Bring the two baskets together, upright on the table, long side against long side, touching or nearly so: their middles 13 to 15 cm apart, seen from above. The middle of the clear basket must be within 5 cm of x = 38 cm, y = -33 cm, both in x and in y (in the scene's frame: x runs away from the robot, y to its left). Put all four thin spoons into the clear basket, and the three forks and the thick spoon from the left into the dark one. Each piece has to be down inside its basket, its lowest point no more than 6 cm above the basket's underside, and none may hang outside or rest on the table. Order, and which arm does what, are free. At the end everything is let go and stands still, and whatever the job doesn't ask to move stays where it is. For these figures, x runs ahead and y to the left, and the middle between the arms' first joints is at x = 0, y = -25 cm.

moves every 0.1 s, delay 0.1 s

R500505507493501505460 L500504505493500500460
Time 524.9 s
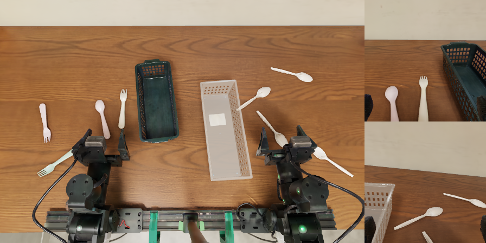C571 R566653302497507600599489504092 L444659301500513599600501500092

R499510513487501509460 L499508511487500500460
R499511518482502513472 L499507514483500500472
R499497519485504516489 L500497516485500499489
R499489521488505517495 L500493518487500499495
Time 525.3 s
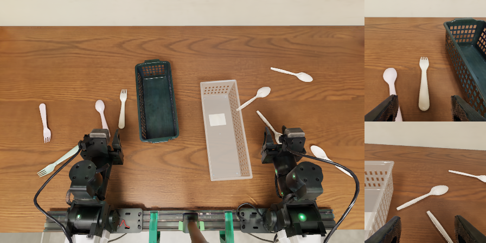C571 R566663306497531595600497504042 L443667304500536593600501500043

R499490522488506517500 L499494519487500499500
R498491524488507517500 L499495520487500499500
R498492525487508517500 L499495520486500499500
R498495524486510517500 L500497520486501498500
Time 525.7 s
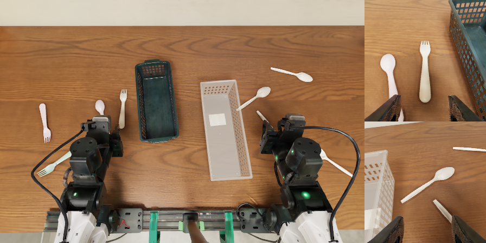C571 R566667312497550586599512496042 L443670308499556583600501500043

R499495525486511516500 L500496521486500498500
R499494526486512515500 L500497521486500498500
R499495527487512514500 L500496523487500499500
R498494529488513514500 L499497523487500499500
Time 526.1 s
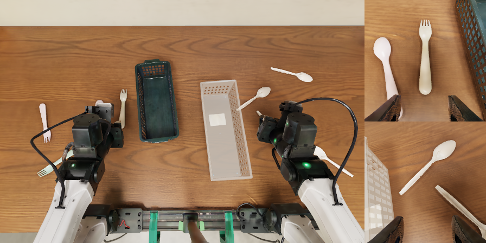C571 R565672317498570571596522482042 L443674313499573568600501500043

R498495529487514513500 L499498523486500499500
R498496529486514512500 L499499523486500498500
R499497530487515511500 L499499525487500498500
R498498531487516510500 L499500525486499499500
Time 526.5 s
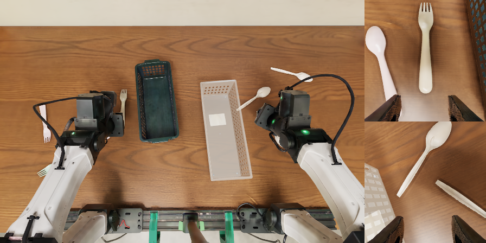C571 R565676323499585553590524464042 L443678317499587550600501500043

R498499530487516510500 L499501525486499499500
R498499531487517509500 L498501525486499499500
R498500531487517508500 L498502525486499499500
R498501532487518507500 L498503525486499499500
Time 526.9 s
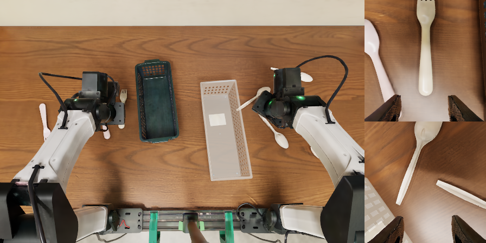C571 R564680328499594533582520446042 L443681322499596529600501500043

R498503531487518506500 L498505525486499499500
R498504531487518504500 L497508525486499499500
R498506531486518503500 L497511524486499499500
R499511531487518502500 L497516521489499499500
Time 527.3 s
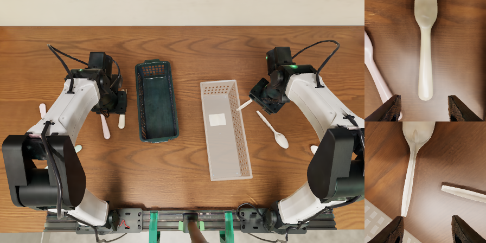C571 R564684335500599511571508430042 L442684327499600507600501500043

R499516530488518501500 L497520519491499499500
R499521523493514501500 L498521513495499499500
R499521518498510501500 L498520510
R500517513500507500500 L498516508
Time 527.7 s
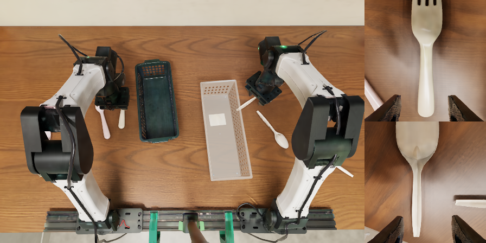C571 R563692339500600496561497421042 L442691330499600499600501501043

R500508513502505500500 L498511506
R500507513503503500500 L498513502
R500507513504502500500 L498514500
R500509511503502500500 L498515499
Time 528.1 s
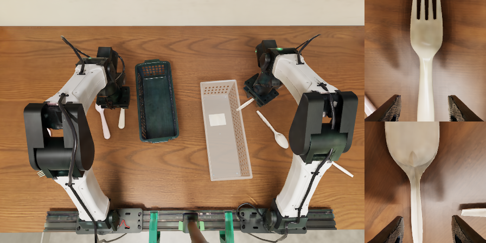C571 R563695341500600497559498420042 L442693333499600501600501501043

R500511506 L498515498
R500513504 L498514498
R501514502 L498514498
R501515500 L498515498
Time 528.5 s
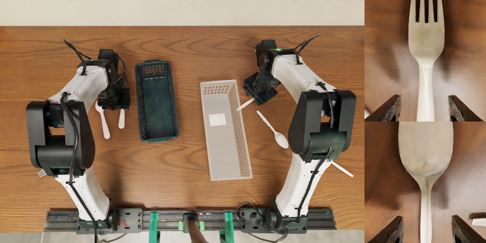C571 R563697342500600499559500419042 L442696332499600501600501501043

R501513500 L498513498
R501509500 L498510498
R501507501 L498508498
R501506501 L498507499
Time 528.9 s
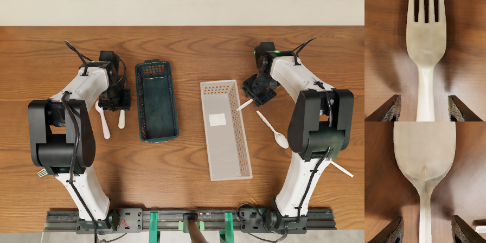C571 R563698342500600499559499419042 L442697332499600500600501501043

R501506501 L498507499
R501506501 L498507499
R500505500 L499506498
R500504500 L500504498
R501504500
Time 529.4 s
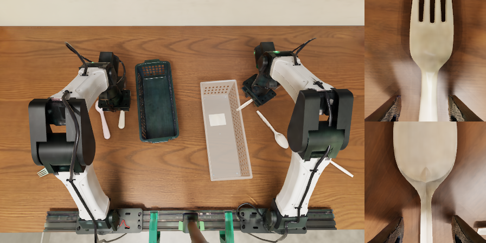C571 R563699342500600499558499419042 L442699332500600499600500501043

R501504500
R501504500
R501504500
R501504500
R501504500
R501504500
R501504500
R501504500
R501504500499500500460 L500500500499500500460
R501504500499500500460 L500500500499500500460
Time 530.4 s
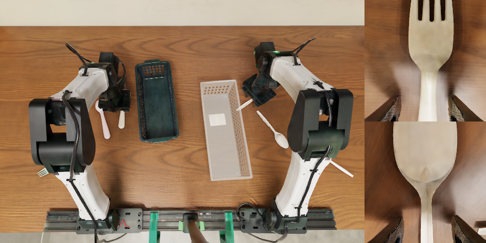C571 R563699343499600500558500419017 L441699332500600499600500502018

R502502497498500499482 L501500500499500500483
R501502497498500500491 L501500500499500500486
R501502497498500500491 L501500500499500500486
R501502497498500500491 L501500501500500500486
R501479498500500500491 L501481502
R501456498501500500491 L501463501
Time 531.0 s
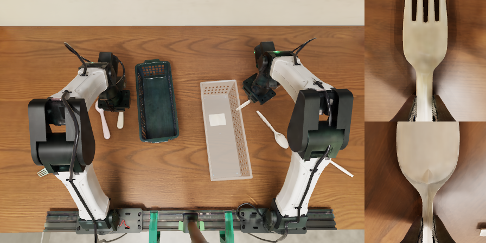C571 R563699342500600499558499419009 L442698331500600498600500502015

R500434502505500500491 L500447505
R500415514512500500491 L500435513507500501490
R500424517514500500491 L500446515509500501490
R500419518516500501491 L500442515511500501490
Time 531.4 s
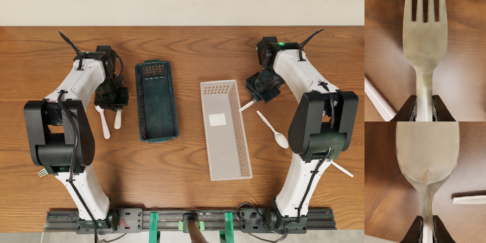C571 R563686340500600495558496419000 L442687330501600492600499502015

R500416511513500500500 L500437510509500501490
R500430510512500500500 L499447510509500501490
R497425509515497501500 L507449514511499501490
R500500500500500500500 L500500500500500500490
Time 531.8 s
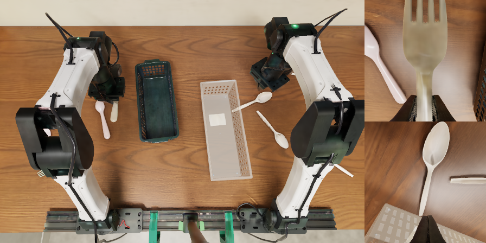C571 R563672342500600498558498418000 L442676331501600492600499502015

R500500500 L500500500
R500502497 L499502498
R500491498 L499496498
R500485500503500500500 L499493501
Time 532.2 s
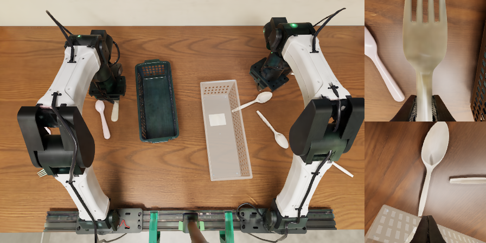C571 R563675342500600495558496418000 L443677331501599490600499502015

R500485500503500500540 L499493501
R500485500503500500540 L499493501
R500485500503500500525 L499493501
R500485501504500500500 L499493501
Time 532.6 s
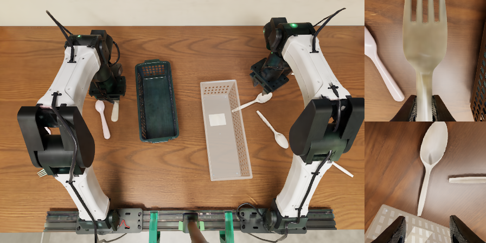C571 R563675341500600494558495418040 L443677331502599490600499502015

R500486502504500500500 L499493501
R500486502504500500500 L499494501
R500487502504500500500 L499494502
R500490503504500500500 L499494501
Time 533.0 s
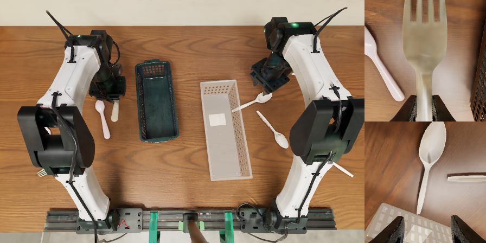C571 R563673341500600496558496418041 L443677330502599490600499502015

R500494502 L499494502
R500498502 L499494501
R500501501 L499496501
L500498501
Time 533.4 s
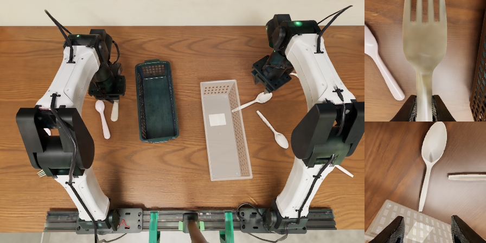C571 R563671342500600498558498418041 L443676331502600491600499502015

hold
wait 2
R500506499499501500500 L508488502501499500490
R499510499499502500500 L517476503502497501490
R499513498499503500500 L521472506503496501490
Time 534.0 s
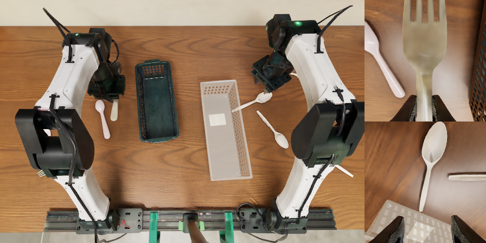C571 R563671342500600499557499418041 L444672331501600491600499502015

R499518495498504500500 L528475507503494501490
R499522492497505500500 L530480507503492501490
R499522492497506500500 L533489506503491501490
R499521491497507500500 L535498506502490501490
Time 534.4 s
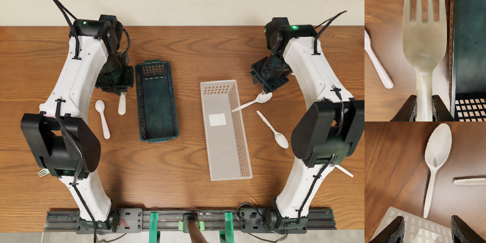C571 R563676343500600499554500416041 L453664333501600496600499504015

R499521491497507500500 L534506505500490501490
R499521491497506500500 L534510506500489501490
R499521491498506500500 L532519505499490501490
R499522491497506500500 L531527505497490501490
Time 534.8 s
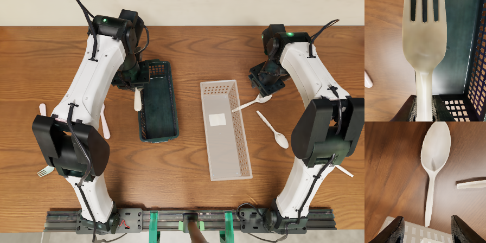C571 R563682342500600500547500412041 L466661334502600501599498510015

R498522490497505500500 L526536506497490502490
R498522492497504500500 L522542505497491502490
R498523491497503500500 L514547501496492502490
R498525491497503500500 L506554495493494503490
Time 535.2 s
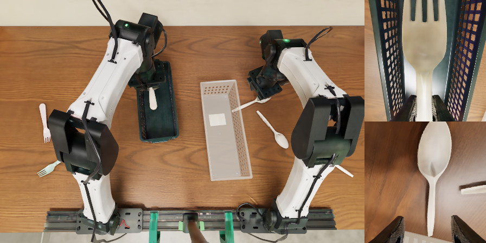C571 R563686342500600501543501410041 L475667338503600506599496515015

R498527489496502500500 L500558493492495504490
R498527489495501500500 L499559492492497504490
R498522489495500500500 L498547491493497504490
R498524490495500500500 L497544490493498504490
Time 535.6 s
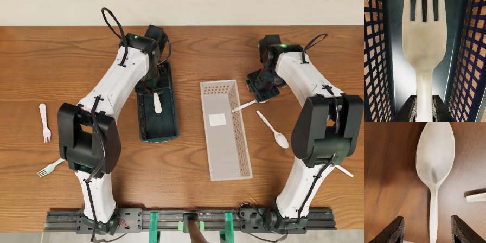C571 R563690342500600502541502409041 L476678338503600504598497518015

R498526489494500500500 L497542492494498503490
R498527488494500500500 L497543491494498503490
R498526488493500500500 L496538490493498503490
R498526487493500500500 L496535489493498504490
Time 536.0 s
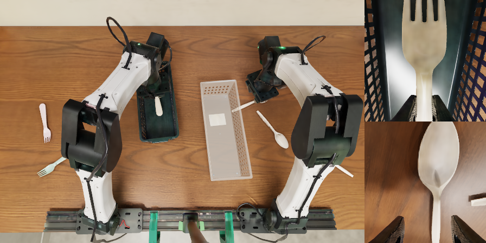C571 R563691343500600503540503409041 L476684338503600505598496518015

R498527488493499500500 L497534491493498503490
R498528487493499500500 L497535491493498503490
R498528487492499500500 L497535490493498503490
R498528486492499500500 L496534489493498503490
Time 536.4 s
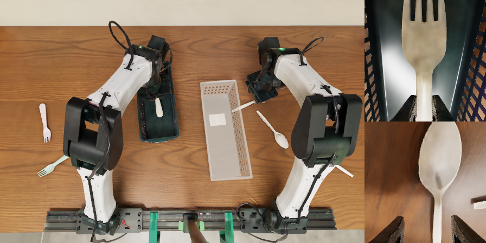C571 R563692343499600504540504408041 L476687339503600505598496518015

R498528487493499500500 L496533489494499503490
R498528487493499500500 L496533489494499503490
R498526486492499500500 L496531488493498503490
R498525486492499500500 L496528489493498503490
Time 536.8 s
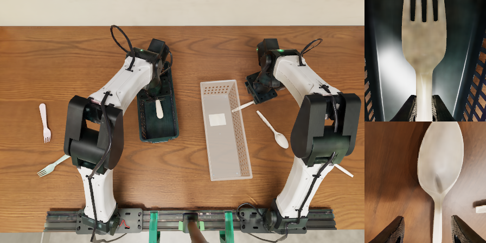C571 R563694343499600504540504408041 L476690338503600505598496518015

R498524487493499500500 L496526489493498503490
R498523487493499500500 L497525490494498503490
R498523486493499500500 L497524490494498503490
R498522486493499500500 L497524490494499503490
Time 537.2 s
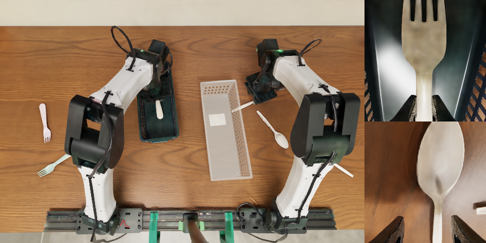C571 R563695342500600503540503408041 L476691338502600504598497519015

R498519489494499500500 L497520490495499503490
R498510494497499500500 L498512494497499502490
R499504498 L499503498
R499504498 L500500501
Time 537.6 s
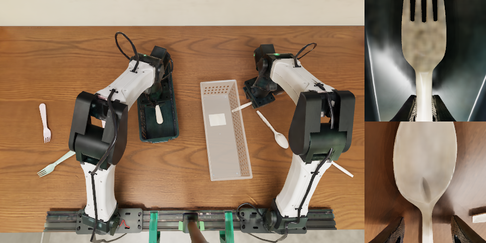C571 R563699340500600498540499409041 L475696336500600499598500520015

R499504498
R499504498
R499504498
R499504498
R499504498
R499504498
R499504498
R499504498
R499504498499500500460 L500499501500501500528
R499504498499500500460 L500499501500501500528
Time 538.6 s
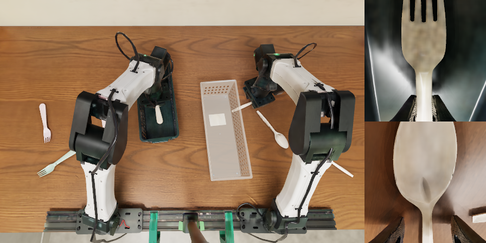C571 R563699340500600499541499409017 L475696336500600499598501520022

R500504496498500500483 L500499501500501500520
R500504496498500500492
R500504496498500500492 L500498501
R500504497498500500492 L501498501
R511491498 L500479501
R522479499 L500461501
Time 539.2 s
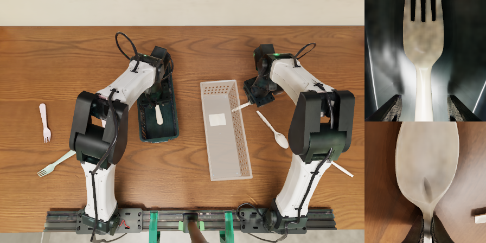C571 R563699340500600499541499409008 L475696335499600498598501520041

R525461502 L501446503
R526443514505499500492 L502438506505500498500
R516426520508498500492 L498435506507500498500
R508416519510498500492 L493434505508500497500
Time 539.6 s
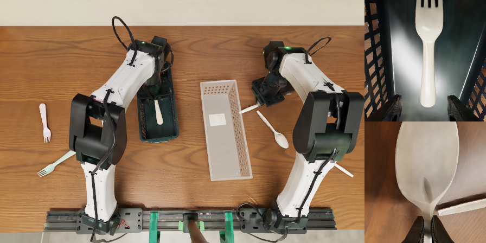C571 R569689336500599488539489409008 L474681334498600493598503520041

R502418516512495500492 L486449502507499498500
R498425511512492500492 L481466500506499498500
R496434507511491500492 L478478498504499498500
R490449500511484501492 L475484495503499499500
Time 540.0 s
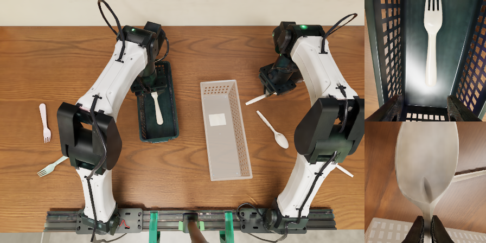C571 R569674337500599488542489410008 L472672335499600497598501521041

R482460493511478501492 L472487490
R477469485509474501492 L469490487502499499500
R476476481508472501492 L468491488502498499500
R477481481507471502492 L469492489503499499500
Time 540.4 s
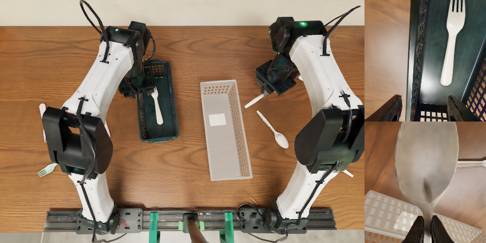C571 R562668332500600491562493422008 L462670333499600497597501524041

R477482480506471502492 L470493489503499499500
R477482481507471502492 L470494489
R476482482507471502492 L470496489502499499500
R476483481507471502492 L471500489
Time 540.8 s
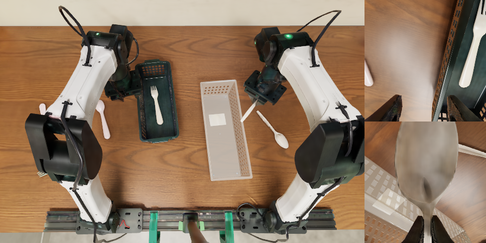C571 R554668324501600491581494442008 L453671331500600497596501526041

R476483481507471503492 L472503489
R477484481507472503492 L474505488502500500500
R477484482507472503492 L474505488
R476486482506472503492 L475506489502499500500
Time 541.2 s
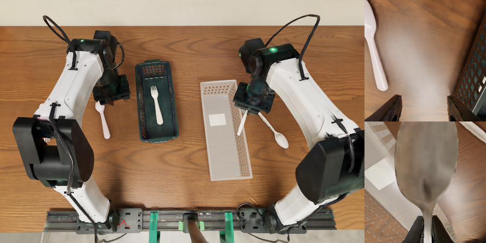C571 R546668317502600492594495467008 L444675328500600497596501528041

R476487481506471503492 L474506489
R476492482506472503492 L474507489
R477495482506473504492 L474507488502500500500
R480502485506476504492 L474508488
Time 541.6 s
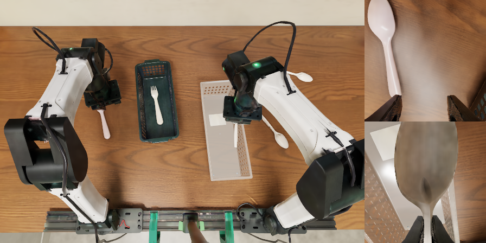C571 R538671309503600492600497495008 L436680327500600497595501530041

R483508488506479503492 L475508488503500500500
R488513492505485503492 L476509489503500500500
R493516495505489503492 L478511489
R497517500505493503492 L483514490502500500500
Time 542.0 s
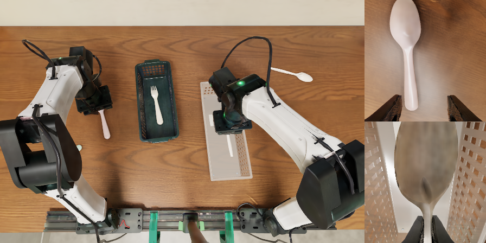C571 R534680305503600494599498511008 L429685325500600498595500532042

R498518501504495503492 L487518491
R498508502504497502492 L492512491
R498509502503497502492 L495514491
R497512504503498502492 L497517492
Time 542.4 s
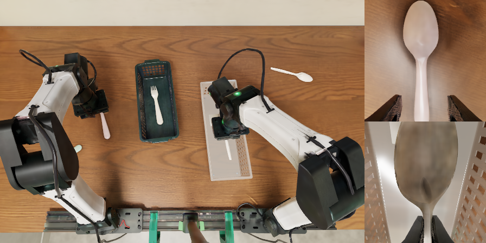C571 R534687304502600496599499514008 L426690324500600501595500532042

R498514503 L497519492
R499508502 L497516490
R498505503 L498515490497500499500
R498504504502498501492 L498514491
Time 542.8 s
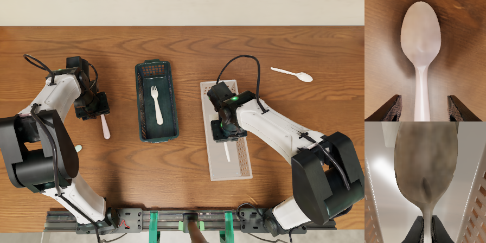C571 R534692304502600496599499514008 L426693325500600501595500531042

R498505504 L498515491
R498505503502498501492 L498514491
R498503504503498502492 L498513491
R498503504502498501492 L498513491
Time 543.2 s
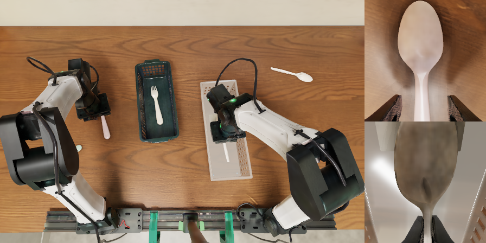C571 R534695304502600495599499514008 L426696325500600501595500531042

R498503505502498501492 L498513490
R498501505502498501492 L498511490
R498497505503498502492 L498508491
R497495505503498502492 L498507491
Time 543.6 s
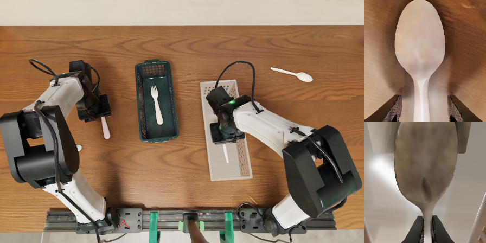C571 R534698304502600495599499514008 L426698325500600501595500531042

R497494505503498502493 L498506492
R497494505503498502492 L498506491
R497494505503498502492 L498506491
R498494505503498502492 L498504493
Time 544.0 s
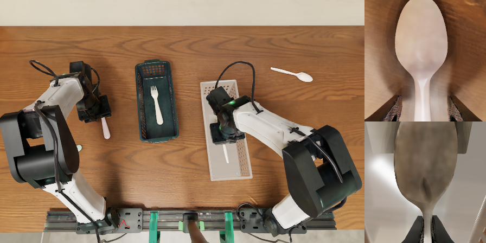C571 R534698304502600495599499515008 L425699323500600500595500532042

R498494504 L499502496
R498494503 L499502496
R499494503 L499502496
R499495503 L499502496
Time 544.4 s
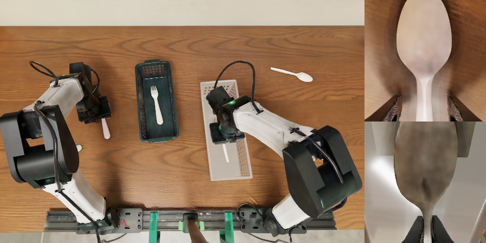C571 R534697304501600497599499516008 L425699323500600500595500531042

R499497502 L499502496
L499502496
L499502496
L499502496
L499502496
L499502496
R500499501500501500535 L499502496499499499460
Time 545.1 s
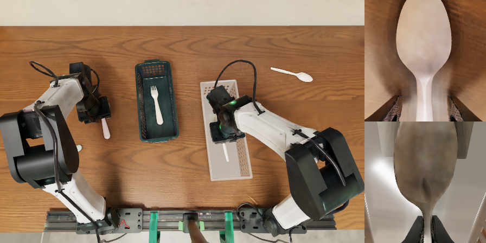C571 R533697305501600497599500516008 L425699323500600500595500531042

R500499501500501500535 L499502496499499499460
R499499501500501500522 L504502498500500498484
L505502498500500498488
L505502498500500498488
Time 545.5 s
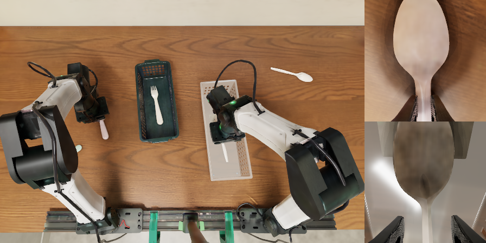C571 R533697305501600497599500516041 L424699323499600500595501532013

L505502498499500498488
R500478501 L506479498
R500456501 L507457498
R497439506 L516443506502502499490
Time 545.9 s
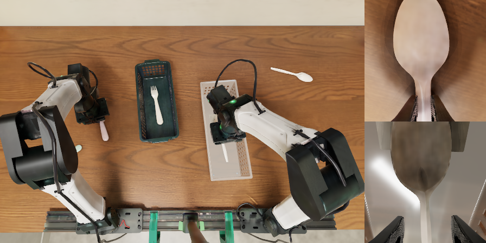C571 R534691303503600494599498516041 L425697318501600491595502532013

R495434510505500502500 L523435522510504501490
R503444509503498502500 L530441525512505501490
R510455509502497501500 L533451520509504500490
R511472508502497501500 L524465515507501500490
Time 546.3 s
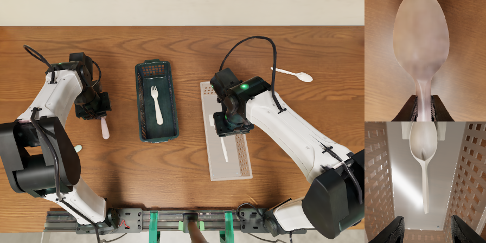C571 R535671305501600496599499516041 L432683320500600493597502525013

R517485509502494501500 L526466515507500500490
R524494508501491500500 L530462514507501500490
R531498509500489500500 L536458516508502500490
R532500508500488500500 L537457516509502499490
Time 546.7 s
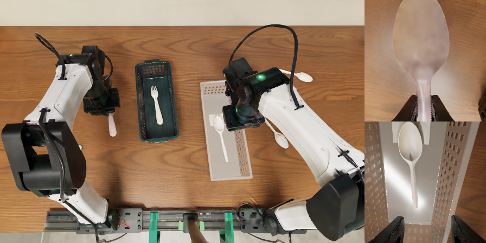C571 R542668308500600498598500520041 L441678321499600492598502520013

R532502506499487500500 L537459515508502499490
R532504504499486500500 L537461514508501499490
R532508503499486499500 L538468513508502499490
R532511502498486499500 L538475512506501499490
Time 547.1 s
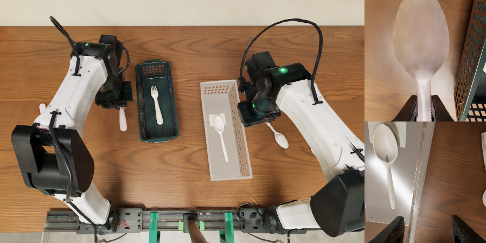C571 R552668311500600499596500528041 L452670324498600496599502514013

R530517501498486499500 L538481510505502499490
R530521501498486500500 L538487511504502498490
R528525499497487499500 L537495509503502499490
R527528499496487499500 L537499508502501499490
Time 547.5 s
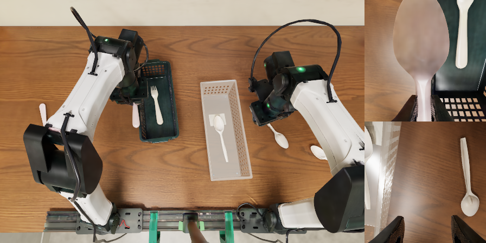C571 R562671314500600501593500537041 L463668325498600498600502508013

R525530498495488499500 L535504507502501499490
R526533498494488499500 L532509508503501498490
R526536497494489499500 L525515509504500498490
R526536497494489500500 L519522505
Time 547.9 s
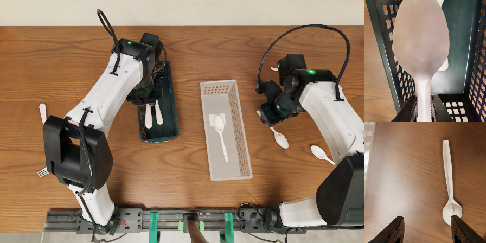C571 R570677316500600503590499544041 L472673328499600500600501504013

R524537495494489500500 L511528499
R522538494494490500500 L508532498
R513531492493492500500 L506520498
R508531490493493500500 L506517498
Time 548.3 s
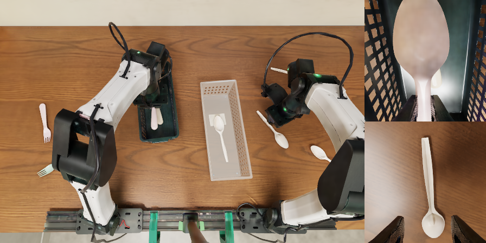C571 R577684318500600502586499550041 L474683327499600499600501504013

R506531492494495500500 L506515500
R507533490494496500500 L506517500
R505528489493497500500 L506512498
R503525488494497500500 L506509499
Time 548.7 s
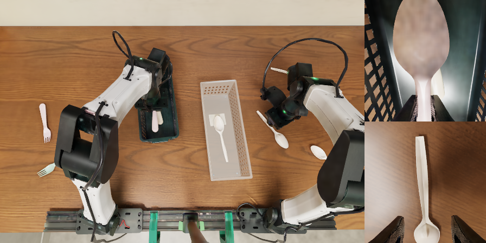C571 R578689318500600502585499553041 L474689327499600499600501504013

R503524490495498500500 L506507500
R503525489494499500500 L506508500
R503525488493499500500 L506509499
R502524488494499500500 L506508500
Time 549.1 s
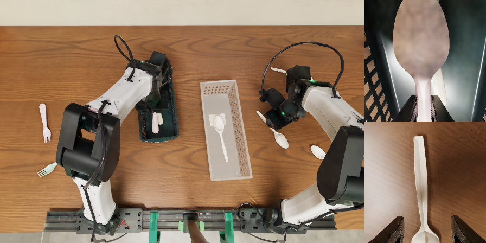C571 R578692319500600502584499554041 L474692327499600500600501504013

R502523488494499500500 L506507500
R502523488494499501500 L506507500
R502521488494499501500 L506504500
R502518487494499500500 L506502500
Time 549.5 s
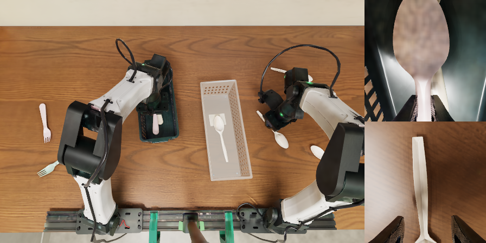C571 R578695319500600502584499554041 L474694327499600500600501504013

R502516488494499500500 L507499501
R502515489495499500500 L507499501
R502515489495499500500 L507499501
R501515489494499500500 L507499501
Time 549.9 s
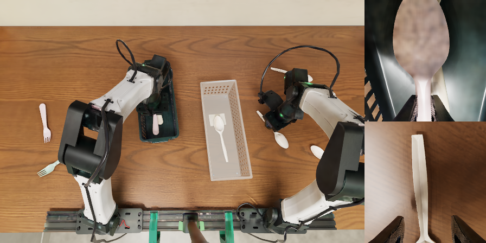C571 R578696318500600502584499554041 L474695327499600499600501505013

R501512490495499500500 L505498501
R501506494 L504498502
R501502497 L502498503
L502498503
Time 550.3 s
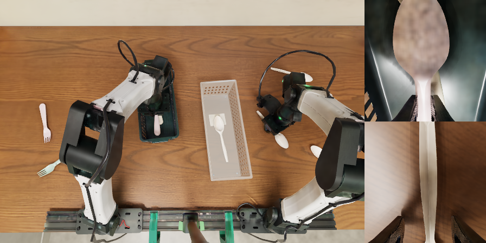C571 R578699316499600498584502555041 L475695327499600499600501506013

L502497503
L502497503
L501497503
L501498503
L500499502
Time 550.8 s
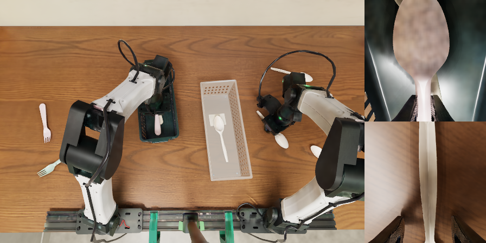C571 R578699316499600497584502555041 L475694327499600500600501506013

hold
hold
hold
R500500500500500500460 L500500500499500500530
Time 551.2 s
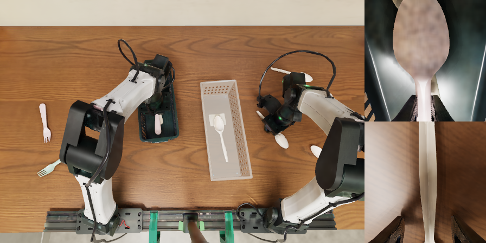C571 R579699316500600497584502555041 L475694327499600500600501506013

R500500500500500500460 L500500500499500500530
R500500500500500500483 L499500499499500500521
R500500500500500500491 L499500498
R500500500500500500491 L499500498
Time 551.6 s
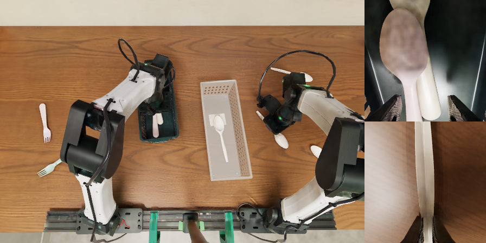C571 R579699316500600497584502555009 L476694328500600500600500506042

R500500500500500500491
R499484500 L499476499
R499469500 L499452499
R494455505502502500491 L500433504503501499500
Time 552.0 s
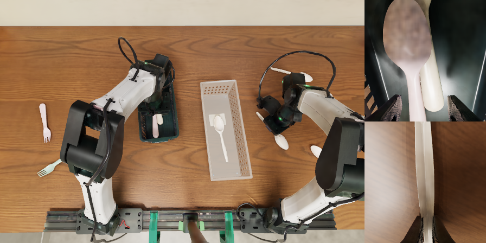C571 R578698312499600490584506554009 L475690325497600493600503506042

R490444518508504499491 L499422508507502498500
R483446520510507499491 L489436503509506497500
R477452517509509499491 L479456497509509497500
R474458513508511499491 L468476489505511498500
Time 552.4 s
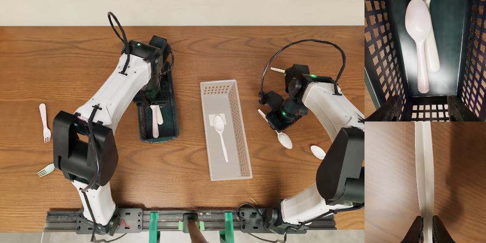C571 R574685313499600491585505552009 L473671326499600499600501503042

R473460512507512499491 L464489481501513500500
R473460512508513500491 L464496478500515500500
R474460512508513500491 L466497478501516500500
R473460511508513500491 L466496481502516500500
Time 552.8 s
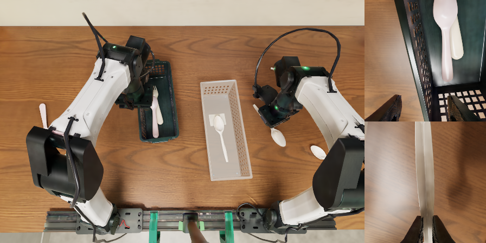C571 R567678314500600491590504544009 L461670320499600497600501493042

R472461511508513500491 L467496482503516500500
R472465510508513500491 L467499482502516500500
R472469509507514501491 L467502481502516500500
R473474508507514501491 L467504481502516500500
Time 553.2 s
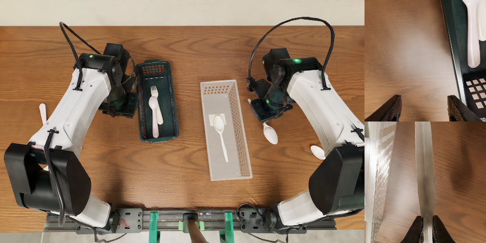C571 R559671314501600492593502536009 L451671315500600497598500482042

R472478508507514501491 L468505481502516500500
R472482506506513501491 L468506481502516500500
R471484505505513501491 L468506481502516500500
R472487505504513501491 L468507481502517500500
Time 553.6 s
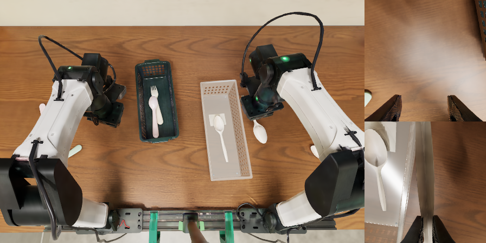C571 R551668315501600495596500527009 L440674310500600497596499471042

R471489505504513501491 L469507481502517500500
R472492505503513501491 L470507481502517500500
R472494505503513501491 L470507480502517500500
R472496505503513501491 L470507480502517500500
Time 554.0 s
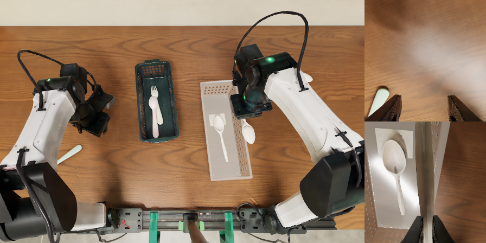C571 R543668315501600495598499517009 L429677305500600497592499460042

R472498505503513501491 L470507480502517500500
R474502506503512501491 L471508481502517501500
R476506507504511502491 L471508481502517501500
R481510507504509502491 L471508480502517501500
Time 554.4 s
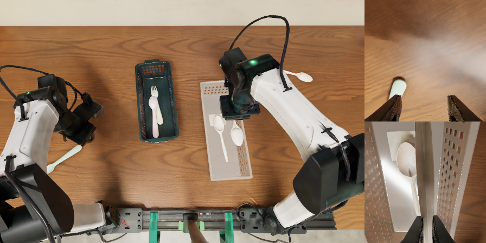C571 R536671315502600495600499508009 L419680299501600498586498449042

R485514503502507501491 L471508480501517501500
R491521498500505500491 L471508480501518501500
R493524497499504500491 L471508480501518501500
R495523497499503500491 L471510479501517500500
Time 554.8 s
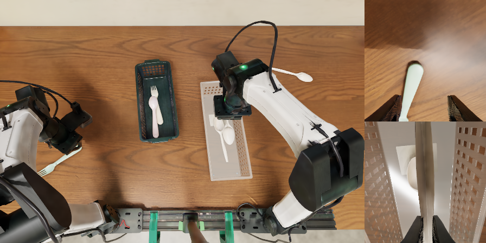C571 R534677316501600498600499504009 L408682294500600499580499440042

R496522497 L472512479500517500500
R496523497 L474515480499517500500
R496523497 L476518479498517499500
R496515497 L486515484498514499500
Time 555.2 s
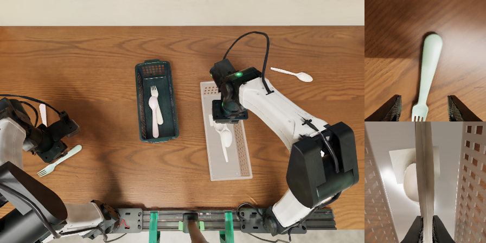C571 R534685316501600498600499503009 L397685290499600501572501431042

R496513497 L491518487498512499500
R495512499 L495521489499510499500
R495514498 L495524488498507499500
R496510497 L499517488498505498500
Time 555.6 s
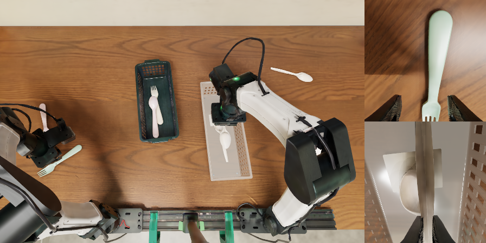C571 R534689316501600497600499502009 L393690288499600501566501425042

R496508497 L502515491498504499500
R495507499 L502515493499503499500
R495507499 L503516493499502499500
R495507498 L504515492498502498500
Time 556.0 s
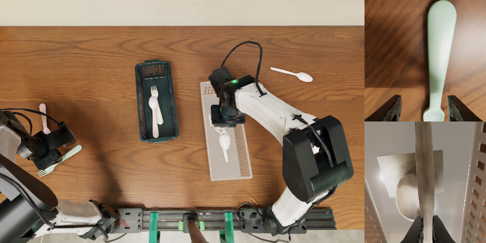C571 R534692316501600497600499502009 L393694287499600501564501423042

R495506498 L504514492
R495506498 L503514492
R495507498 L504514492
R495505498 L504512492
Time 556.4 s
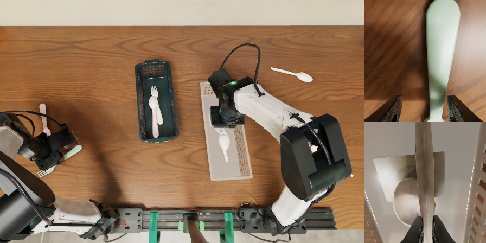C571 R534694316501600497600499502009 L392697287500600500564501423042

R496503498 L504509493
R495501499 L504506493
R495501499 L504505493
R495501499 L504505493
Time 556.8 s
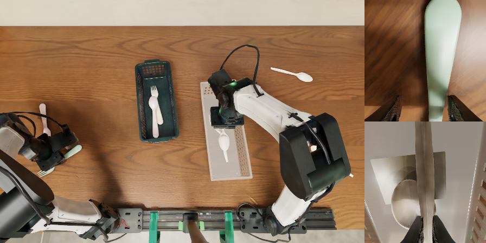C571 R534694316501600497600499502009 L393698287500600500564500423042

R495501499 L504505493
R497500499 L503503495
R498500499 L501501498
hold
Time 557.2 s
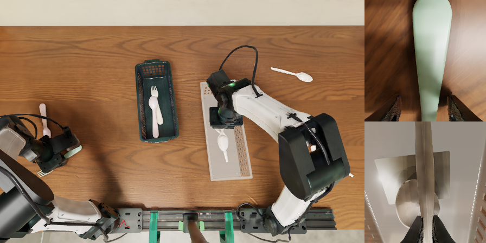C571 R533694315501600497600499502009 L393699286501600499563499423042

hold
hold
hold
hold
R500500500500500500533 L501500499500500500460
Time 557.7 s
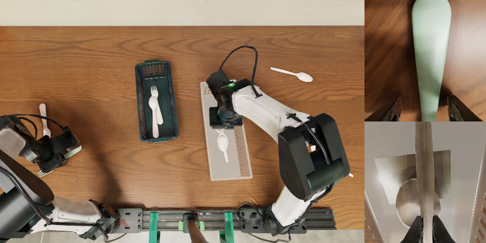C571 R533695315501600497600499501009 L393699286501600499563499422042

R500500500500500500533 L501500499500500500460
R500500500500500500522 L502500498499500500483
L501500498499500500488
L501500498499500500488
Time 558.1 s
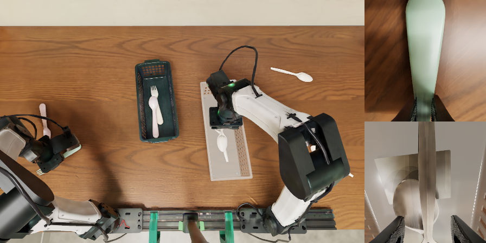C571 R533695315501600497600499501041 L393699286500600500563500422014

L501500498499500500488
R500477501 L503477500
R500454501 L504454501500499500490
R498440506503501502500 L503450512503496503490
R495434515509502504500 L497456527507494508490
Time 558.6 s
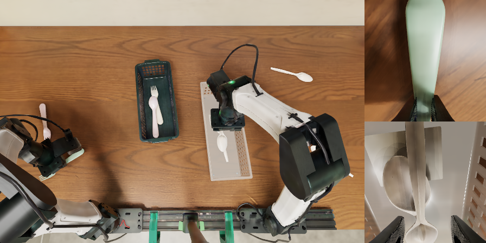C571 R534688312504599490600496502041 L397691282505600495563493423014

R498435513509503504500 L505467527505492506490
R499453511507503503500 L503478519504493504490
R509464507507509503500 L506479522505490505490
R521469501505516502500 L513478525505488505490
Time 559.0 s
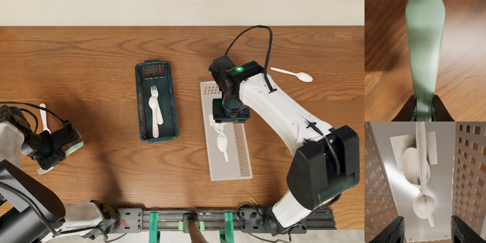C571 R534676314503600494600497499041 L401686286504600496567494426014

R531472496505522502500 L520476529505487504490
R535478494505525502500 L520476531505485504490
R535486490503525501500 L521476531505483504490
R535490489502525501500 L522476531505483504490
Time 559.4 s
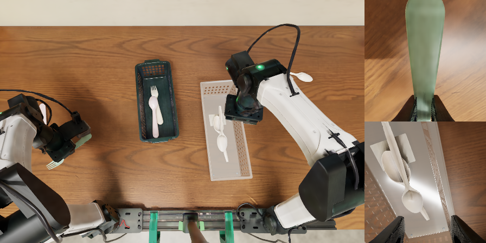C571 R544671312501600496597498476041 L411683291503600495573494431014

R534492488502525500500 L523476531506482504490
R534492489503525501500 L523476531506482504490
R534493490503525500500 L524476530506482503490
R534495491503525500500 L525476531506482503490
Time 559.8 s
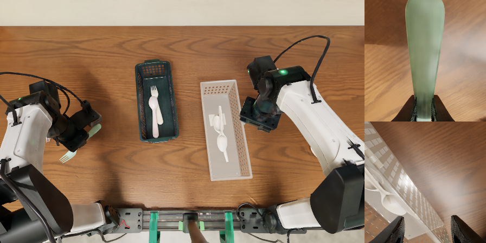C571 R553671308501600494589497455041 L419680297502600494579495439014

R534497491503524500500 L526477531506482503490
R534499491504524500500 L527478531505482502490
R534500490504524500500 L527480530504482502490
R533500490503524500500 L527482530504482501490
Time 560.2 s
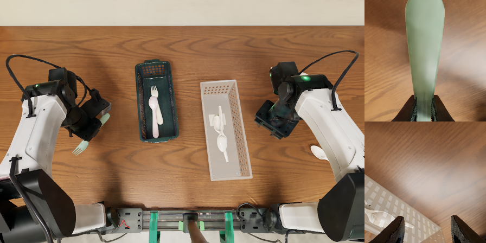C571 R566673305500600495573496432041 L430674304501600497587498451014

R533500490503524500500 L528483529504483501490
R533500491503524500500 L528483529504483501490
R533500490503523499500 L529483529503483501490
R533500490503523499500 L530483529503483501490
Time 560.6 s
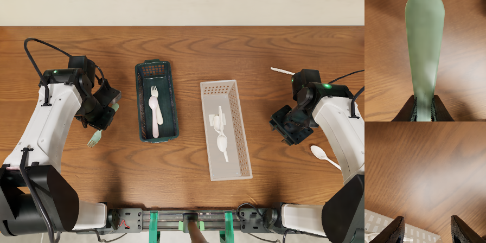C571 R577676301499600495553496415041 L440670310500600497592499462014

R533501490503523499500 L530484529503483501490
R533501490503523499500 L531485529504483500490
R533501489503523499500 L531487528504483500490
R533501489503523499500 L531489528504483500490
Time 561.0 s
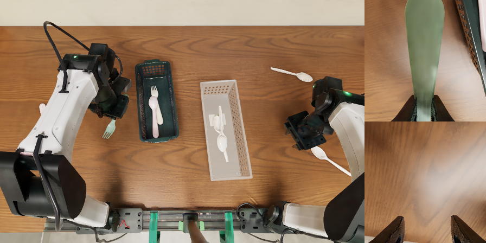C571 R587679298498600495531496405041 L449667316500600497596500474014

R533501489503523499500 L532491528503483500490
R532502490502523498500 L533493527503483500490
R532503489501523499500 L533494527503484500490
R533505488501523499500 L533494526503484500490
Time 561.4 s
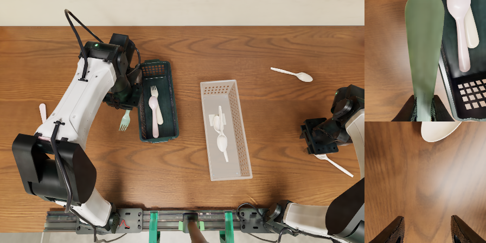C571 R598680295498600498506498400041 L459667322499600497599500486014

R533507488500524499500 L533496527503484500490
R532508488500524500500 L534498526503484500490
R533508487499524500500 L532504525503485499490
R534507488500523500500 L530509523503485499490
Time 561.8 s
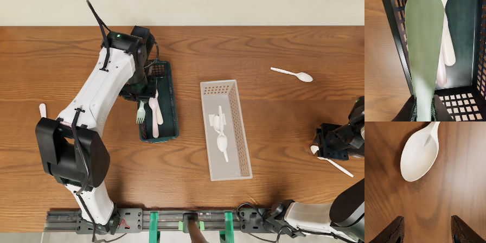C571 R608684291498600498481497402041 L469668328499600497600501498014

R535505490500523499500 L522518518503488499490
R537503493501523498500 L517524516504491499490
R538502495502523497500 L511529510502494499490
R540502496502523496500 L506535503499496500490
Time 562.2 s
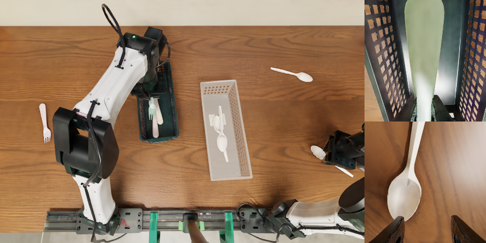C571 R617688287496600496458495409041 L474675333500600500600500507014

R529499498502516497500 L505526501499497500490
R523504500502512497500 L504523501
R520507501502509497500 L505520503
R519510500501509497500 L505521503
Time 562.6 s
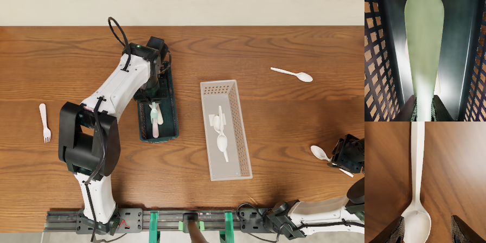C571 R623691286497600498446497416041 L474683332500600500600500508014

R513506498500507498500 L505516502
R509505498500505499500 L505515502
R507506497500503499500 L506514503
R506508497 L506514503
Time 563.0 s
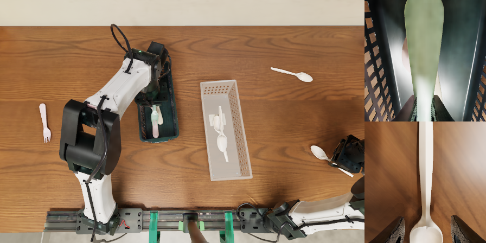C571 R626694286498600499442498419041 L474687332500600500600500508014

R504509495 L505514502
R503509495 L505513503
R503509495 L506512503
R503509495 L506512503
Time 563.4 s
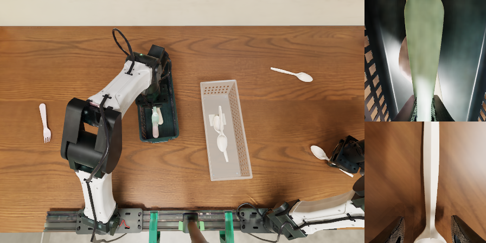C571 R626697287498600499442498419041 L474691332500600499600500508014

R503506495 L505509503
R502503494 L505507503
R503500495 L506505503
R503500495 L506504503
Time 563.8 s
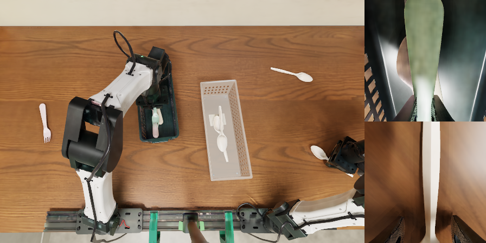C571 R626699286498600499442498419041 L474692332500600499600500508014

R503500496 L505504503
R503500496 L505504503
R503500496 L505503503
R502500497 L504501503
L502499504
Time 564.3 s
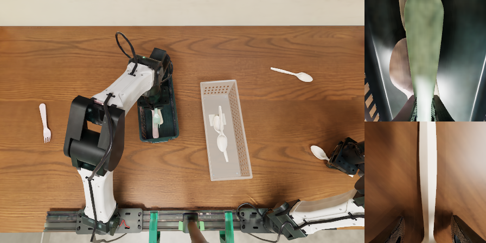C571 R627699285498600499441498420041 L475694332499600498600501509014

L501497504
L501497504
L501497504
L501497504
L501498503
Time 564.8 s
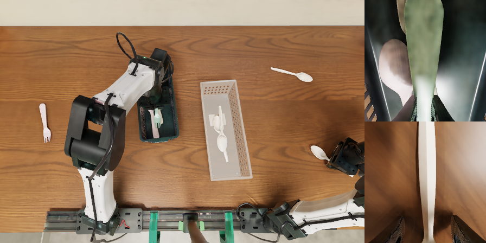C571 R627699285498600499441498420041 L475694332499600499600501509014

L500499502
hold
hold
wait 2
R500500500500501500460 L500500500500500500530
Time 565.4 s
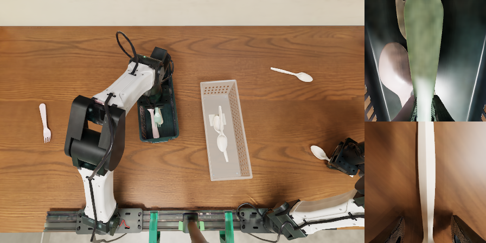C571 R627699285498600498441498420041 L475693333500600499600500509014

R500500500500501500460 L500500500500500500530
R500500500500501500483 L500500500500500500520
R500500500500500500491
R500500500500500500491
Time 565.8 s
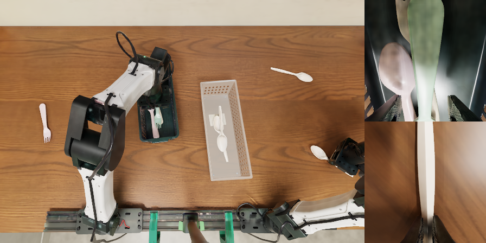C571 R627699285498600498441498420009 L475693333500600499600500509042

R500500500500500500491
R498476501 L500476500
R496453501500498500491 L500452500
R495448507503493497491 L499442502
R500452518507488492491 L498442504504500499500
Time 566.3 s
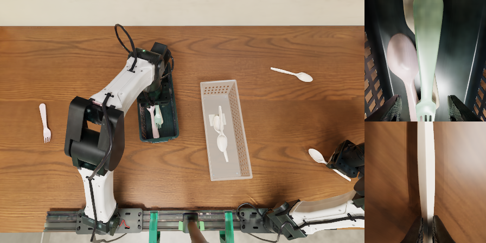C571 R623692282493600494441491420009 L475684332499600496600502509042

R491463516506484494491 L497443502504500499500
R491474513504486496491 L498455502505500499500
R486476512504482496491 L486465501505499498500
R478477512504477497491 L473473496503498499500
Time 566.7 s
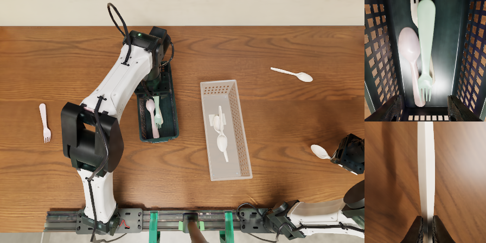C571 R620685285496600496451495413009 L475673333499600497600501510042

R470477511503473498491 L463478494503498499500
R465480508502472499491 L461483493503499499500
R464482507502471499491 L462490488
R464482507502471499491 L463495489500501500500
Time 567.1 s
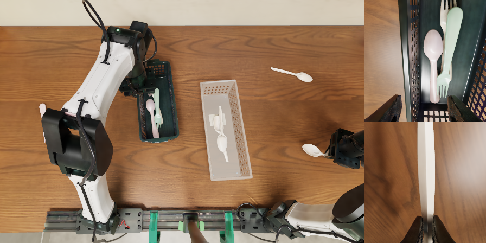C571 R609680287498600497475496403009 L463669333500600499599501515042

R464482507502471499491 L463497489
R464483506502471499491 L463497489501501500500
R464483506502471500491 L463497489
R464483505502472500491 L463498488501501500500
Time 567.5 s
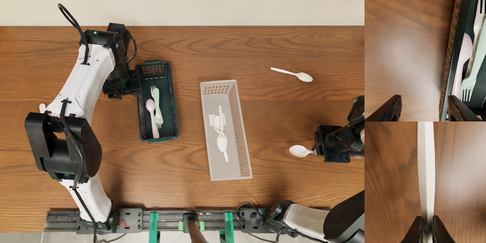C571 R598675289498600497504497400009 L451671332500600498598501518042

R464483506502472500491 L464499488
R464483506503472500491 L464501488501501500500
R464483506503472500491 L465501488
R464482506503472500491 L465501488501501500500
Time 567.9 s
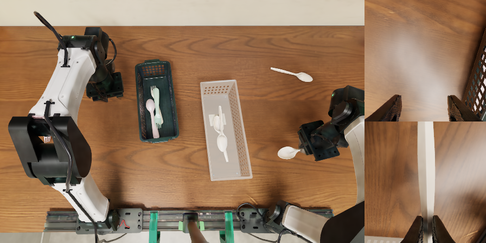C571 R586672290499600496532496405009 L439673331500600498598500521042

R464481507503472500491 L465500488
R465480509504473500491 L466501488501501500500
R465479512505473500491 L466501488
R465479513506473500491 L466502488501501500500
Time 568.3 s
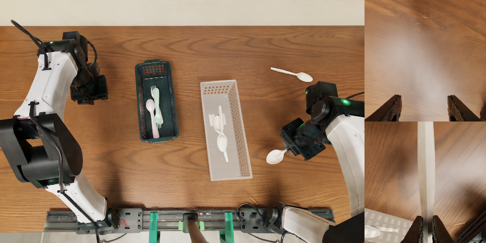C571 R576670290499600493554494416009 L428675330500600498597500523042

R465482512506473501491 L467503488500501500500
R465485511506473501491 L467505487
R464486511505473501491 L468507488499501500500
R463487511504472502491 L467509488
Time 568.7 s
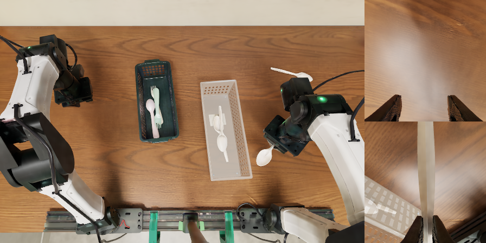C571 R563668292501600495577496437009 L415676328500600501596500526042

R463489512504472502491 L467512488498501500500
R463491510503472502491 L467514489497501499500
R462491510503472502491 L467513490
R461491511503472502491 L466510493499501500500
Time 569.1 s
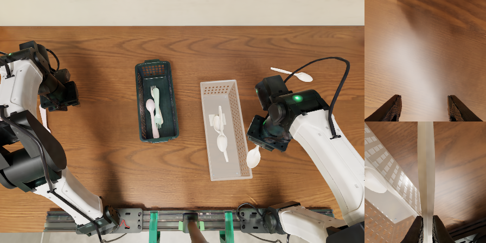C571 R554668293501600495590497457009 L405679326500600499596500529042

R461493511503472502491 L465507495
R461494511503472502491 L464506496501501500500
R463500512503474503491 L464507495500501500500
R464505512503475503491 L465508494
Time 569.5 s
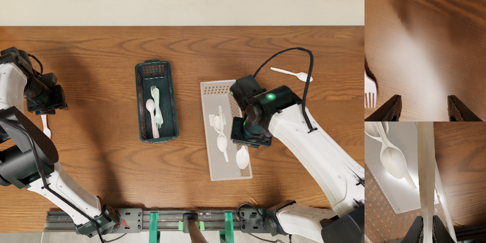C571 R541669295502600495599497487009 L392682324500600499595500532042

R473514509503481502491 L466508494499501500500
R479519507503486502491 L466508494500501500500
R489525503502491502491 L467510494499500500500
R495532496499494500491 L468511493
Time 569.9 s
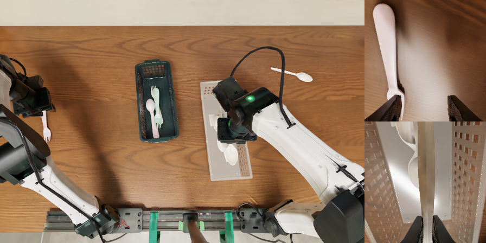C571 R535676299500600499600500500009 L380685323500600500594500534042

R497522495498495500491 L479508494
R497519496498496500491 L485512493
R495518498500496501491 L489515494499502499500
R496520497499496501491 L489517495
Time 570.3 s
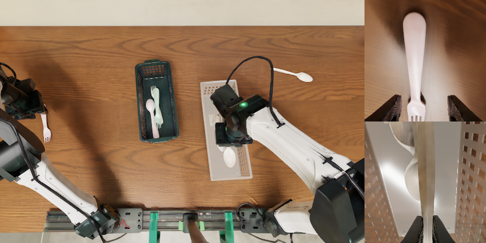C571 R535684298501600499600499501009 L374689323500600500594500535042

R497513496499496500491 L492513495
R496510497499496500491 L495511496
R495509499500497501491 L498510497
R496511498500497501491 L499512496
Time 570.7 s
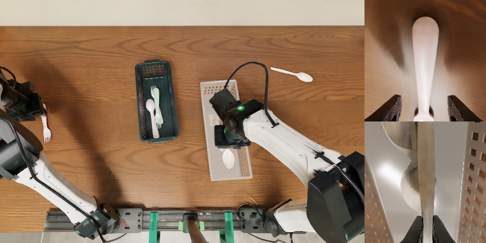C571 R535688298501600498600499502009 L372692323500600501594500535042

R496510497499497500491 L501514494
R496509497499497500491 L502516492497501498500
R496509498500497501491 L503518490497501498500
R496508498500497501491 L504518489497501498500
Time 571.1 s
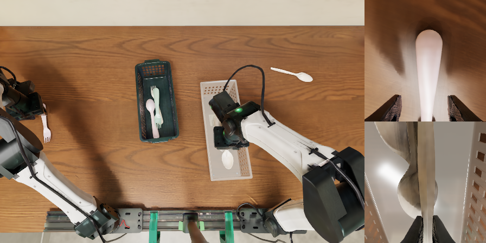C571 R535692298501600498600499502009 L371694324498600502594501535042

R496505498499497500491 L504516489496501497500
R496503498499497500491 L504512489496501497500
R495501499500496501491 L504510490497501498500
R495500499500497501491 L503506491497501498500
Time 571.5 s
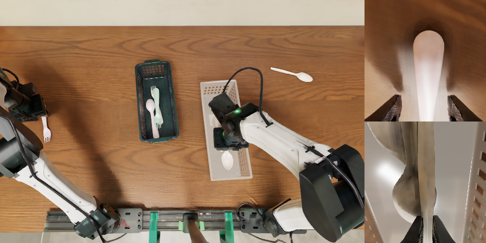C571 R535693297501600497600499502009 L371697324499600501594500535042

R495500499500497501491 L503506490497501498500
R495500499500497501491 L503506490497501498500
R495500499500497501491 L503506491497501498500
R496500499 L503504493
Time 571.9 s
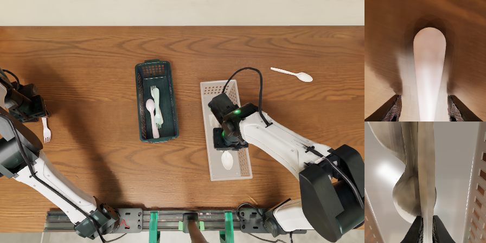C571 R535693297502600498600498503009 L371698323500600500594500534042

R497500499 L502502496
R498500499 L501501498
R498500499
hold
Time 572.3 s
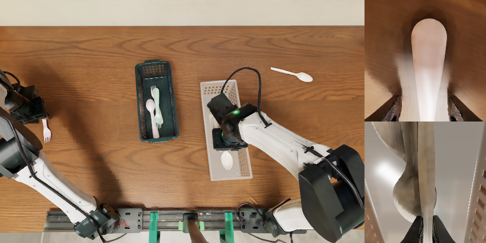C571 R534693297502600498600498505009 L372698322501600499594500534042

hold
hold
R499500500500500501533 L500500500501500500460
R499500500500500501533 L500500500501500500460
R500500499500500500522 L500500499500500500483
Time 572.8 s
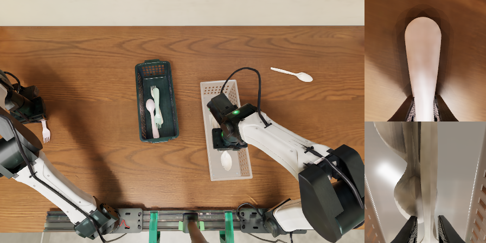C571 R534693297501600498600500505040 L372698322501600499594499534015

L500499499500500500486
L500500500500500500486
L500500500500500500486
R501477500 L502476500
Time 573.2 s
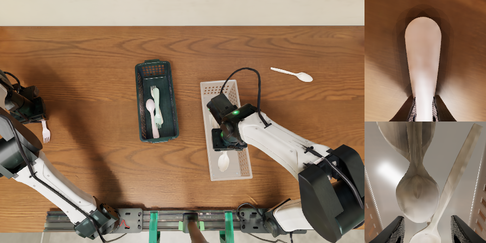C571 R534693297501600498600500505041 L372698322501600499594499533015

R501455501 L504453500
R500442511504499502500 L508449507503500503490
R497438524509498505500 L507450520508501507490
R500445521508496504500 L512456520508501507490
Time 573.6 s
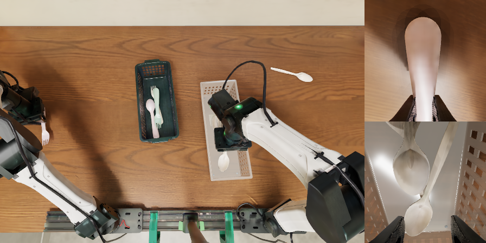C571 R535681296503600493600497506041 L375691319505600494594497533015

R510456524507494503500 L523462520507501505490
R516462529508491503500 L529467519506500505490
R522470532508489502500 L534471516505500504490
R523476532507487501500 L535474515504499503490
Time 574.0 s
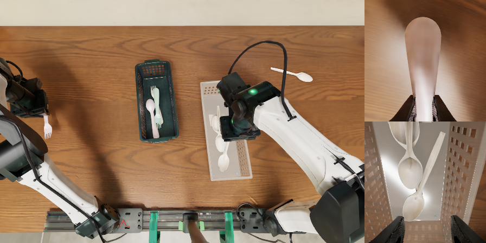C571 R539672302501600497599499512041 L384685323502600497596499529015

R525482531506486500500 L536476513504499503490
R526487531506485499500 L535476513504498503490
R527492530505485498500 L536475513504499502490
R527492530505485497500 L536475513505498502490
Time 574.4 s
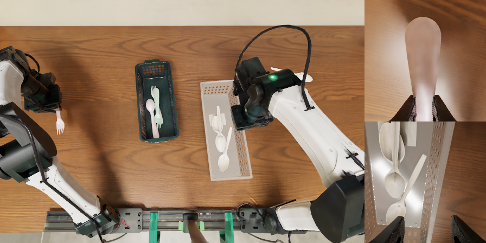C571 R547669310500600500597500524041 L395682326502600497596499527015

R527492532505485497500 L536475512505498502490
R527493533506485497500 L537475512505498502490
R527495533506485497500 L537475512505499502490
R528496533506485497500 L537476512504499502490
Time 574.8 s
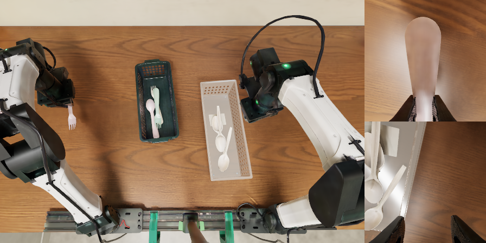C571 R554670317500600502593499536041 L406679329501600497597500525015

R528497533506485497500 L537477511504499502490
R528498532506486497500 L537477513505498502490
R528499531505486496500 L536474514506498502490
R528499531505486496500 L536473514506498501490
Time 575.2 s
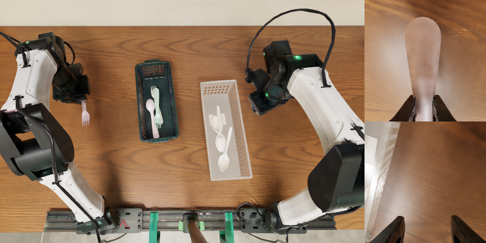C571 R562672325501600505588497548041 L418677331501600495597500523015

R529500532505486496500 L536471516507498501490
R529499532505486496500 L536470519509498501490
R529500532505486496500 L537470519509498501490
R529500531505487496500 L537470517508498501490
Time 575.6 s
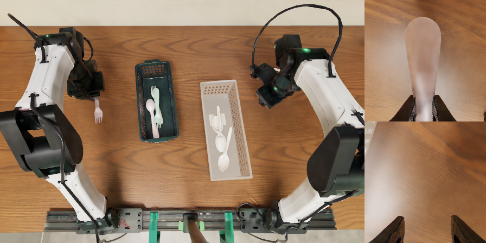C571 R569675334501600507581495559041 L430675333501600494598500521015

R530500531505487496500 L537470518508498501490
R530499531505487496500 L537472518508498501490
R530499531505487496500 L538476517507498500490
R530500530505487496500 L538479516506498500490
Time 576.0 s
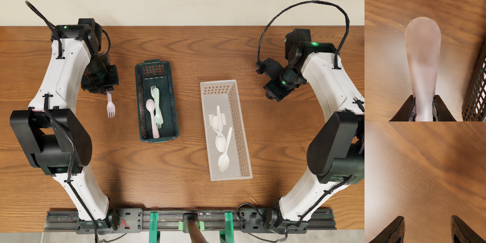C571 R577677342502599510573492568041 L441669336500600498598500519015

R530500530505487496500 L538484516505499499490
R530501530505487496500 L538488516504499499490
R530500531505487495500 L539492515503499499490
R530501530504487495500 L540493515503498499490
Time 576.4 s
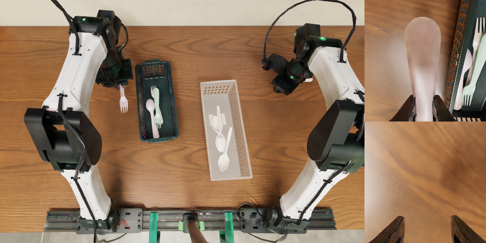C571 R585680350503599513563488576041 L452666340500600499599500516015

R530501530504487495500 L540495514503498499490
R530501529504487495500 L539498514503498499490
R531501527504488496500 L537505513503498499490
R531501527503488496500 L535510512502499499490
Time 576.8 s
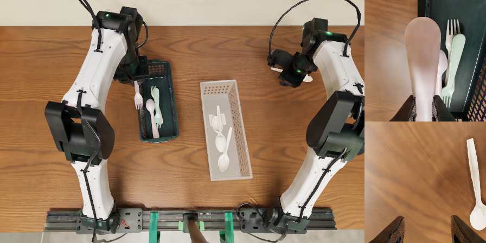C571 R592683358505599517553484583041 L463667342500600499599500515015

R531502526503488496500 L530517510
R529503526503487496500 L527521511503498499490
R528505524502487496500 L521525508502498499490
R527507524502488496500 L515531502
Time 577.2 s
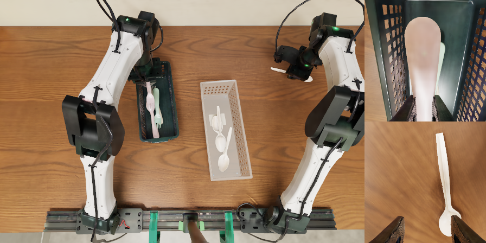C571 R601686367506598520542480589041 L471674345500600501599500514015

R523512518502490497500 L510533500
R517514512501493498500 L508530499
R513513508501495499500 L507523499
R510505509502497499500 L508514499
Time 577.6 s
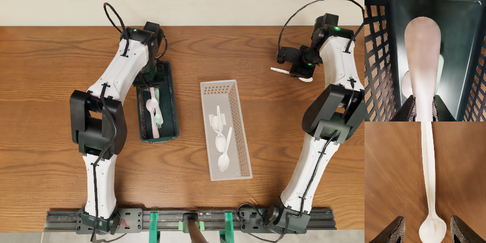C571 R605692370506598519533480592041 L471684345500600500599500515015

R509503507 L508512499
R509503506 L508511501
R509505505 L508512500
R507509501499501501500 L508511500499499500490
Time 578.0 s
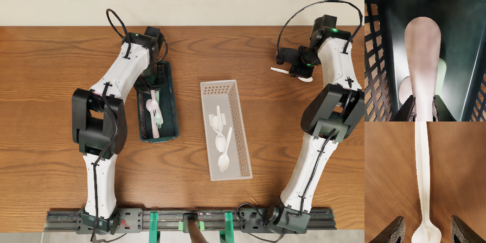C571 R606693373507597522531477592041 L471688345500600500599500515015

R507512498 L507511500
R507513499 L508511500
R507508500 L508510501
R507504500 L508507501
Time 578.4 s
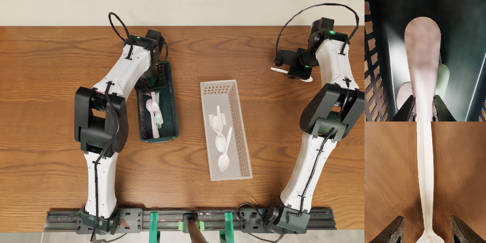C571 R606696372507598520531479593041 L471691345500600498599501515015

R506504500 L507505500
R506504499 L507503500
R506504499 L507502501
R506504499 L508502501
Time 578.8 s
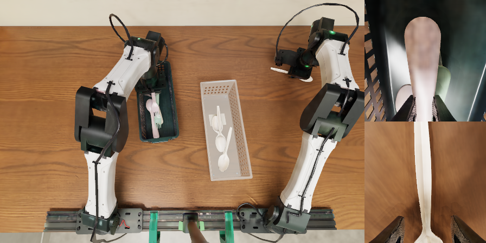C571 R606696373507598520531479593041 L471692345499600498599501515015

R506504499 L508502501
R505503499 L506502501
R503501500 L504501501
R501499501
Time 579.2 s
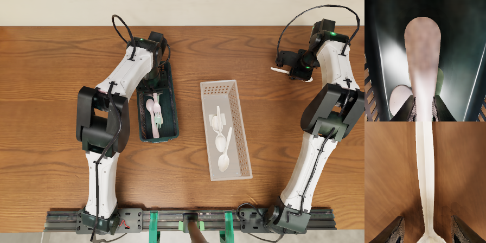C571 R607698372506598519532480593041 L473692345500600498599501515015

hold
hold
hold
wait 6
R500502500500500500480
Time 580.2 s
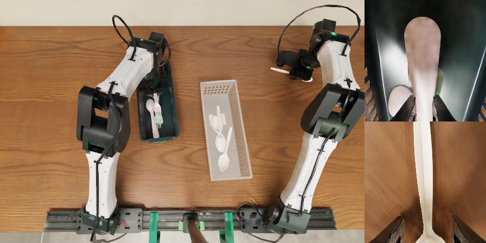C571 R607698372506598519532480592041 L473692345500600498599501516015

R500505500500499500480
R500508498499500500490
R499509496
R499509495
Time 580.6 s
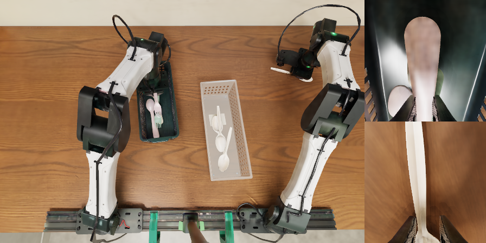C571 R608697373507597521532478592021 L473692345500600498599501516015

R498509495
R499508495
R499507495
R499507495
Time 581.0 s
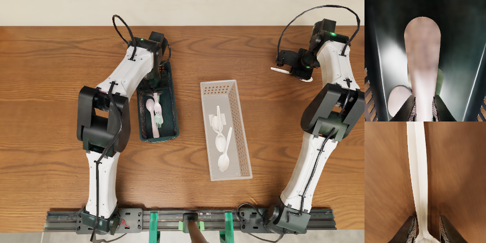C571 R608698373507598521532478592021 L473692345500600499599501516015

R499507495
R499506496
R499506496
R499506496
R499506496
R499506496
R499506496
R499506496
R499506496
R499506496
R499506496
R499506496498500501478
R499506496498500501478
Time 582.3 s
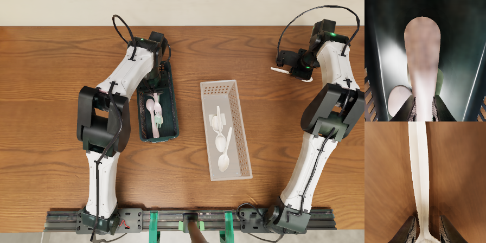C571 R608698373506598520532479592009 L473692345500600499599501516015

R499504497499500500491
R499504498499500500491
R499504497499500500491
R499504497
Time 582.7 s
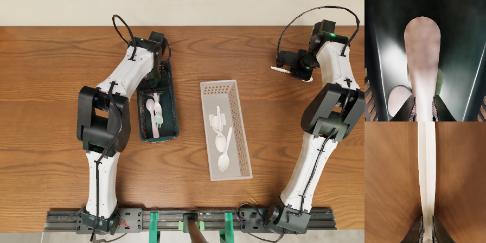C571 R608698373506598521532478592009 L473692345500600499599501516015

R499504497
R499504497
R499504497
R500504497
R499504498
R499504498
R499504497
R499504498
R499504498
R499504498
R499504498
R499504498
R499504498
R499504498
R500504498 L500500500500500500530
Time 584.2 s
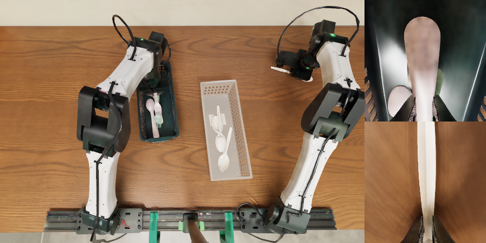C571 R608698373506598521532478592009 L473692345500600499599501516015

R500504498 L500500500500500500530
R499504498 L500500500500500500521
R499504498
R500504498
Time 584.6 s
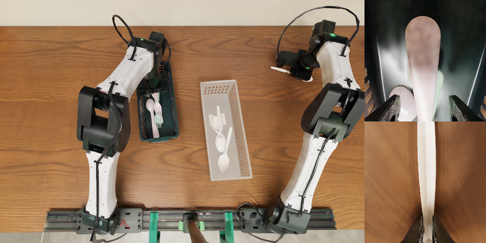C571 R608698373506598521532478592009 L473692345500600499599501516044

R500504498
R499489498500500500491 L499495500
R499474498501500500491 L499490500
R500459500503500499491 L500485500
R501458502505500499491 L500487500
R497445507509502498491 L499485500
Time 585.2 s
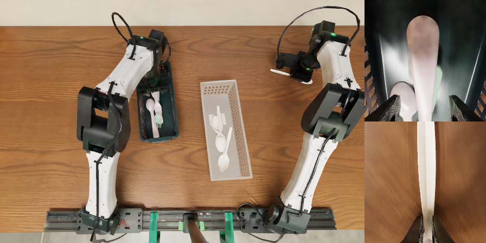C571 R606698369505599515532484593009 L473690345500600498599501516044

R492432506510505498491 L499480500
R490426506511505498491 L500479501
R484427505512509499491 L499475502504500499500
R476434501511511500491 L497472500505500499500
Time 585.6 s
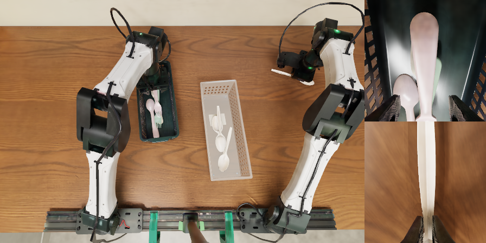C571 R605691367505599515536485592009 L473687345499600497599501516044

R469444494508513501491 L496467498506500498500
R468449491507515501491 L495462497507500498500
R469451490507516501491 L494464494507500498500
R471451490508517501491 L491469491506500499500
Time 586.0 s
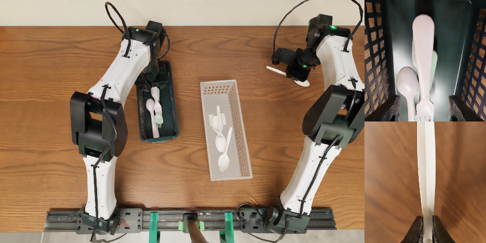C571 R594686361503599511547489588009 L473678345501600504599498516044

R471450491508517501491 L488474487505501499500
R471451491508517501491 L487477487506501499500
R470452491508517501491 L486479489507501498500
R470454489508517501491 L486481489508501498500
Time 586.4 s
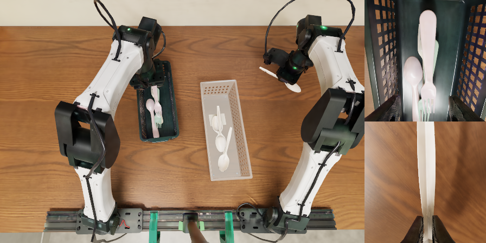C571 R584682355502600509559492580009 L471671343503599510599496516044

R471454489508517501491 L486484488507501499500
R471454488507517501491 L486487487507501499500
R471455489507518501491 L486489487507501499500
R470456489508518501491 L486490487507501499500
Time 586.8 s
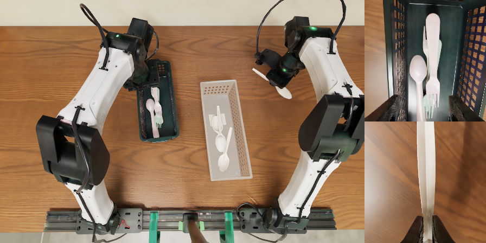C571 R575678349501600505570495571009 L468667340505598519598492515044

R470457488508518501491 L486491487507501499500
R470457487507518501491 L486493487507502499500
R470458488507518501491 L486496486506502499500
R470459488507518501491 L487498486506502499500
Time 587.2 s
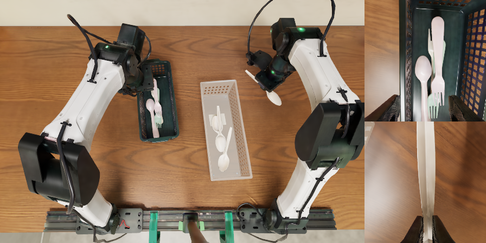C571 R565674342501600502580498560009 L465665338506596528598490515044

R470460487507518501491 L489502487505502499500
R470461487508518501491 L490506488504502499500
R470462487508518501491 L492509490503502499500
R470463486507518501491 L494511491
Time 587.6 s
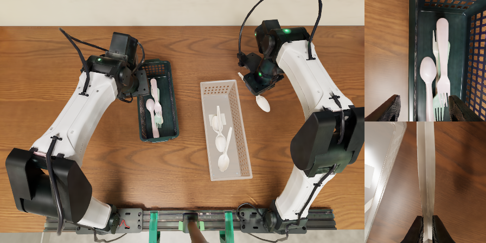C571 R555670336501600499588499548009 L463666336507594534598487514044

R470464486507518502491 L495512491
R470466486507518502491 L495512492
R470468486507518502491 L496511493
R469470485507518503491 L496511494
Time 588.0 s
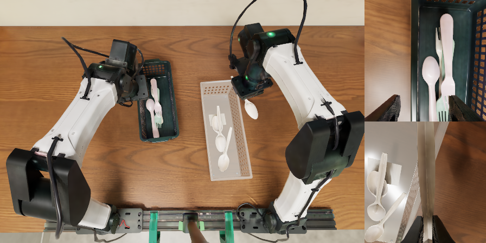C571 R545668330502600496594499534009 L462670335508594534598487513044

R469475485507518503491 L496511494
R469478484506518503491 L496513493
R473487487506515503491 L496514493
R477495491507514504491 L496515493
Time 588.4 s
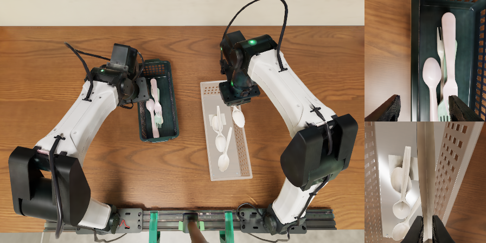C571 R537670323504600492598498521009 L462673336508593535598487513044

R484502497508510504491 L496515494
R489504501508507504491 L496517494
R492505503508505504491 L496518493
R492507505508503504491 L496520492
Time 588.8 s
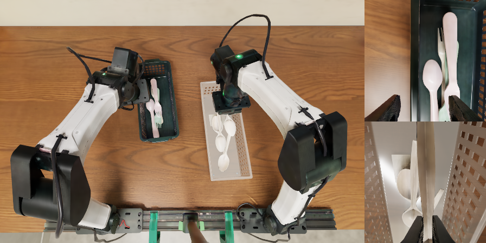C571 R535680321504600492599497514009 L462676336508593537598486513044

R492496505508502503491 L496518492
R492496506507501503491 L496518493
R492498508507501503491 L496519493497501500500
R493500508507500503491 L496520492497501500500
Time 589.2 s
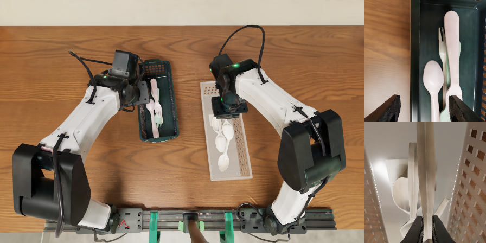C571 R535686320503600493599498512009 L462677336508592538598486512044

R493496508506500503491 L496518491496501501500
R493496508506500503491 L496517492496501501500
R492496509506500503491 L496516493496501501500
R493497508505500502491 L496516493496501501500
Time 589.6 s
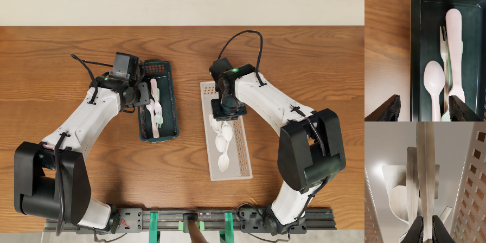C571 R535689320503600494599498512009 L462679336509592537598486512044

R493497508505500502491 L496516492497501501500
R493497508505500502491 L496516492497501501500
R493496508505500502491 L496516491496501501500
R492496509505500502491 L496515492496501501500
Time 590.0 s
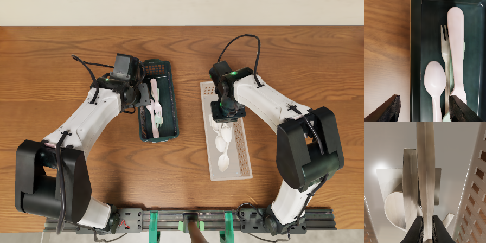C571 R535693319503600493599498512009 L462680336509592537598486512044

R492494510505500503491 L496515493497501501500
R492491509505500503491 L496514493497501501500
R492488509506500502491 L496513492496501501500
R492488510506500502491 L496513492496501501500
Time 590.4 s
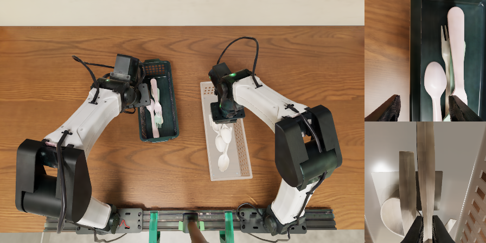C571 R535694319503600493599498512009 L462681336509592538598486512044

R492487510506500503491 L496512492497501501500
R492487510506500503491 L496510493
R493487509505500502491 L497506496
R493487509505501502491 L499502499
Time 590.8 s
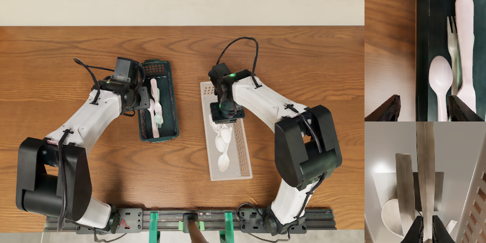C571 R534694319503600493599498513009 L461684334508593535598487512044

R494487509505501502491
R496488509505501502491
R498489508504500502491
R499492506
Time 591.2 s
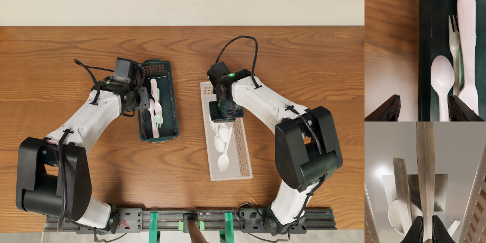C571 R533692321501600497599499512009 L461684334508593535598487512044

R500497503
hold
hold
hold
R500500499500500500535
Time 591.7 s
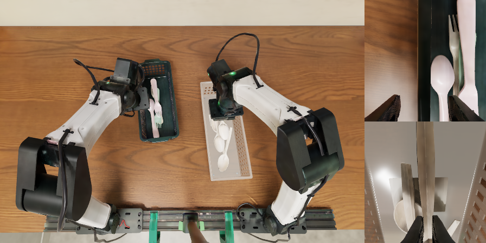C571 R532691322501600498599500512009 L461684334508593535598487512044

R500500499500500500535
R500500499500500500523
hold
hold
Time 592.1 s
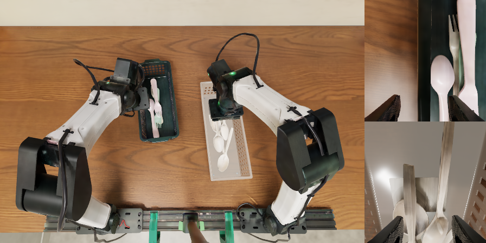C571 R532691322501600498599500512043 L461684334508593535598487512044

hold
R503477498501500500500
R505453496503500501500
R510439495512501503500
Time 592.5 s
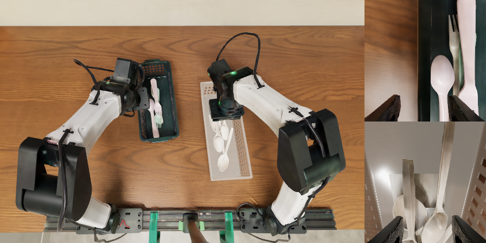C571 R533686320501600497599499512043 L461684334508593535598487512044

R514437497521502506500
R523457487522503506500
R529480481519504505500
R531501477517503503500
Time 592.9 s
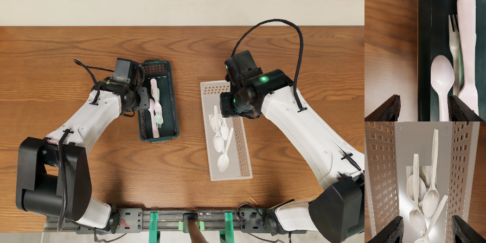C571 R537665319489596527599508510043 L461684334508593535598487512044

R531508478516503503500
R526522480512502502500
R520534484508501501500
R513544487
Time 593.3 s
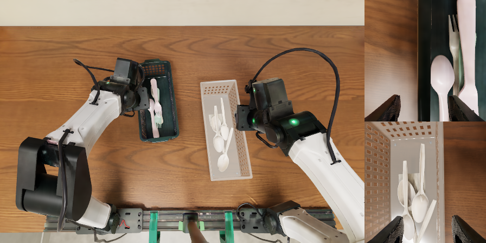C571 R544665315485586549599513508043 L461684334508593535598487512044

R509544489496500497500
R505537492496499497500
R505529493496500497500
R505529492494499497500
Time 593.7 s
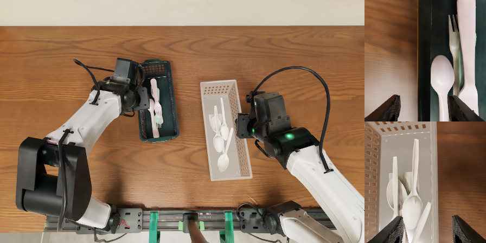C571 R546673314485585551599513509043 L461684334508593535598487512044

R504528493494499497500
R504529493494499498500
R505529492494500497500
R505528492494500497500
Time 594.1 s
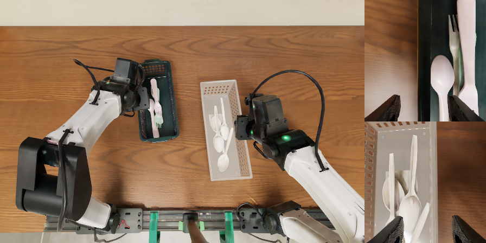C571 R546676314484585551599513509043 L461684334508593535598487512044

R505528492494500497500
R505528492494500497500
R504526492494500497500
R504523492494500497500
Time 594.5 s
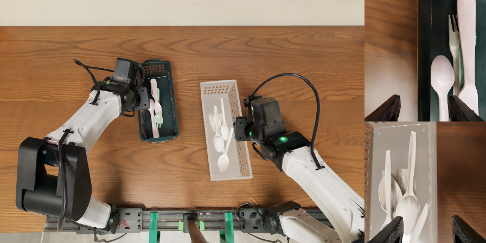C571 R546679314484585551599513509043 L461684334508593535598487512044

R504520492494500498500
R504519492494500498500
R504519492494500498500
R504514493496500498500
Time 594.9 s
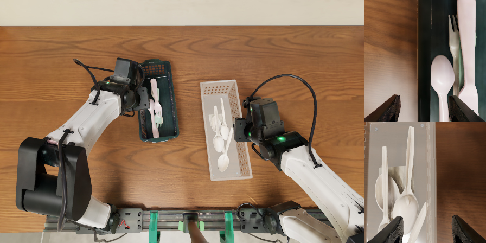C571 R546682313485586548599512509043 L461684334508593535598487512044

R503507497
R502503499
hold
hold
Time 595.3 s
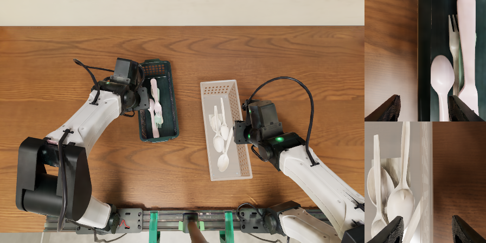C571 R546684312486587547599512509043 L461684334508593535598487512044

hold
hold
hold
R500500500500500500460 L500500500500500500460
R500500500500500500460 L500500501500499500460
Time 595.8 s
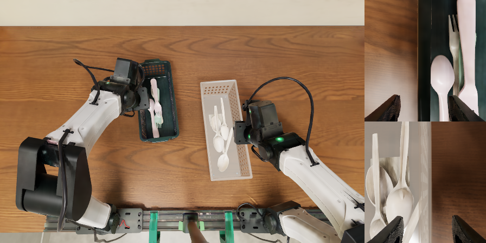C571 R546684312486587547599511509019 L461684334508593535598487512020

R500500500500500500481 L500500500500500500481
R500500500500500500494 L500500500500500500494
R500500500500500500494 L500500500500500500494
R500500500500500500494 L500500500500500500494
R495493504499508500494 L505492508499508500494
R490486508499516500494 L510485516499516500494
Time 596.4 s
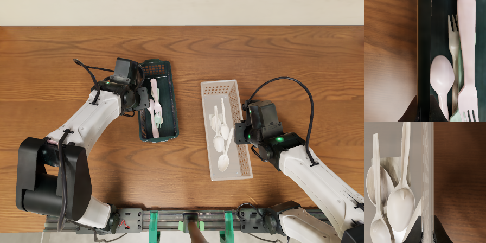C571 R546684312486587547599511508006 L461684334508594534599487511007

R486485512500523500494 L516485525500523499494
R485487516501528500494 L520488531503528499494
R486489518503531500494 L522491531503530498494
R487489519503533500494 L523492530502531499494
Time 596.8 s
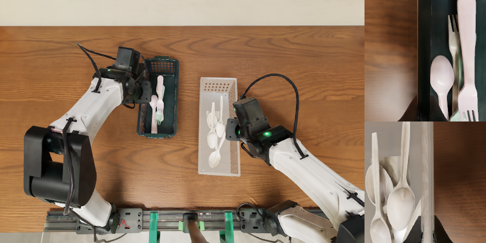C571 R541683313495589545599510493006 L465682339514594530599488494007

R487490519504532500494 L523493529503530498494
R488491519505529500494 L523493526504527498494
R489491518505525500494 L521493522503524498494
R494490513505518501494 L516493515503517498494
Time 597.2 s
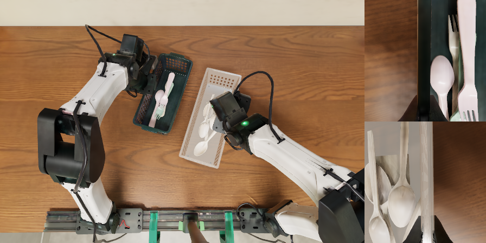C571 R535683318509589544594507466006 L470682347521595524594487467007

R496493512505514501494 L515496513503513498494
R496495511505510500494 L514498511502510498494
R494497512504508499494 L514500512502509498494
R494498511504507499494 L515501510502508498494
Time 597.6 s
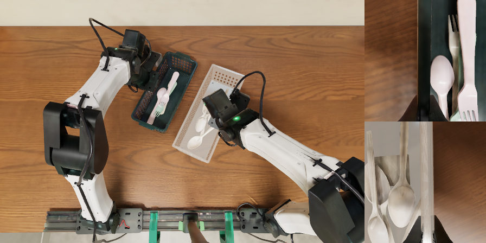C571 R534684320512589545590509457006 L472683350523594523591488459007

R494500510503506499494 L515500509502508497494
R495501509502505498494 L515501510501508497494
R495503508502505498494 L515502510501508498494
R497502505501504498494 L513501507501507498494
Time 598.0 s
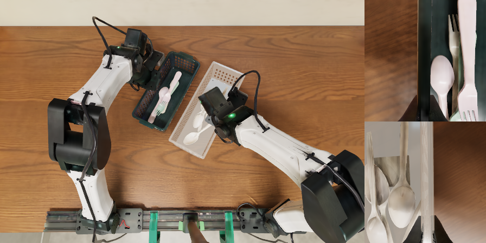C571 R533684322514588546588510454006 L473684352525594523589487456007

R498502503501503498494 L511500504501506498494
R499501502 L510500503500505498494
R499501502 L510500502500504498494
R499501502 L510500503500504498494
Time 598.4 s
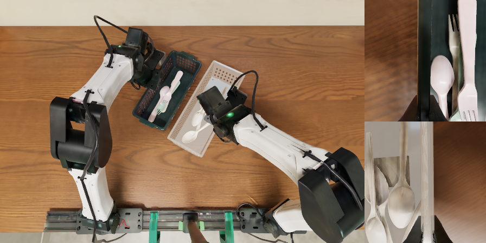C571 R532684323514588546587511453006 L474684352526594523588487454007

R499501502 L509500502500504498494
L508500502500503499494
L505499501
L504499501
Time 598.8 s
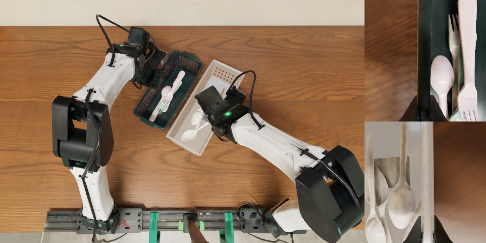C571 R532684323515587547587511452006 L476684353527594523587487452007

hold
hold
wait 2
R501501499500499499536 L500499500500500500537
R501501499500499499536 L499499500500500500537
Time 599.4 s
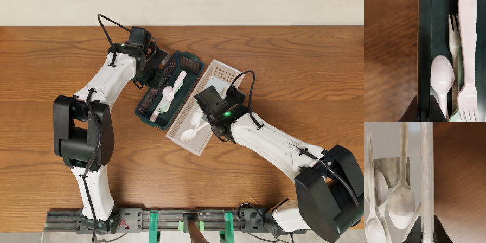C571 R532685323517587546587509451019 L477684353528593522586486451020

R500499499500499500522 L499500500500500500522
R499495500 L498501500
R499495500 L497501500
R498496500 L497501500
R501474499 L497477500
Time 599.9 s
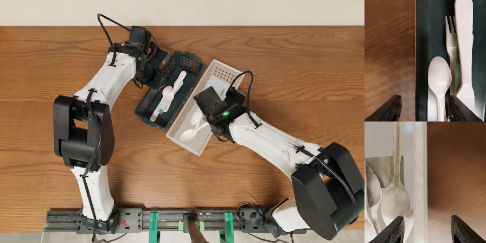C571 R533686323518587546587507451041 L477684353528593522586485451042

R503453499 L496454499
R507435502503500504500 L489438502503500500500
R508426509507500506500 L481434502506500500500
R518434505506500506500 L471439498506500499500
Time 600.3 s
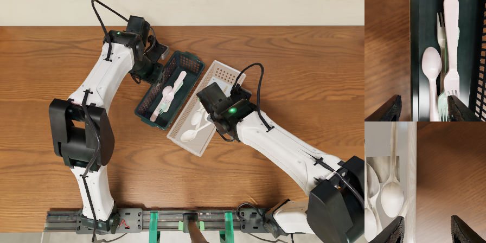C571 R537671319520588543587504452041 L475672350527595516586484452042

R522442502505500505500 L464440496508500499500
R514461503503499504500 L475455498508500499500
R503476506503498504500 L488469500507501499500
R497488506502498504500 L497481500505502499500
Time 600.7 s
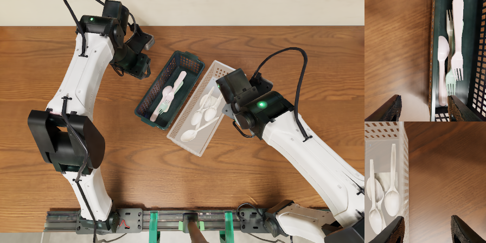C571 R543659319519587545587506451041 L466660350527594519587485453042

R497491505502499504500 L499485499504501499500
R497491505502500503500 L499486499504501499500
R497490505502500503500 L499486499504501499500
R497491505502500503500 L499487499504500500500
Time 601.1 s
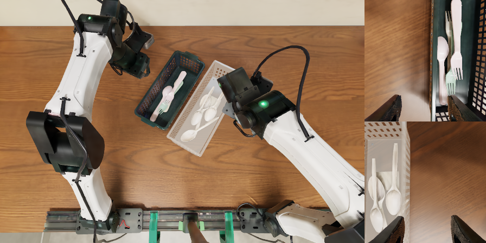C571 R542658320518587545588507452041 L466659350528594519586485451042

R499494503 L499489500503500500500
R500497501 L499494500
R499497500
R499498500 L499502500
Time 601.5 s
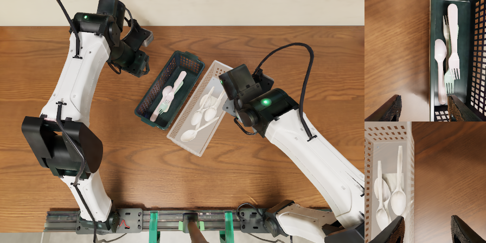C571 R542657320516587546587509452041 L467656349528593522586486451042

hold
L499502500
L499502500
hold
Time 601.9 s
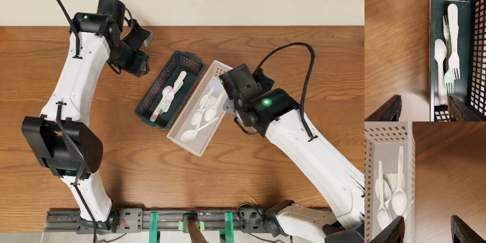C571 R542657320516587546587509452041 L467656349528593522586486451042

hold
hold
hold
hold
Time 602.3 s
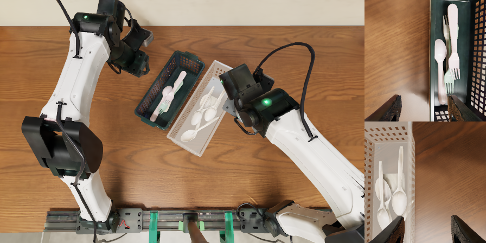C571 R542657320516587546587509452041 L467656349528593522586486451042

hold
hold
hold
hold
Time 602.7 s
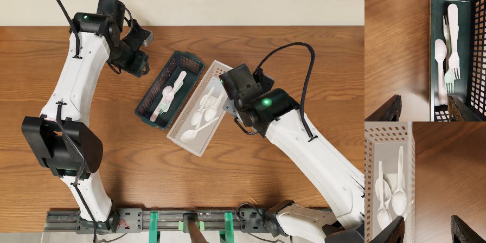C571 R542657320516587546587509452041 L466656349528593522586486451042

hold
hold
hold
hold
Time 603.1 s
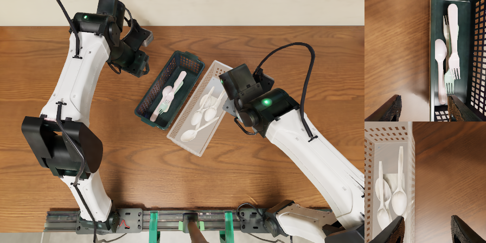C571 R542657320516587546587509452041 L466656349528593522586486451042

done
